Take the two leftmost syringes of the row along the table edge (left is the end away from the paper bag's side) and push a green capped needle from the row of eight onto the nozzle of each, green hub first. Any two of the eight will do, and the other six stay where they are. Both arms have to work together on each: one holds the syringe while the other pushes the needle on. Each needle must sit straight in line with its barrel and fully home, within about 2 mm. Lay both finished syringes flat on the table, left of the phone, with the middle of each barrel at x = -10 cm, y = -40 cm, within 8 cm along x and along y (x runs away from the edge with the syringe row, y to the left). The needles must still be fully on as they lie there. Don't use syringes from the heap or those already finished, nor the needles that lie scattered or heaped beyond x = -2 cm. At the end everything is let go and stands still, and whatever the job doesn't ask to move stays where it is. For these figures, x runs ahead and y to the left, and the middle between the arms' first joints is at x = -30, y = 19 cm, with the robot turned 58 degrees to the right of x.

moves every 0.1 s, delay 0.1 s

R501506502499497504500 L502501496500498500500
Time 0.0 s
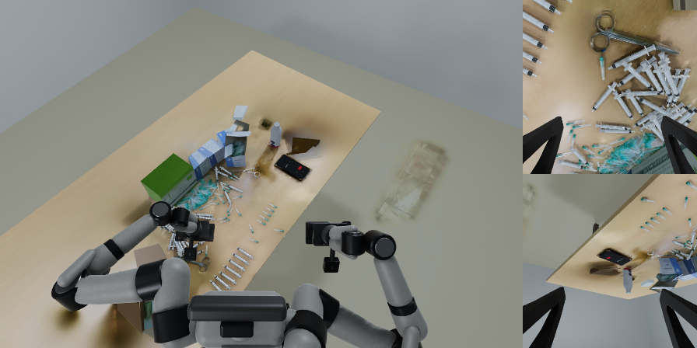C556 R551716344499584555400499499089e592712258 L443763352498600503400498500089e383694292

R502512503499494508500 L505501492500495499500
R500521506498490514500 L509502485500492499500
R496526509497488518500 L510503481499490499500
R490530512496487517493 L509504482499491499494
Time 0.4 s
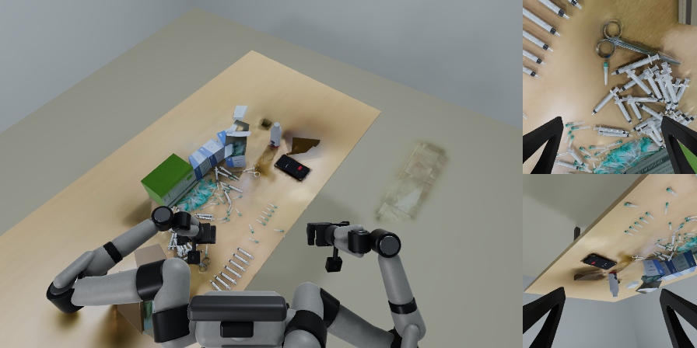C556 R550723345480584551402484487089e591715259 L445763348498600503400498491089e383691290

R484529514497487516493 L508504484499493499494e503472498
R477527515497487513493 L507500488501493500495
R472525516497488511500e497514523 L505495497503493500500
R468524517498490508495e498509524 L506498494502492500500
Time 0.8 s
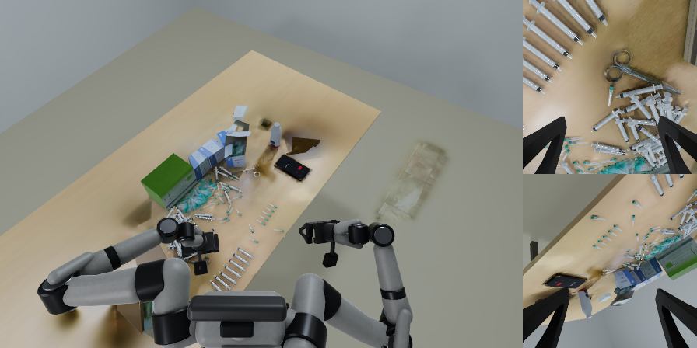C556 R543737351453579539412462472081e590724267 L448766340498600501402498481083e384683289

R466525517497491507500 L511501485501491499500
R463524518497492505495 L512500486502490499494
R464522521497493503500 L512499489502489499494
R463522522497494501495 L514501486502488499493
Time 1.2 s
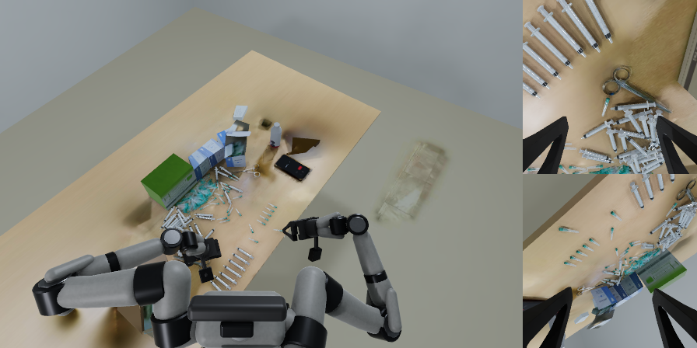C556 R528750357443578526420453463075e588728278 L450768333497600500406497466078e385676287

R462523522497495499500e492497536 L516504483502487498495
R460524523497496496495e489493540 L516506483502486498493
R461525524497496494500 L515507484502485499495
R459529527497496489494 L515510484501485499493
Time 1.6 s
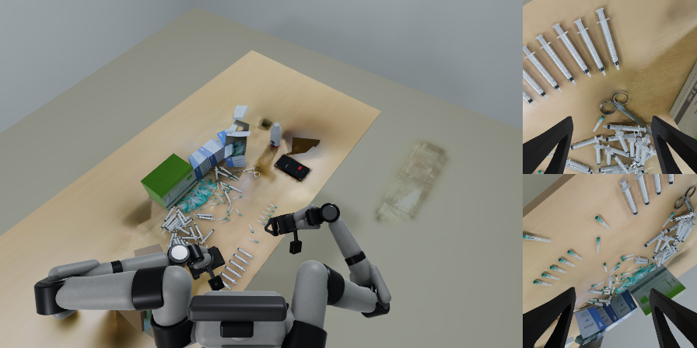C556 R509763365444581514422453459068e581727297 L455772323497600500417498445068e387675287

R457532527496496485495 L515512485501484498495
R461532525496496480493e462480557 L513516487501484498493
R468531526496497475495e456472557 L512520487500484498495
R482525523497498474494 L510522489500485498494e507522520
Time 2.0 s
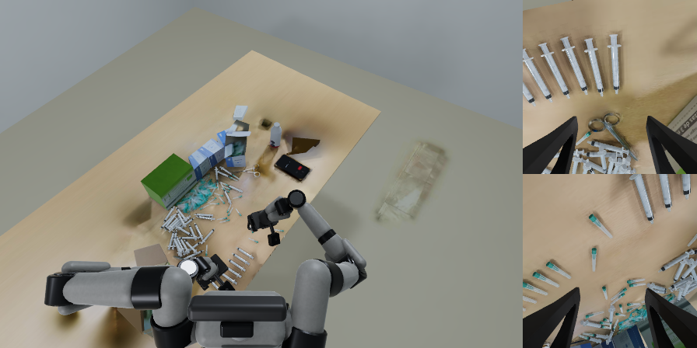C556 R495778372464593505415469457060e569724314 L459777319498600501430499428061e389680291

R489519518498499475500 L507524490499486499500e508521520
R496514510499500481500 L503519498500490500496
R500510506499500486500 L504514502501492499500
R502506503499500492500 L502509499500495499500
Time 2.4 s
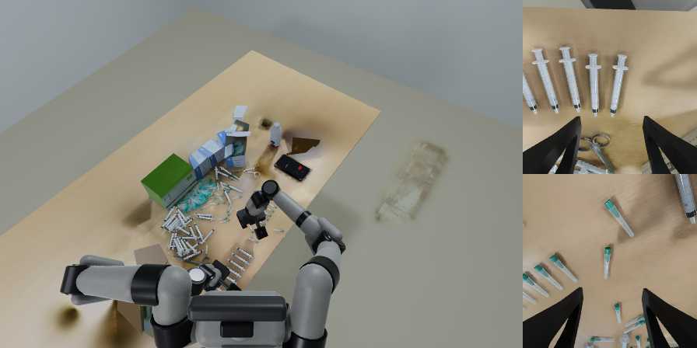C556 R491786378496600501410497456055e553715329 L461785316499600501445500417055e391688296

R503503502500501496500 L501504500
hold
R502503499
R502503499
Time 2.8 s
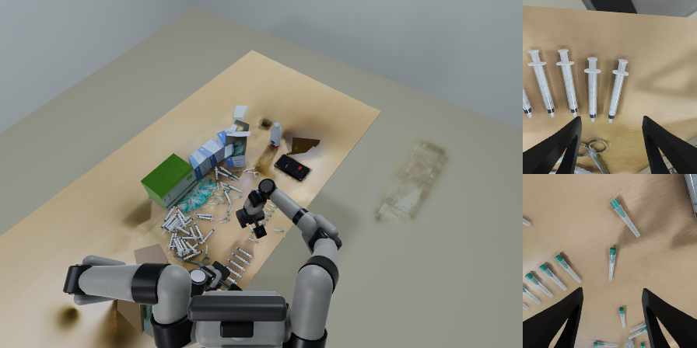C556 R492786378499600501410499456055e551714330 L461786316499600501446500416055e391690297

R502503499
R502502499
R502502499
hold
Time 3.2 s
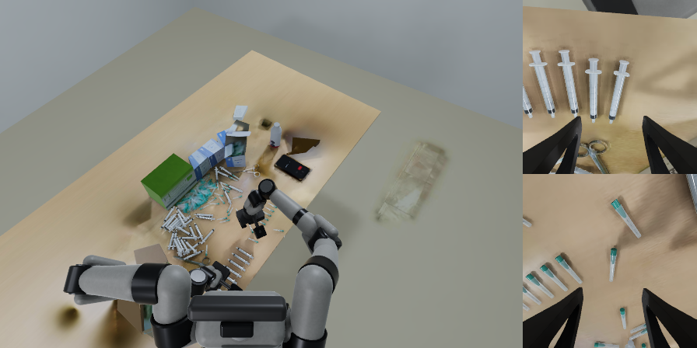C556 R492787378500600501410500457055e551714330 L461786316500600501446501416055e391690297

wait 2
R500505500499501500466 L498503501500503500468
R500509500500503500466 L496505501500505500468
R500517499500505501481 L493509501500509500482
R500522500500505501500 L491511503500513500500
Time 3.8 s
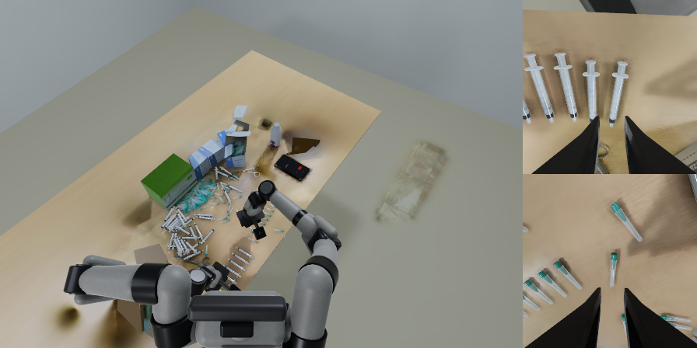C556 R493791378501600501409501459019e550716329 L461788315501600499440500420020e391690297

R499519500499503502500 L490516504501510501500e503494505
R496514501499502502500 L494518505501505501500e505502509
R496507501 L499515499
R497504501 L503511497
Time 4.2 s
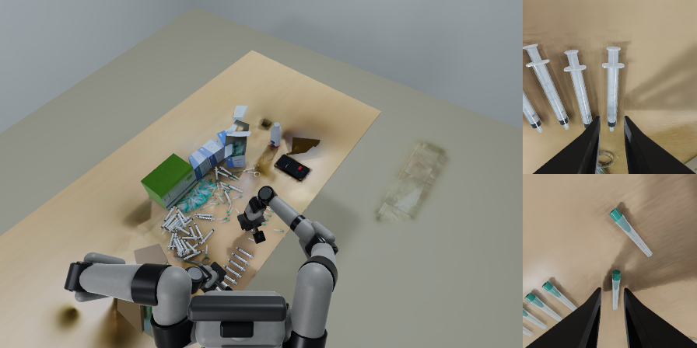C556 R493797377501600501407502462021e549720328 L457794318499600501434500425021e392689299

R498501502 L502507497
R498499502 L501505499
R498499501e500494503 L502502499
R499499501e500494503 L502501499
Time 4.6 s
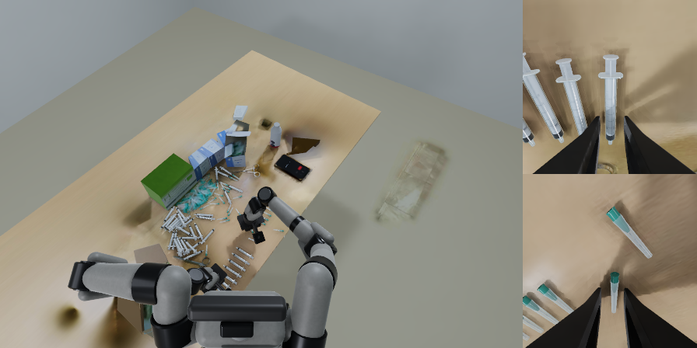C556 R492798377500600500407500462021e549721328 L457797317499600500433500425021e392691300

hold
hold
hold
R500500501
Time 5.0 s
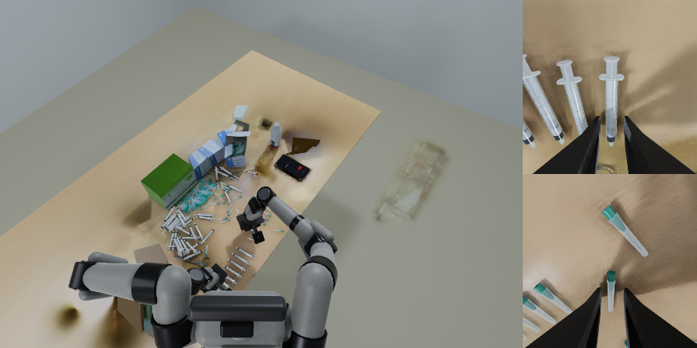C556 R492798377500600500407500462021e549720328 L458797317499600500433500425021e392692300

R500500500
R500500500500500501494
R500501499500500501494
R501500500500500500493 L500500500500500499494
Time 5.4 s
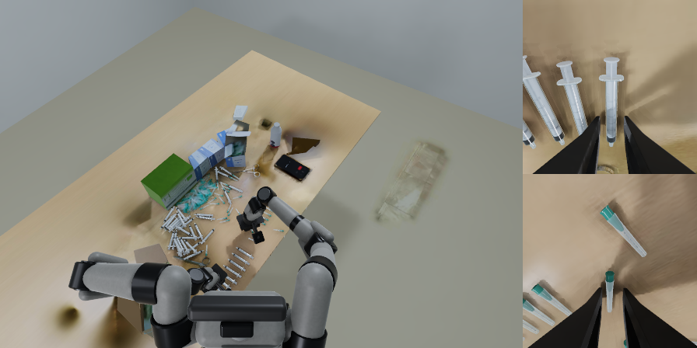C556 R492798377499600500407499462017e549720328 L458797317499600500433500426021e392692300

L500500500500500499494
hold
hold
hold
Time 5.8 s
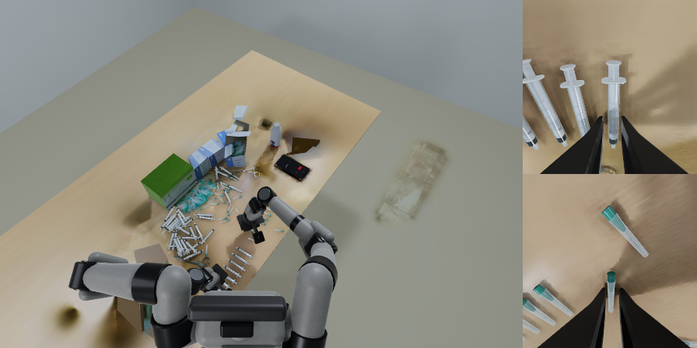C556 R492798377499600500407499462013e549720328 L459797317500600500433500426016e392692300

hold
R500500500500500500487 L499500500500500500484
R500500500500500500487 L499500500500500500484
L499500500500500500494
L500500500500500500493
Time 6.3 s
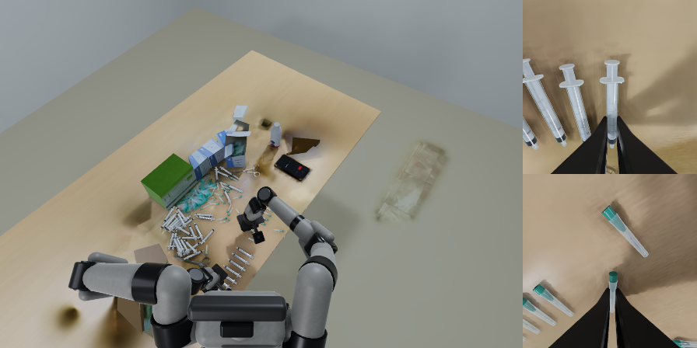C556 R492798377499600500407499462005e549720328 L458797317501600500433500426008e392691299

L500500500500500500492
L500500500500500500492
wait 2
R500494500 L501490501
R500488500 L502480502501501499492
R497480499499499504496 L512475512506505492492
R494476497498499508496 L520478519510509487492
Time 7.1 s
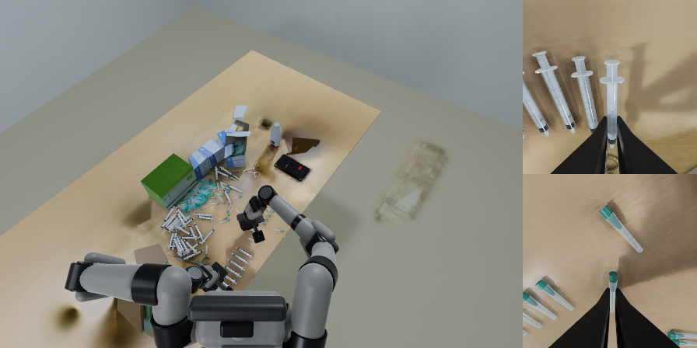C556 R491793377496600499407496463005e551719328 L460792319505600503431506428008e391688298

R491481492496500513496 L525484529513510483492e500488499
R488486490494500518496 L529487536516511480492e502494504
R486490488492499520496 L527491536516511480492
R485494484492499520496 L530491533515512481492
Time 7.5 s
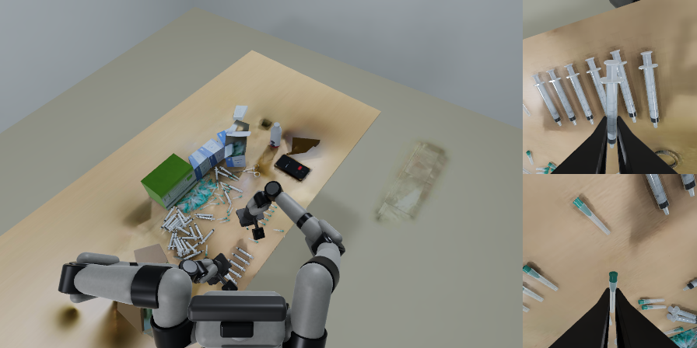C556 R485785375472596492411471464005e555719326 L471786332534592520428539443008e391685298

R487493482493499518496 L532492531515513480492
R489492480494499516496e512507490 L533492530515513480492
R496495481496499509496e515499492 L527494524512511483492
R501498482498500503496 L524494519510509486492
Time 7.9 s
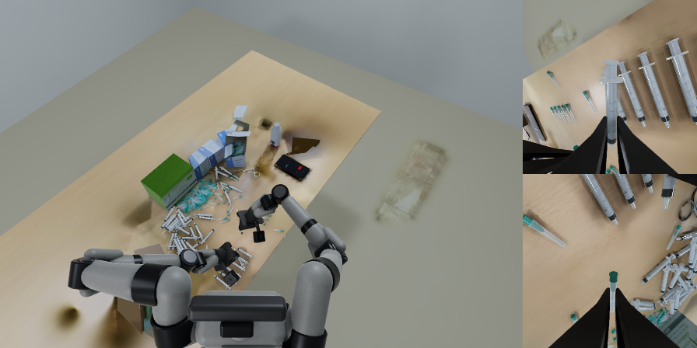C556 R481782369453587485420450466005e558723323 L483782345561573529435568466008e393690302

R501499485 L517497512507506490492
R501500488 L513498508505505494492
R502504492 L508499502502503497492
R501504494 L505499501
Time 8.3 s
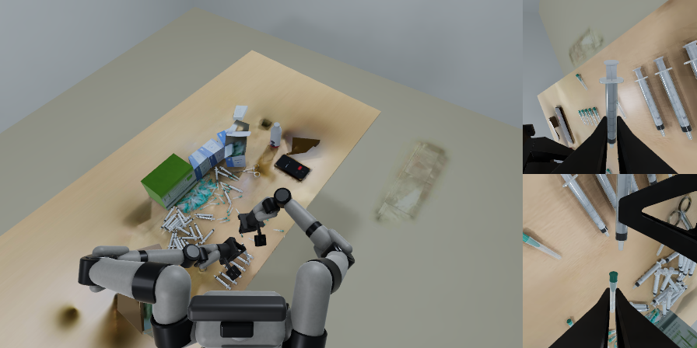C556 R482780365451586485421449466005e562722321 L487781349570565530440576475008e394694305

R500504496 L503500499
R500504496 L502500499
R499503497
R499503497
R500502497
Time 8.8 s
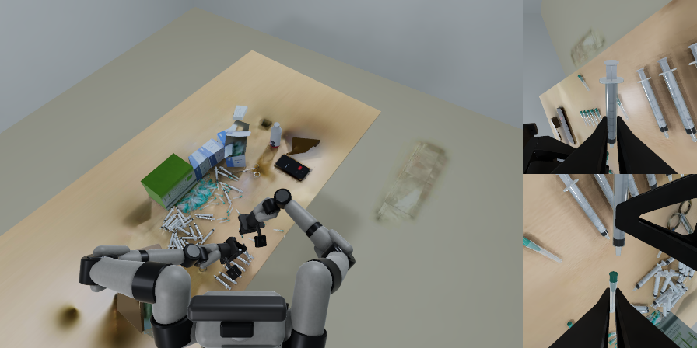C556 R482781365451586484421449467005e562722321 L488781349570565530441576475008e394694305

hold
hold
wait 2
R500501497
R500501494
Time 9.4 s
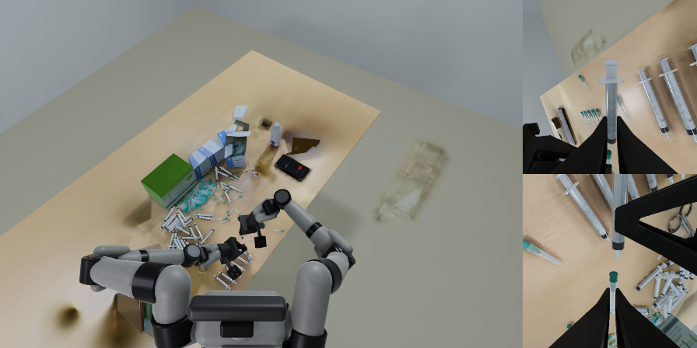C556 R482781364452586484420450466005e562722320 L488781349570564530440576475008e395694305

R500501493
R501501495
R501501497
R501501498
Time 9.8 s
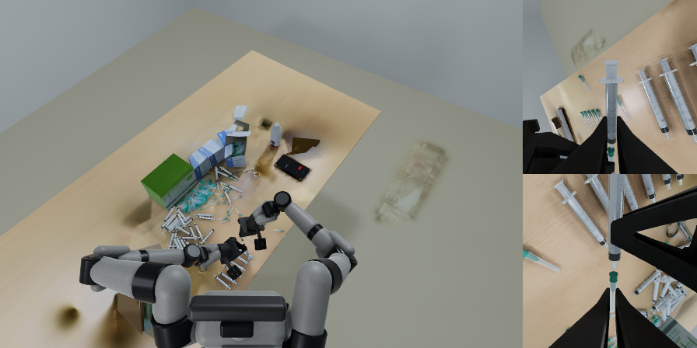C556 R482782362452586484421449466005e564722319 L488781349570564530440576475008e395694305

hold
Re501495502
Re501495502
hold
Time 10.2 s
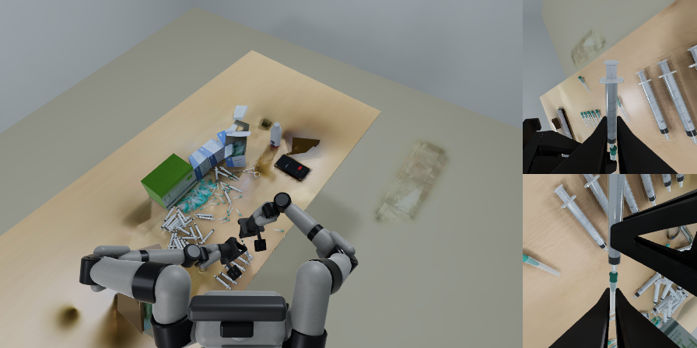C556 R481782361452586484421449467005e564722319 L488782348571564529441576475008e395695305

hold
hold
R501500501
R502500501
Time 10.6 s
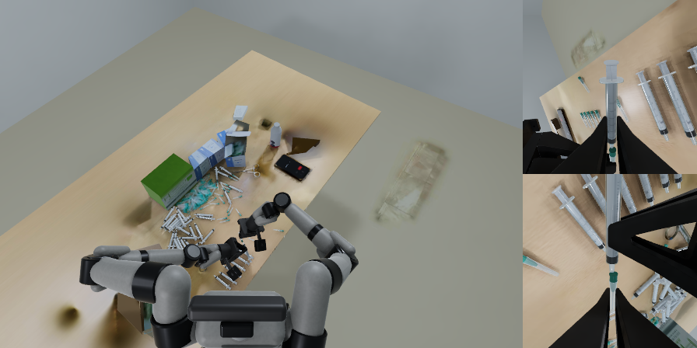C556 R482782361451586484421449467005e564722319 L488782348571564529441576475008e395695305

R502500500
hold
hold
hold
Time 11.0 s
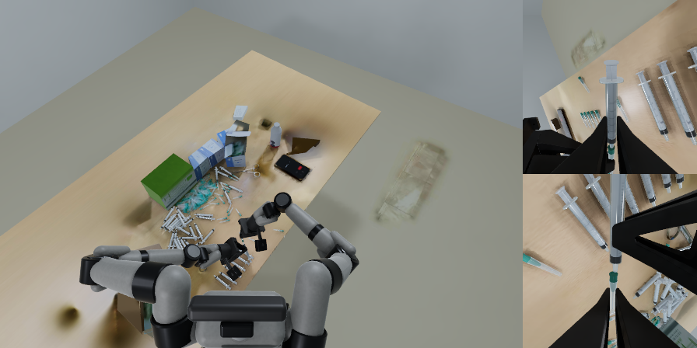C556 R482782361452586484421449467005e565721319 L488782348571564529441576475008e395695305

hold
R500499498
R501499497
R501500496
R501501495
R501501494
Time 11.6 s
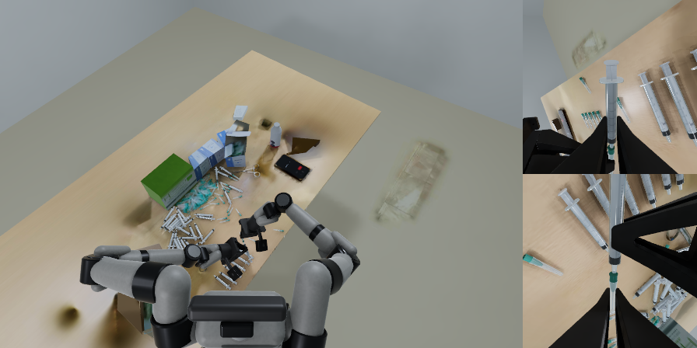C556 R483782361452586484421450466005e565721319 L489781348571564529441577475008e395695305

R501501495
R501501494
R501502493
R500502493
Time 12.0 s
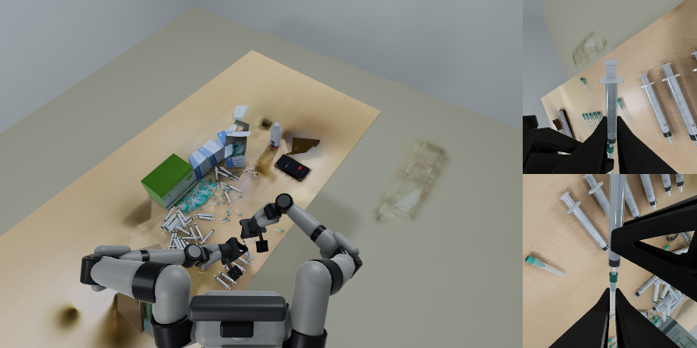C556 R483781360452586486420450467005e567721318 L489781348571564529441577476008e395695305

R500502494
R500502495
R500501497
R500501497
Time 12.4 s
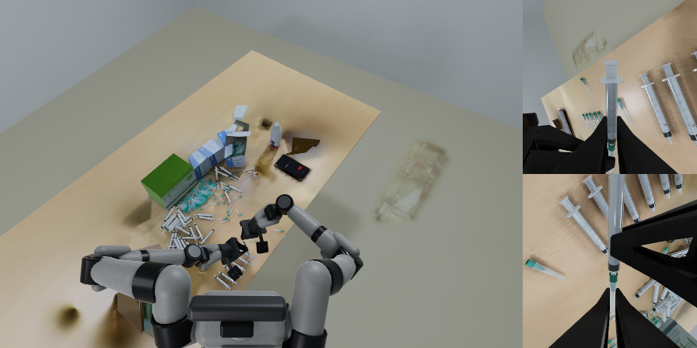C556 R484782359452586485420449467005e567721317 L489781348571564529441577476008e395695305

R500501497
R499501498
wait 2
R499501499500499500518
R499501499500499500518
R500501499500500500514
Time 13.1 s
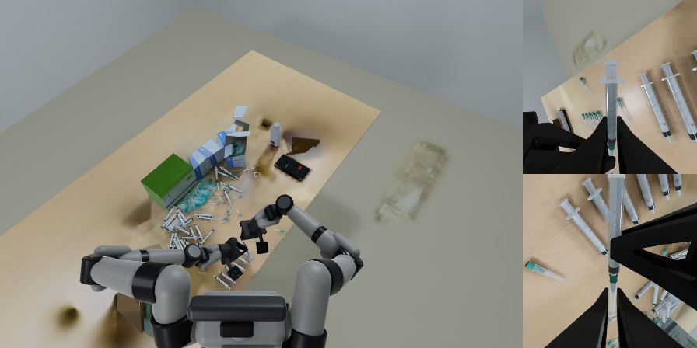C556 R484782359452586484420449467014e567721317 L489781348571564529441577476008e395695305

hold
hold
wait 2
R505491502
R511483503
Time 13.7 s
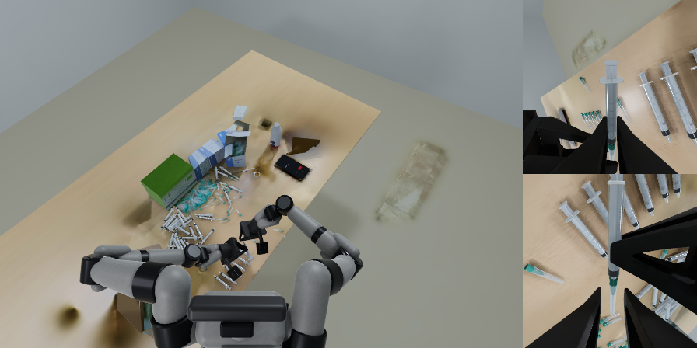C556 R483781358451586484421449467021e569719317 L489781348571564529441577475008e395695305

R529479502502500496500
R544479500503500493500
R557485494503500490508
R564492490503500488508
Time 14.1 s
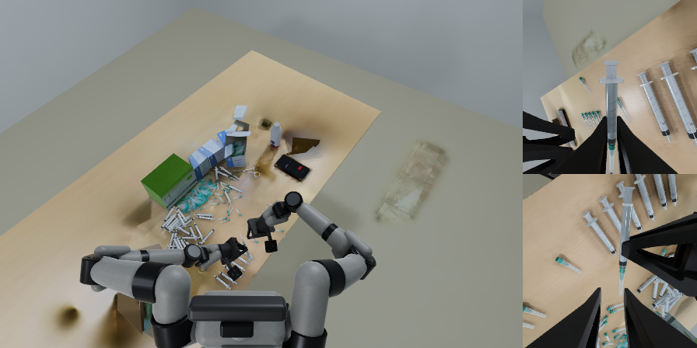C556 R497773357457589486418455465024e577711313 L489781348571564529441577475008e395695306

R566494487503500488510 L506500510499498501492
R566494487503500488506e528476472 L511501521498495503492
R561492490504500489507e524479473 L520501540496490505492
R557495490503500490505 L527502548494487506492
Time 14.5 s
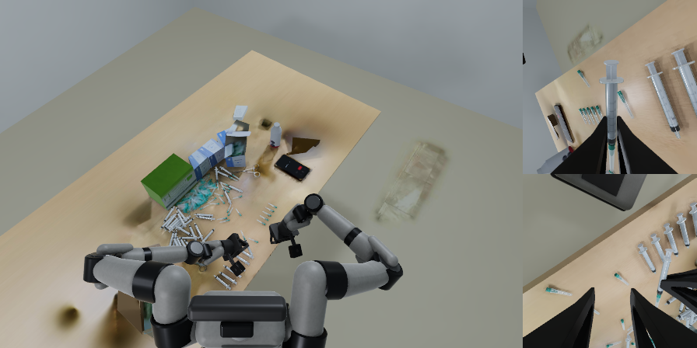C556 R522770352472596491412471463035e587700304 L491782357565568533439573469008e398698309

R542497490501500493505 L533502555493485507492
R531496495501501495500 L536504554492485507492
R515497497 L538504555492485507492e541532528
R506497500 L538503555492485507492e548530527
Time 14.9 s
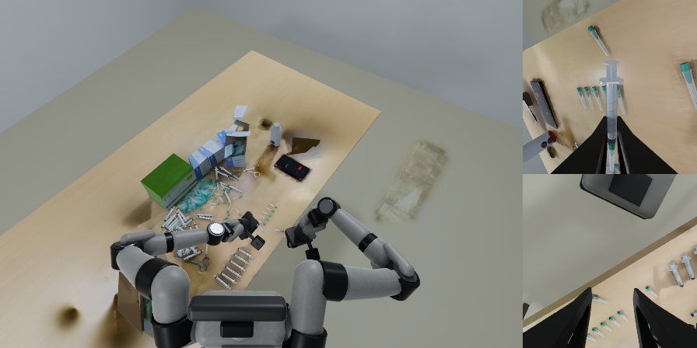C556 R535770349480598492410479462039e592695298 L503783382547578540441562449008e412707321

R501498501 L538504553492485506492
R500497502 L539505552491486506492
R500497502 L537507548493488505492
R500497502 L536509542495490504492
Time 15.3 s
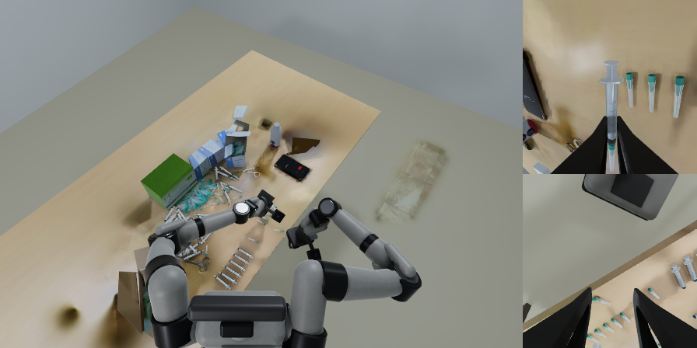C556 R535770348480598492410479463039e592694298 L513785404532586541447552433008e431714330

R501498502 L530515530496494503492
L527518522496497501492
Re499492501 L522519513
Re499492501 L518518508
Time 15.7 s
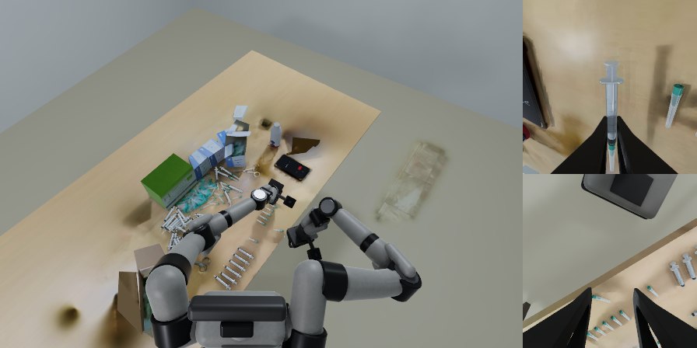C556 R535770348480598491410478462039e592694298 L521792419523589539452545425008e457714334

L515512503
R500500502 L513508500
L511503499
L507502496
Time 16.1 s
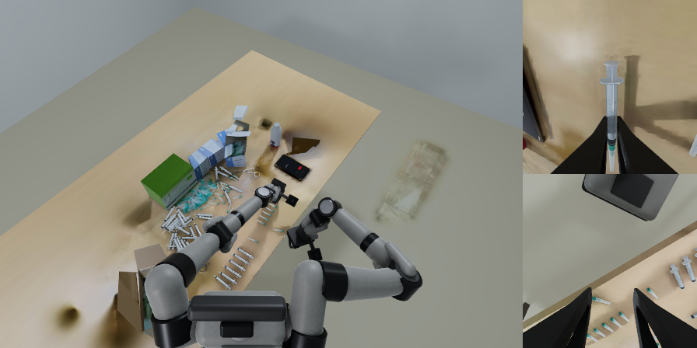C556 R535770349480598492410479462039e592693298 L524795421523589539452546425008e468712334

L504502496
L501502498
R499501497
hold
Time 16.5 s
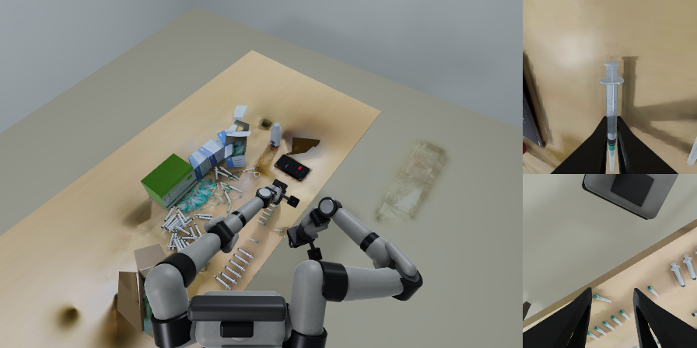C556 R535769349480598492410478462039e592692298 L525796420524589539452545425008e468712334

hold
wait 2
L501500499500500500514
L500500500500500500510
L499500501500500501508
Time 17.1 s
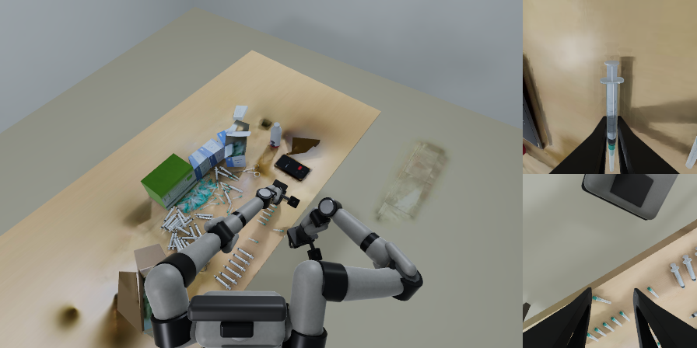C556 R535769348480598492410478462039e592692298 L526796419525589538452545425017e468712334

hold
hold
L502500498
L500498497
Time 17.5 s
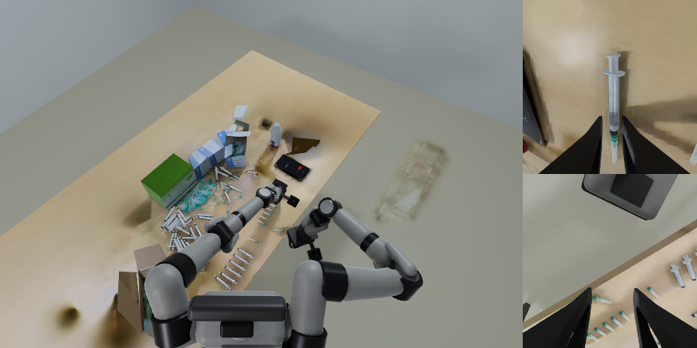C556 R535770348480598492410478462039e592692298 L526796420524589539452546425017e468711334

L498495497
L493487500
L489484501
L487478495
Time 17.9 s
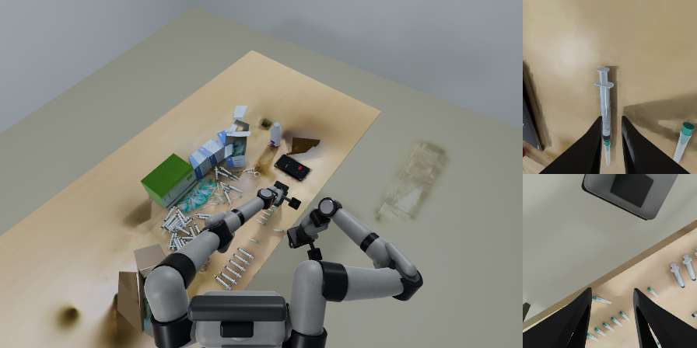C556 R535770348480598492410478462039e592692298 L526794416524590537451544425017e463708335

L485474489
L475478478501499501507
L467482472501499501507
L460490459498500503509
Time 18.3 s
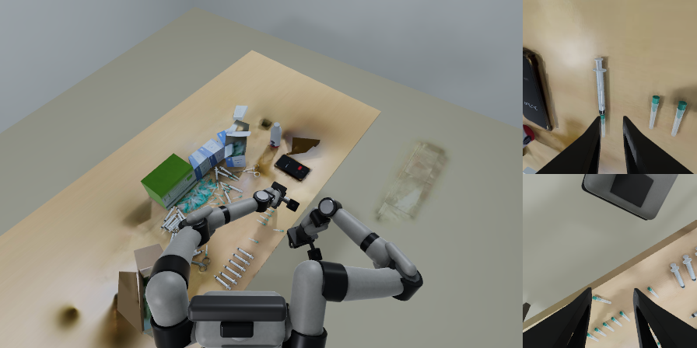C556 R535770348480598492410478462039e592692298 L521784406526589537451545425022e446704335

L455493453496499504506
Re499494502 L455496449494500505508e449485487
Re499493502 L455497448494500506505e455486485
R493501506502497499500 L454500445493500507507
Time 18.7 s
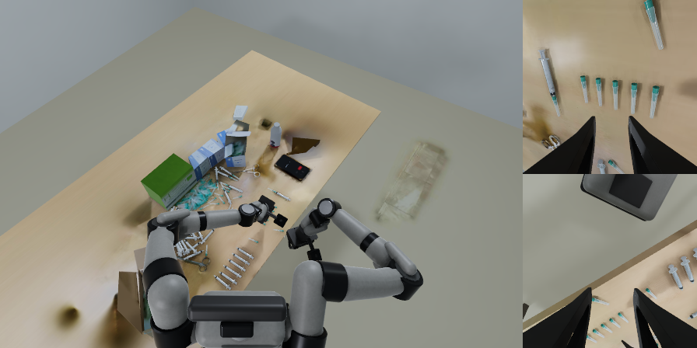C556 R535770348480598491410478462039e591692299 L505782384521593530448537423031e426698331

R484504510502494498500 L456501444492501507506
R467509512503487496505 L457499446492501506508
R457512512503483495505 L457498446492500506505
R445513516504479495507 L457498445492500506507
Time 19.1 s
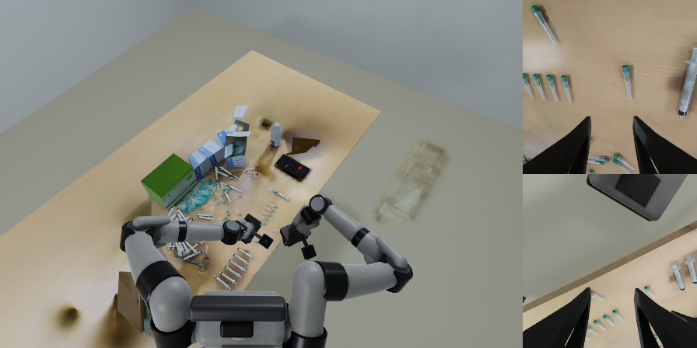C556 R528772352485599493414483453042e587697305 L491783363515597520444525421038e414691325

R443514520505478494505 L458498445493500506506
R439513520506477494507 L458498446493500506508e473483473
R439513518506476494505 L459498446493501506505e475483471
R451519514504481495505 L461501448493500506507
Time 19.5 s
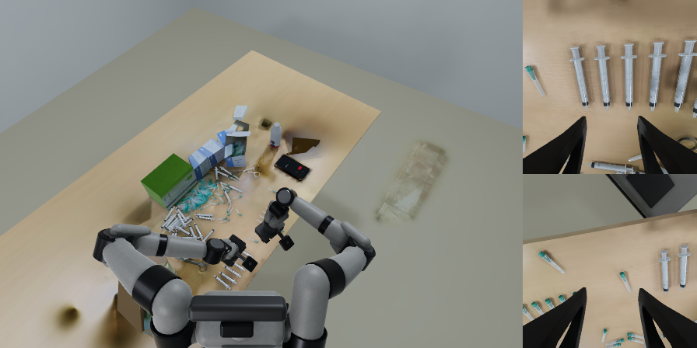C556 R504779362496600498432496426050e568709322 L473783337506600508441510420047e403683315

R462524509503486497500 L463504449493500506505
R480527498499492498500 L476510471497500503500
R492525494498496499500 L488517488499500501500
R497514494498497499500 L497512500
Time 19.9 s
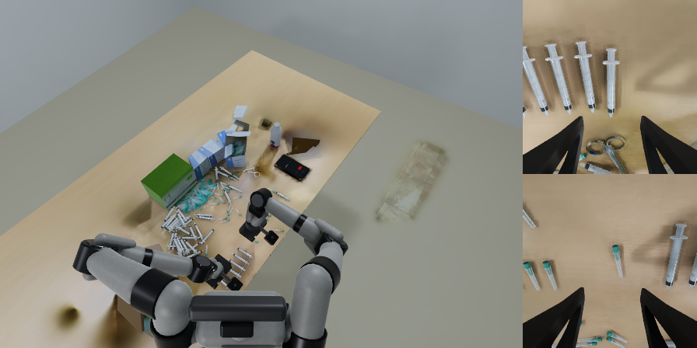C556 R494788366498600501441500419053e555716327 L461788322500600500441500419051e399679308

R499506495e498498501 L501505498
R497499497 L503500500
L503499500
L502499500
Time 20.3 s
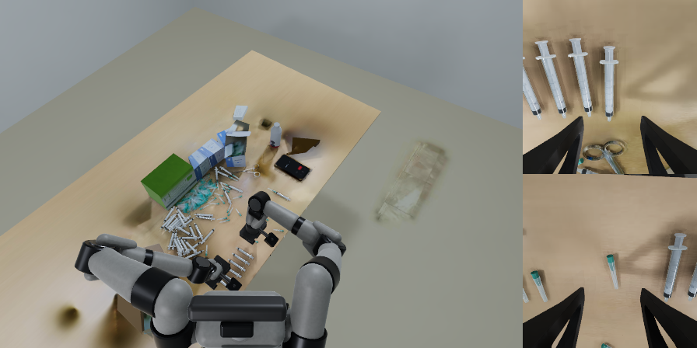C556 R495789364499600499442499419053e555717327 L461789322500600500441500419051e399681308

hold
hold
hold
hold
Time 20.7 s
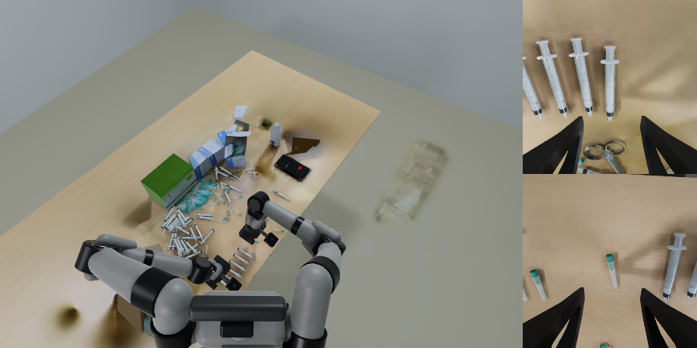C556 R494790364500600500443500418053e554717327 L461789322500600500441500419051e399681308

hold
hold
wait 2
R500502500500500500472 L501504500500500500471
R500504500501501500472 L502507499500500500471
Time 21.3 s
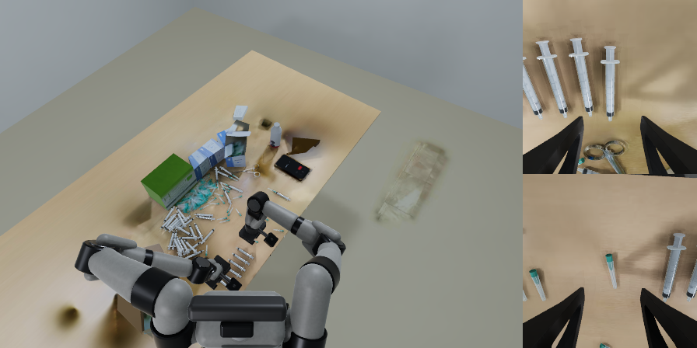C556 R494790364500600500443500418041e554716327 L462789322500600500441501420039e399682309

R500511499500501500484e500493502 L502513499500500500483
R501518499e498492503 L499518501
R503516501 L498516502
R500509503 L499512502
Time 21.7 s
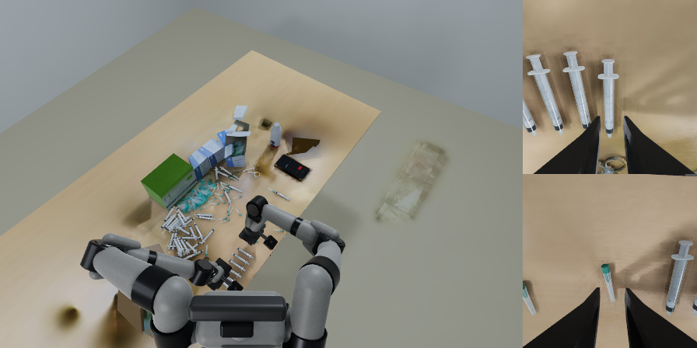C556 R495795363500600499442500419023e554715328 L463794321501600500440500420021e400685310

R498507500 L499508504
R499506499e498486505 L498506505
R499504499e499485505 L499503506
R500500500 L500500500500500500500
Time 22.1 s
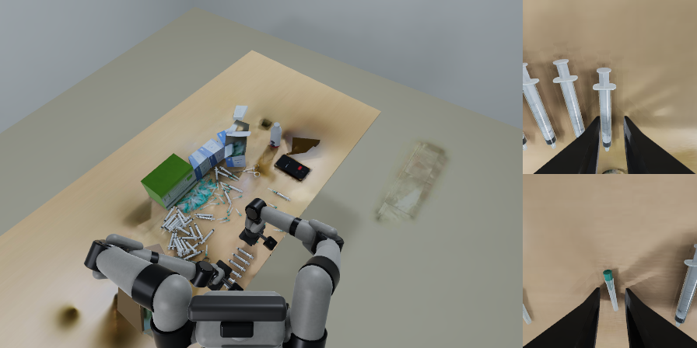C556 R493797364499600501443500418023e553714328 L463797320501600499440500420021e400688311

R500500500500500500500 L500500500
R500498501 L499501502
R500497502 L499500502
R500497501 L499500502
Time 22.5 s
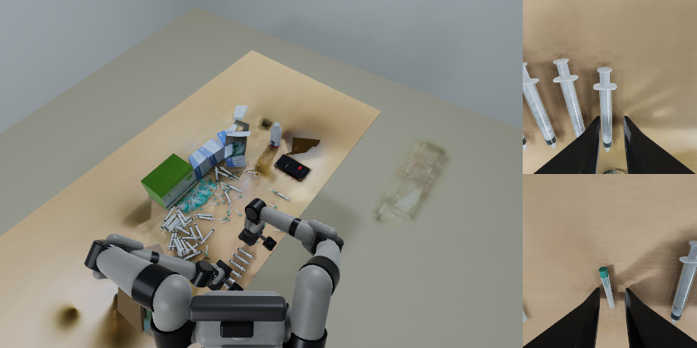C556 R493798363499600500443500418023e553714328 L463797320501600499440500420021e400688311

R500497501 L498500502
R500498502500500500494 L497501505
R500498502500500500494 L496501508
R500498501500500500493 L496501507
R500499501e498483506 L496501505
R500500501500500500495e498483506 L497501502500499501495
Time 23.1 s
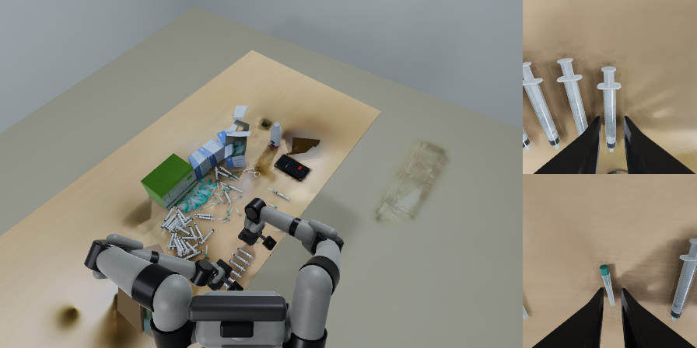C556 R493797364500600500443500418015e552713328 L463797321502600499439500421021e400688311

R500500502 L497501502500499501495
L497500503
R499502497 L497500503
L498500502
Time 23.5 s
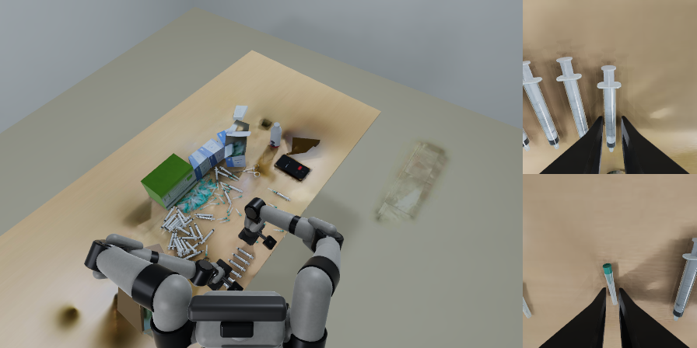C556 R493797364499600501443500418012e552711329 L463797321502600499439500421016e400688311

L498500501
R501501500500500500488 L499500501500500500483
R501501499500500500488 L499500501500500500483
L499500501500500500494
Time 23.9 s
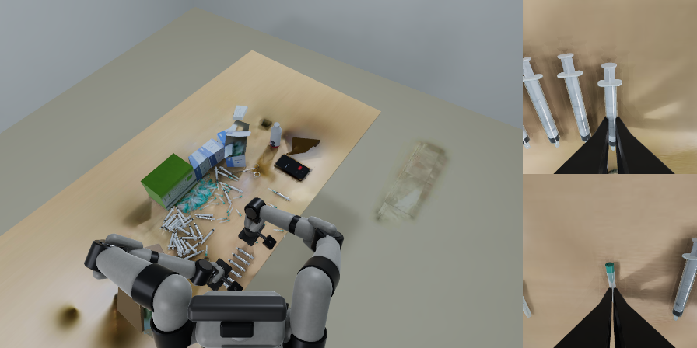C556 R493797365499600501443500418000e552710330 L462797322501600500439500420008e400688311

R501502499 L500500500500500500492
L500500500500500500492
L500500500500500500492
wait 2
R501493500 L501490500
R500485500 L502480501501501499492
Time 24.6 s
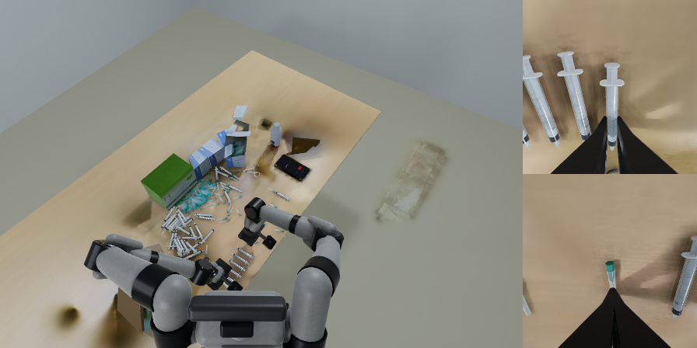C556 R493797364499600500443499418000e552709330 L462797323501600500440501420008e400686310

R496478503497506504500 L511476508505505493492
R494473508495511507500e505480504 L518479514510510487492
R493479513493515511500e505484503 L522485521514512483492
R491486516493518513500 L524489523515513481492
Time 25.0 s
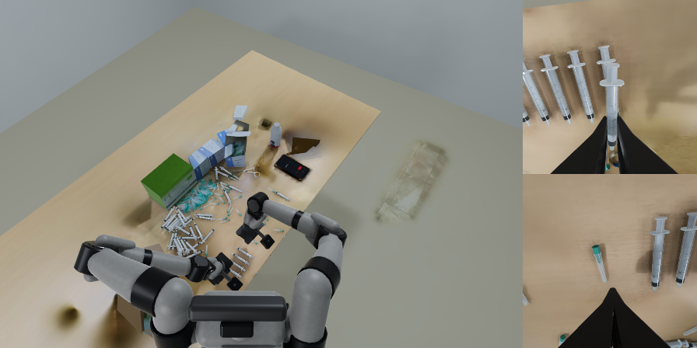C556 R489789365489599493434487426000e554706330 L469788329518598511432521429008e398681308

R487490511490520515500 L525492525515514481492
R486490510489520515500 L524492527516513482492
R486491510490519515500 L526492524515513481492
R487491510491519515500 L527493523515514480492
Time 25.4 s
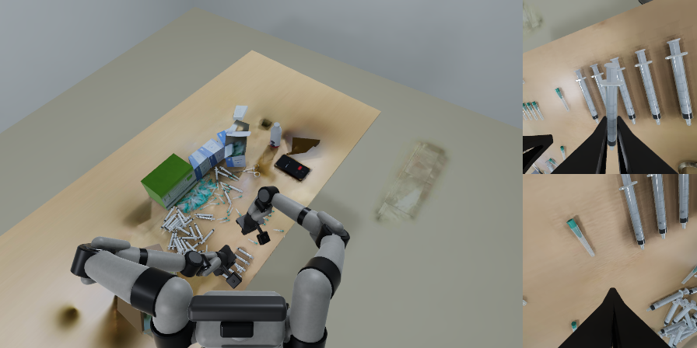C556 R484785368466593485421463450000e556706330 L478784340546585526431553451008e397682307

R492491499493514511500 L525493521514512483492e501519506
R498491491495509507500 L524494516512511485492e502520506
R501492489498504503500 L518496508507508488492
R503497489 L512499505505506492492
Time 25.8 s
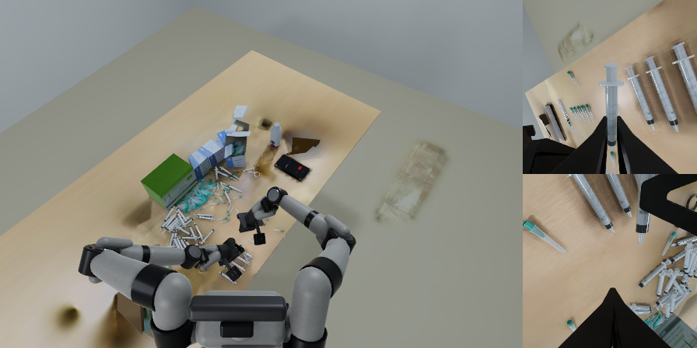C556 R481782366452586484421449466000e560707327 L486782348566568531438573472008e398687309

R503499494 L509498502503504495492
R501498499 L506499499
L503499497
L503499498
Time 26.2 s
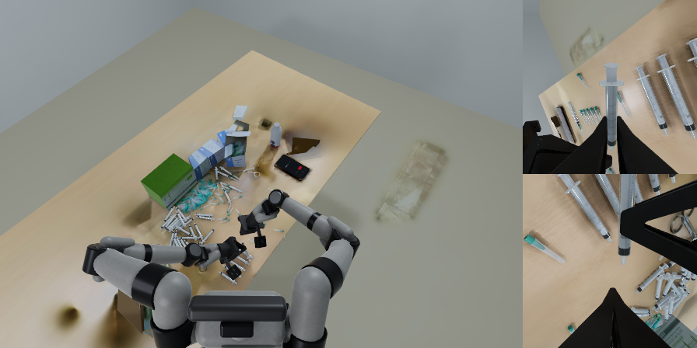C556 R482782364452586484420450466000e562707326 L487781349569565531440576475008e398689310

L503499498
L503499498
L503500498
L502500498
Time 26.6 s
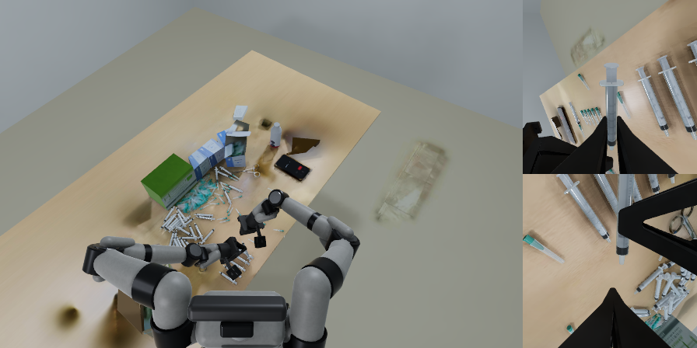C556 R481782364452586484421450466000e562707326 L488781349570565531440576476008e398689310

hold
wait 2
R503495507502498498517 L497497490
R505489513503495496517 L493495480
R511492509507488490525 L486492463
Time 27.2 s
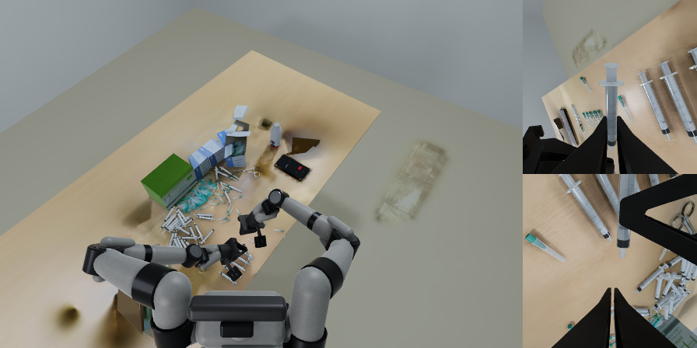C556 R483781365454587484420451465009e562706327 L488781346571564530441577476008e398689308

R511497502511481486513 L479489459
R512502493512477484519 L482489465e484486471
R513504488511476482513 L486491477e487491474
R515505490511477482518 L491497489
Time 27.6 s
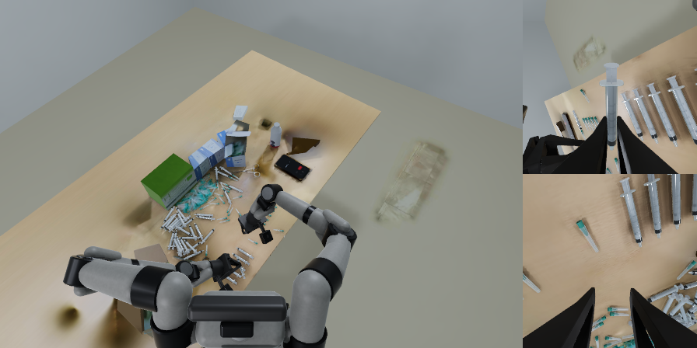C556 R489781366476597489425475439035e559702329 L483777331572563529441577477008e393683300

R514504493512478483512 L495501496
R509512495508485489510 L498501499
R504520495504491493500
R502515495500496497500 L499501499
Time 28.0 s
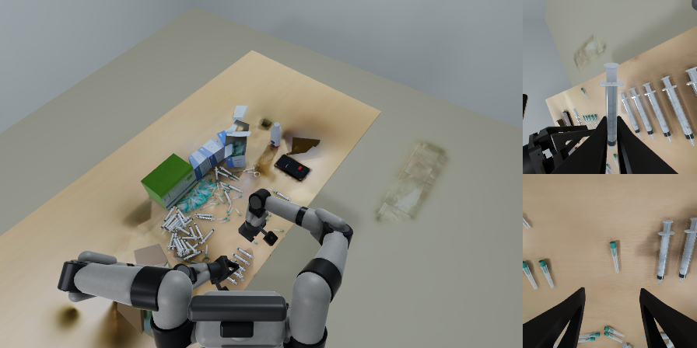C556 R494785365498600501439500421052e556700330 L481776329571563530441577477008e392682297

R499507492498498499500e496499501 L499501499
R499501497e497496502
hold
R497499499
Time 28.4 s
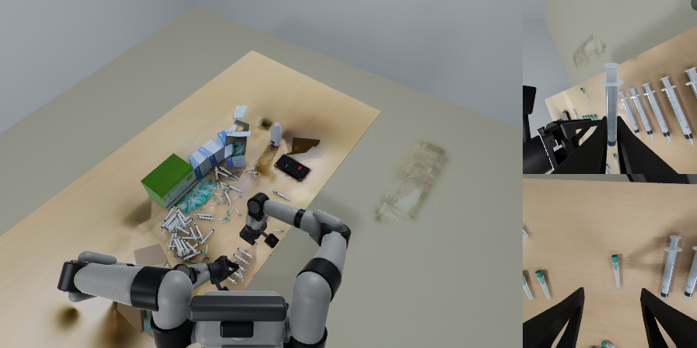C556 R495788363501600501441501419053e555701330 L481776329571564530441577477008e391682297

R497500499
R498500500
hold
hold
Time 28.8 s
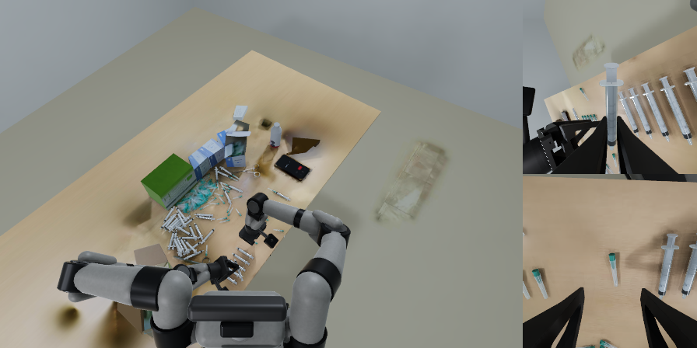C556 R494788363500600500441500419053e555701331 L481776329571564530441577476008e391682297

hold
R499504500500500500471
R498508500500500500471
R498515499499500500483
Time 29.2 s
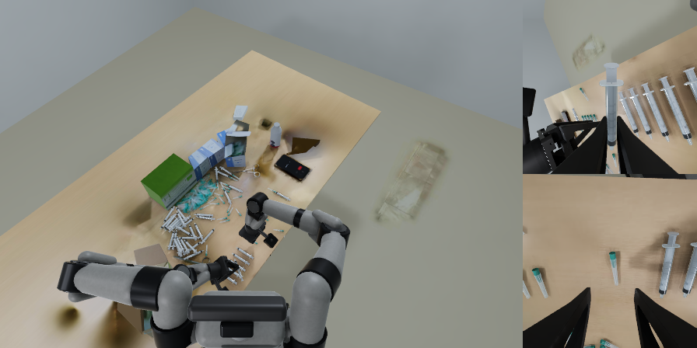C556 R494788364500600501441501419023e554702331 L481776329571564530441577476008e391682297

R498522497
R498520497e493504501
R498515496e494500501
R499508500
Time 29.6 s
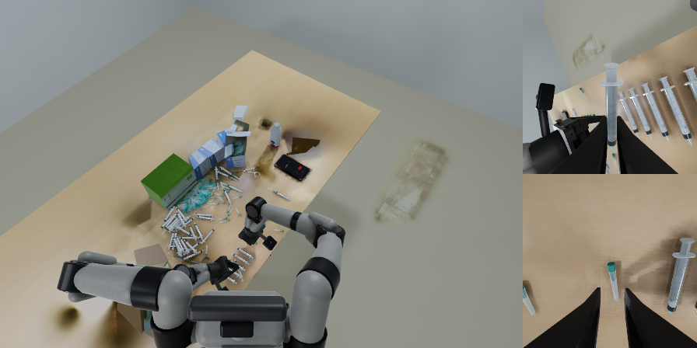C556 R494796362500600499441499419022e552705331 L481776329571564530440577476008e391682297

R499504502
R500503500
hold
R500502499
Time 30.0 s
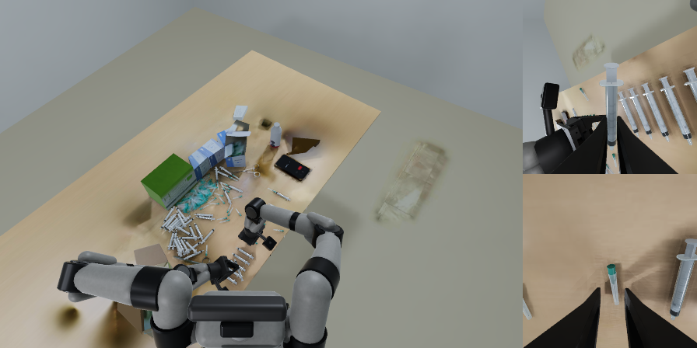C556 R494797363500600500441500419022e551705331 L481776329571564530440577476008e391682297

R500502498
R500501498
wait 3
R500502500500500500495
R499503501500500500495
R499503501500500500494
R499502500
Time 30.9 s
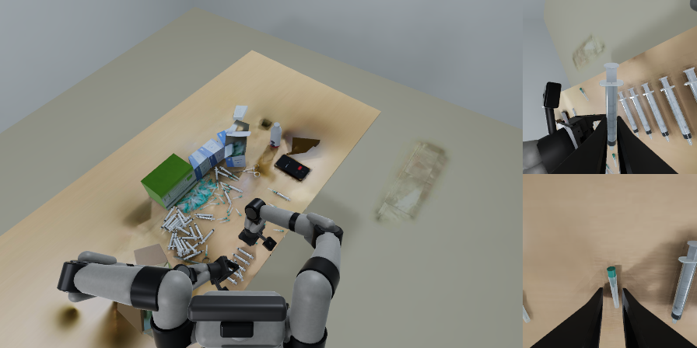C556 R494798363500600500441500419017e551705331 L481776329571564530440577476008e391682297

R499501500500500500495
hold
hold
hold
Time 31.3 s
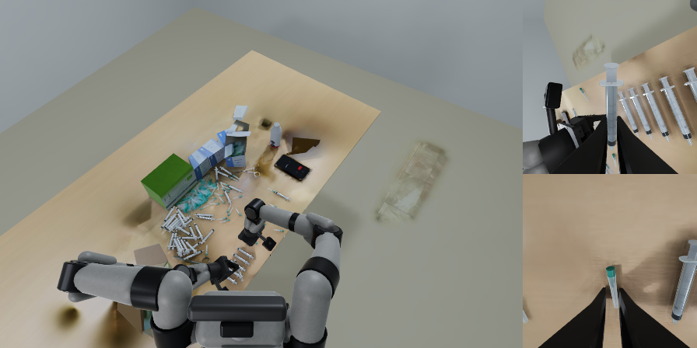C556 R493798363500600500441500419012e551705331 L481776329571564530440577476008e391682297

hold
hold
R500500499500500500488
R500500500500500500488
hold
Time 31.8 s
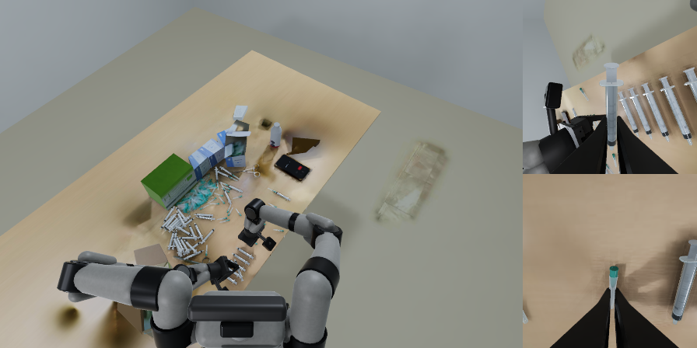C556 R493798363500600500441500419004e551705331 L481776329571564530440577476008e391682297

hold
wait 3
R500489500500500501496 L502502506
R499477501499501502496 L504503511
R494474506496509507496 L509505523
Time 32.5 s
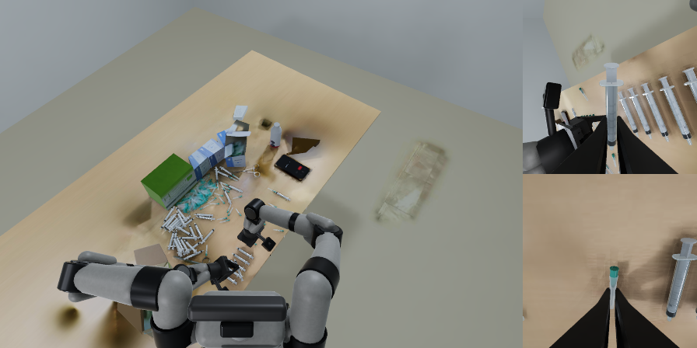C556 R491795362497600498441497419004e551705331 L481777330570564531440577476008e392684298

R493477514493517511496 L512507530e504518513
R492484515490521514496e508497499 L514508530e504521513
R490489514489522516496 L513510525
R487490512488522517496 L510510518
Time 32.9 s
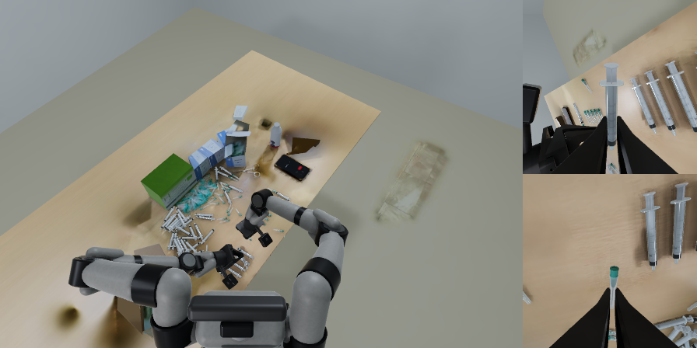C556 R486788366477597488425475439004e554703331 L486779342570564531440576476008e393689303

R485490512488522517496 L509505517
R490490502491518514496 L506503512
R495490493493514511496 L505503509
R502494489496507505496 L503502505
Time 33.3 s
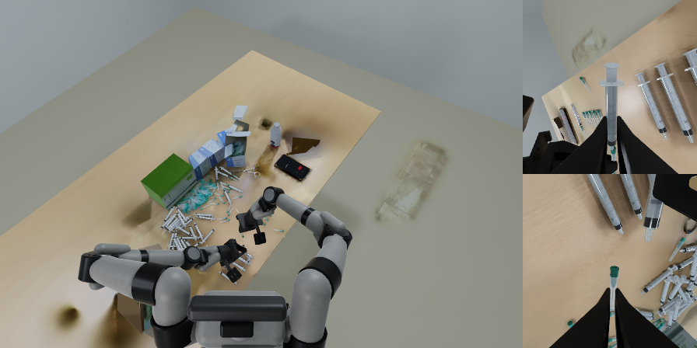C556 R480783367453587484421450464004e558705329 L488781347570564531440577476008e395692306

R506499489e514503491 L502500503
R504500492e509504494 L501500502
R502499498 L500500502
R503498504 L500500502
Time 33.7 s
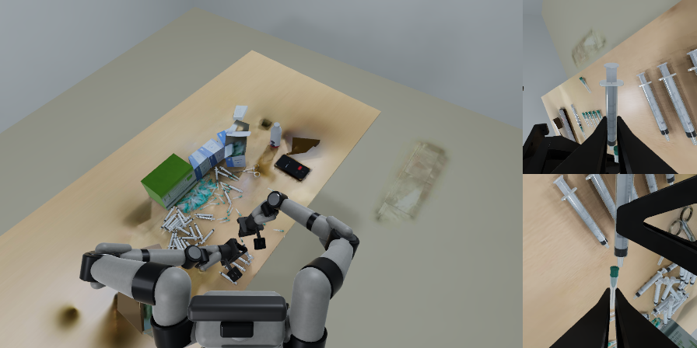C556 R481783363452586483421449466004e562706326 L488781347570564531440577476008e396693306

R503497504 L500500503
R503497504 L500500503
R502498502
hold
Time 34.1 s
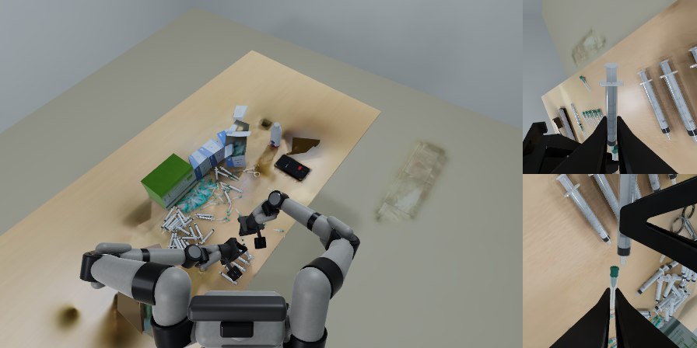C556 R482783364452586484421449467004e562706326 L488781348570564531440577476008e396693306

hold
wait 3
R500498499
R499496498
R499496498
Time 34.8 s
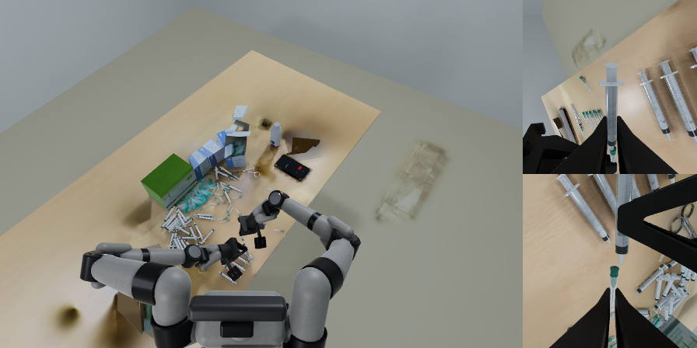C556 R481782364452586484421449466004e563706326 L488781348570564530440577476008e396693307

R500498497
R501500497
R501501497
R500502497
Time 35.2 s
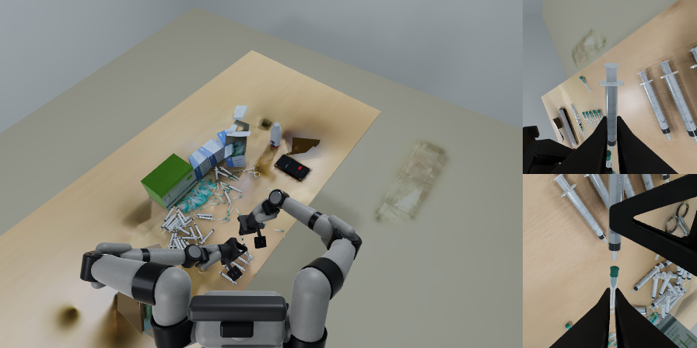C556 R482780364452586484421449466004e563705326 L489781348570564530440577476008e396693307

R500502498
R500503498
R500503497
R500502497
R500502498
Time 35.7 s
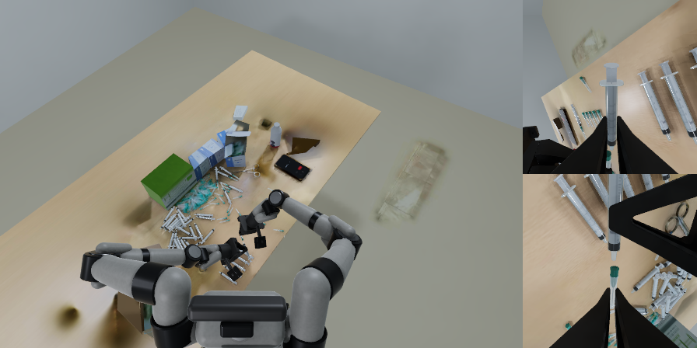C556 R481780363452586484421449466004e563705326 L489781348570564530440577476008e396693307

hold
hold
R500502499
R500503499
R500503499
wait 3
R500502500
R500502500
hold
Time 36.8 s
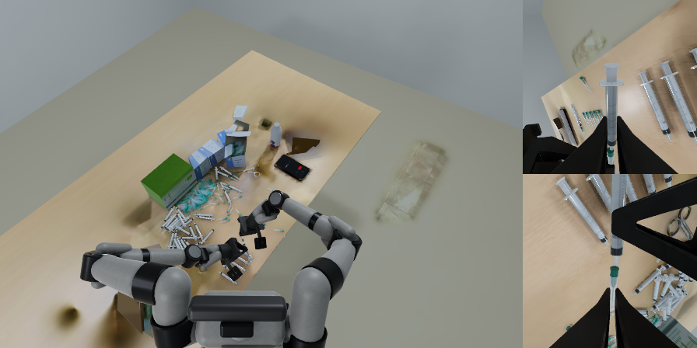C556 R482781363452586484420450466004e563705326 L489781348570564530440577476008e396693307

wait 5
R500500498
R500499496
R500499495
R502500495
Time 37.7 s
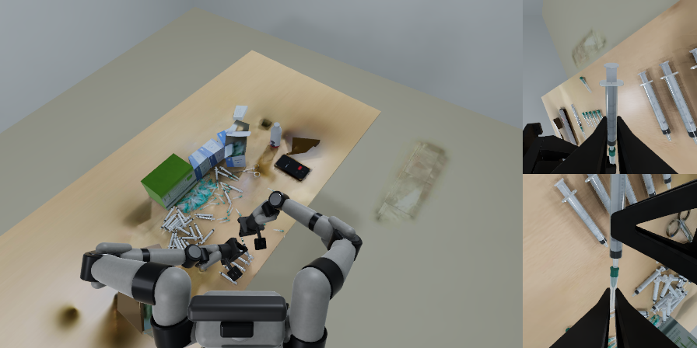C556 R482781362452586484421449466004e564705326 L489781348570564530440577476008e396693307

R502500495
R502500494
R502500494
R502500495
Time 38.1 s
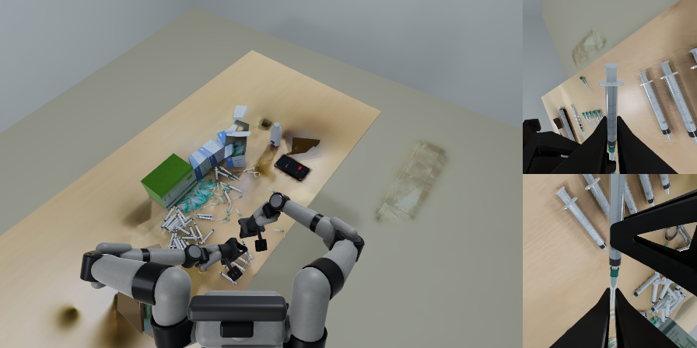C556 R482781361452586484421449466004e565705325 L489781348570564530440577476008e396693307

R501500496
R501500497
R501501497
R501500497
R500500497
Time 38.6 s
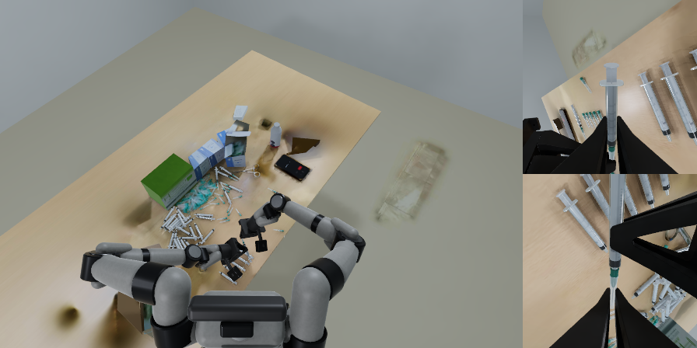C556 R483781360452586485421450466004e565705324 L489781348571564530440577476008e396693307

R500500498
hold
hold
R500500499500500500518
R500500499500500500518
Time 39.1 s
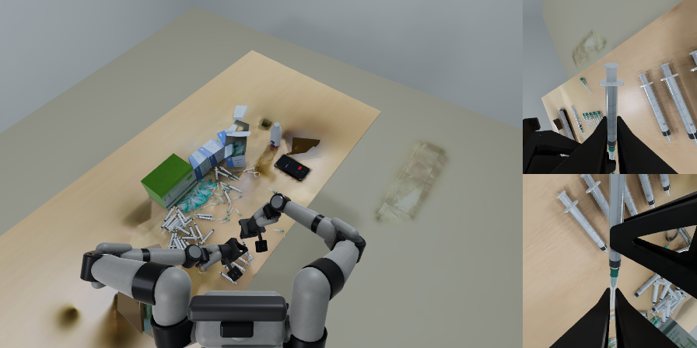C556 R483781360452586485420450466007e566705324 L489781348571564530440577476008e396693307

R500500500500500500514
R501500503
R501500503
R500500503
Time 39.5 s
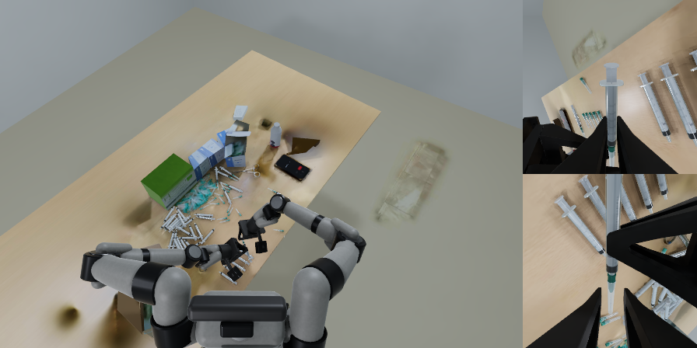C556 R483782359452586484421449466021e566704324 L489781348571564530440577476008e396693307

R500500502
R505492503
R510483504
R529477501502500497500
R543476498503499494500
R558484492503499490509
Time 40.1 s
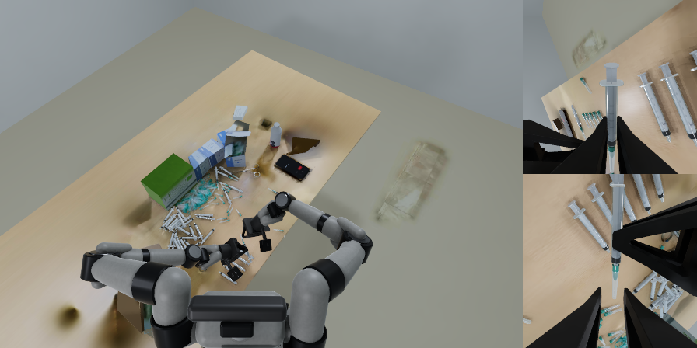C556 R489775359453587485420451466021e570699322 L489781348571564530440577476008e396693307

R564493486503500488509e532480472
R565495482503499488509e532483468 L505501509498497502492
R565496483503500489505 L510501520497494503492
R561495486503500490507 L520501536496490505492
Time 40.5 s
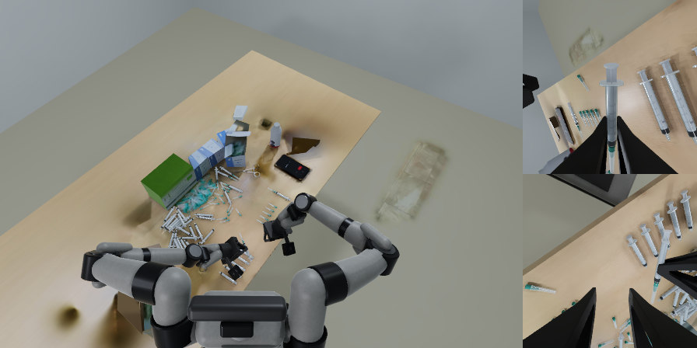C556 R517772353470595489413468463032e583689310 L490781352568566532440575472008e398695309

R554493486502500491506 L526504545494487507492
R540494490502500493505 L532504551492486507492
R529494492501500495500e510493483 L534503553492485507492
R513497494e506500490 L535503554492484508492e539531527
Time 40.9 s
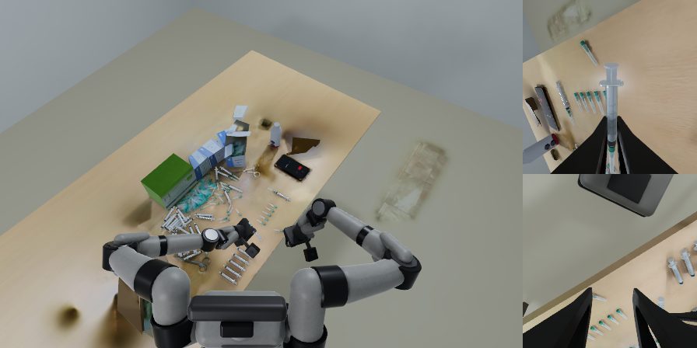C556 R533770350479597492410478463038e588682302 L498782372554575539440566455008e406701317

R505500497 L536504552491485508492e546530526
R500501498 L538507550491485507492
L537509550492485507492
L537511544494489505492
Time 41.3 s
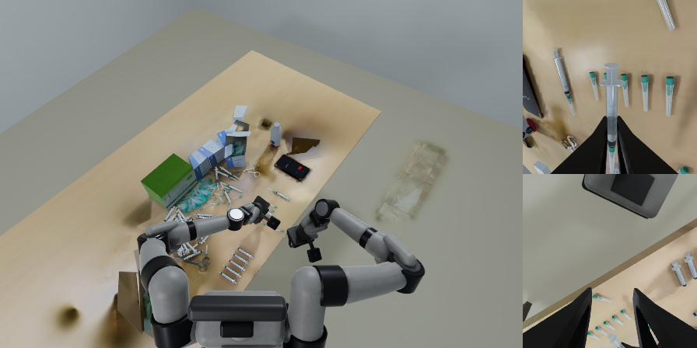C556 R535770349480598493410479463038e589682300 L510785399530586541448551431008e428711329

L535515538495492504492
L527521526496497503492
L523522516498500501492
L518517508
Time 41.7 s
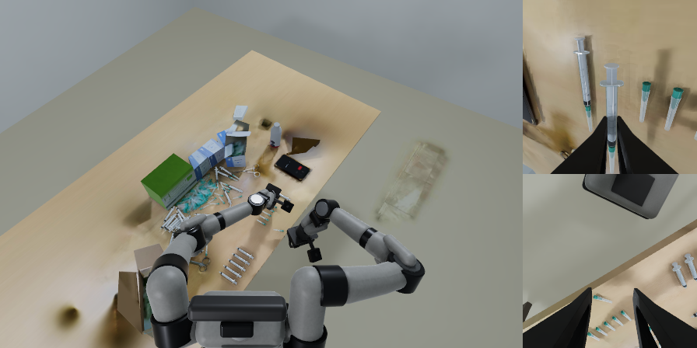C556 R535770349480598492410479463038e589682300 L519793413523589538452545424008e449714333

L512513505
L509505502
L506500500
L504499499
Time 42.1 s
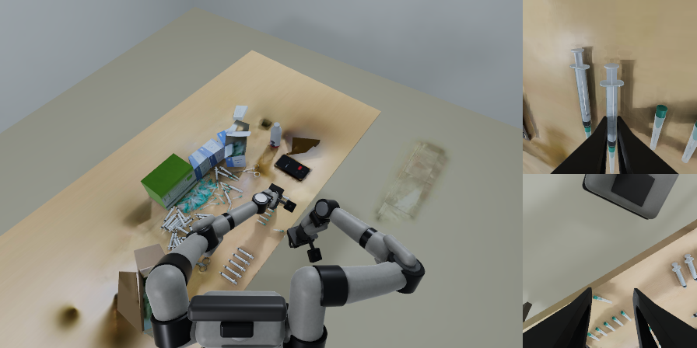C556 R535770349480598492410479462038e589682300 L521796414523590538452544424008e456715333

L503499499
L503500500
L503500500
L503499499
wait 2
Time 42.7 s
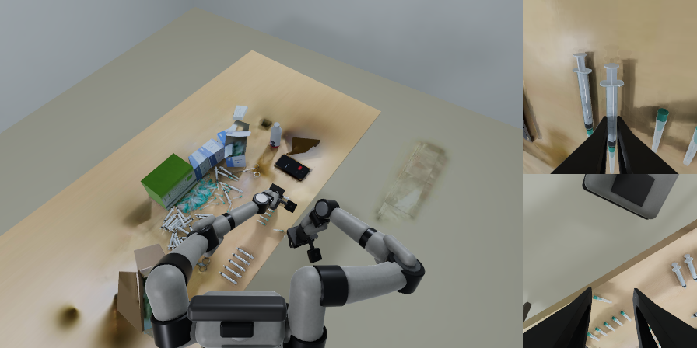C556 R535770349480598492410479462038e589682300 L522796414523589538452545425008e456715333

hold
hold
L500500500500500500514
L500500500500500500510
L500500500500500500508
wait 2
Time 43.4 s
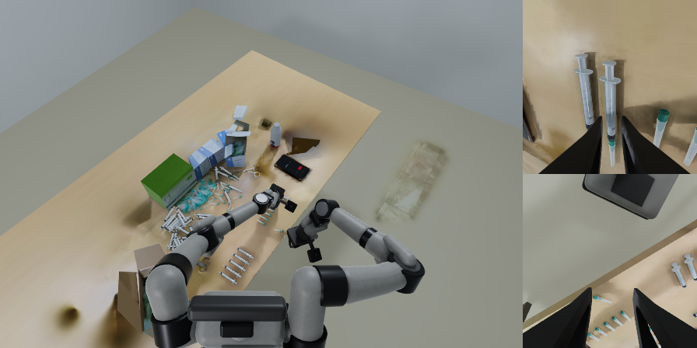C556 R535770349480598492410479462038e589682300 L522796414524589538452545425017e456715333

hold
L498493497
L496486494
L489473488500500500509
L481463485499499501509
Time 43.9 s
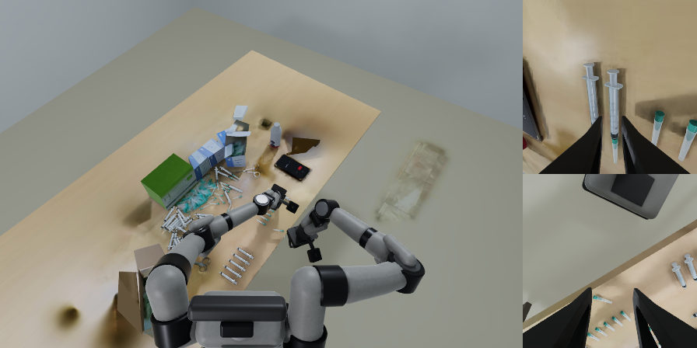C556 R535770349480598492410479462038e589682300 L523789410526588539452547426020e450714333

L480466487499499502509
L482472491500499502505
L488488494
L493498497
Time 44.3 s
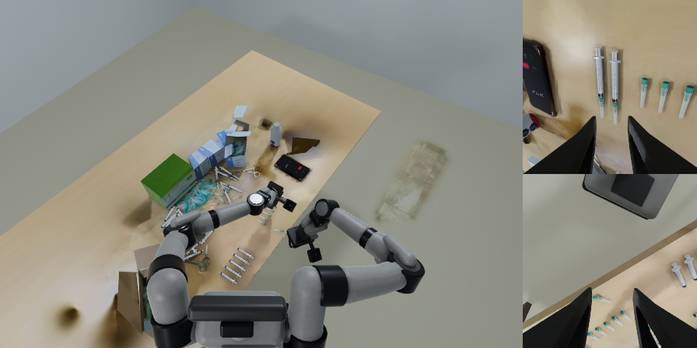C556 R535770349480598492410479462038e589682300 L519777406526588540452548426028e439709334

L495503499
L495504498
L496503498
L496503498
L498502499
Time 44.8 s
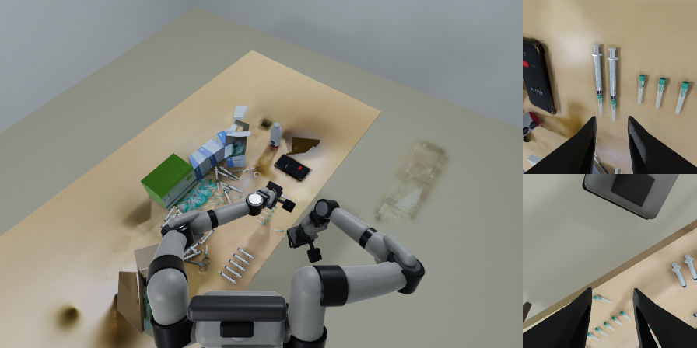C556 R535770349480598492410479462038e589682300 L518778406525588539452547426028e438709334

hold
hold
hold
hold
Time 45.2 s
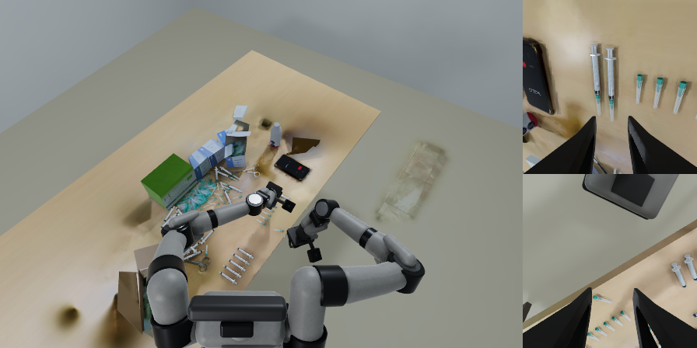C556 R535770349480598492410479462038e589682300 L518778406525589539452546425028e438709334

hold
hold
hold
hold
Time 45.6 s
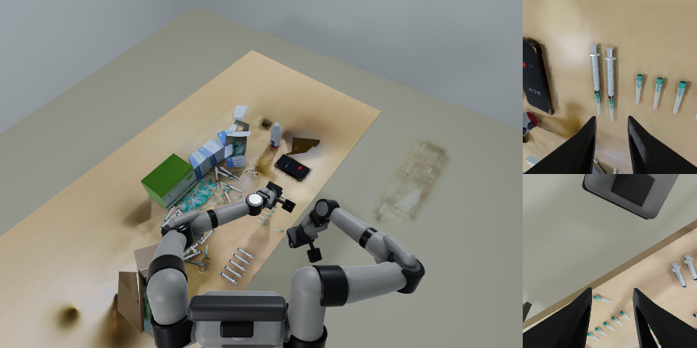C556 R535770349480598492410479462038e589682300 L518778406525589539452546425028e438709334

hold
hold
hold
hold
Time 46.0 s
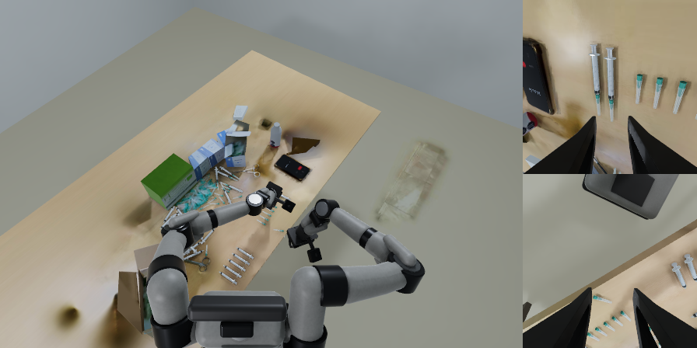C556 R535770349480598492410479462038e589682300 L518778406525589539452546425028e438709334

done
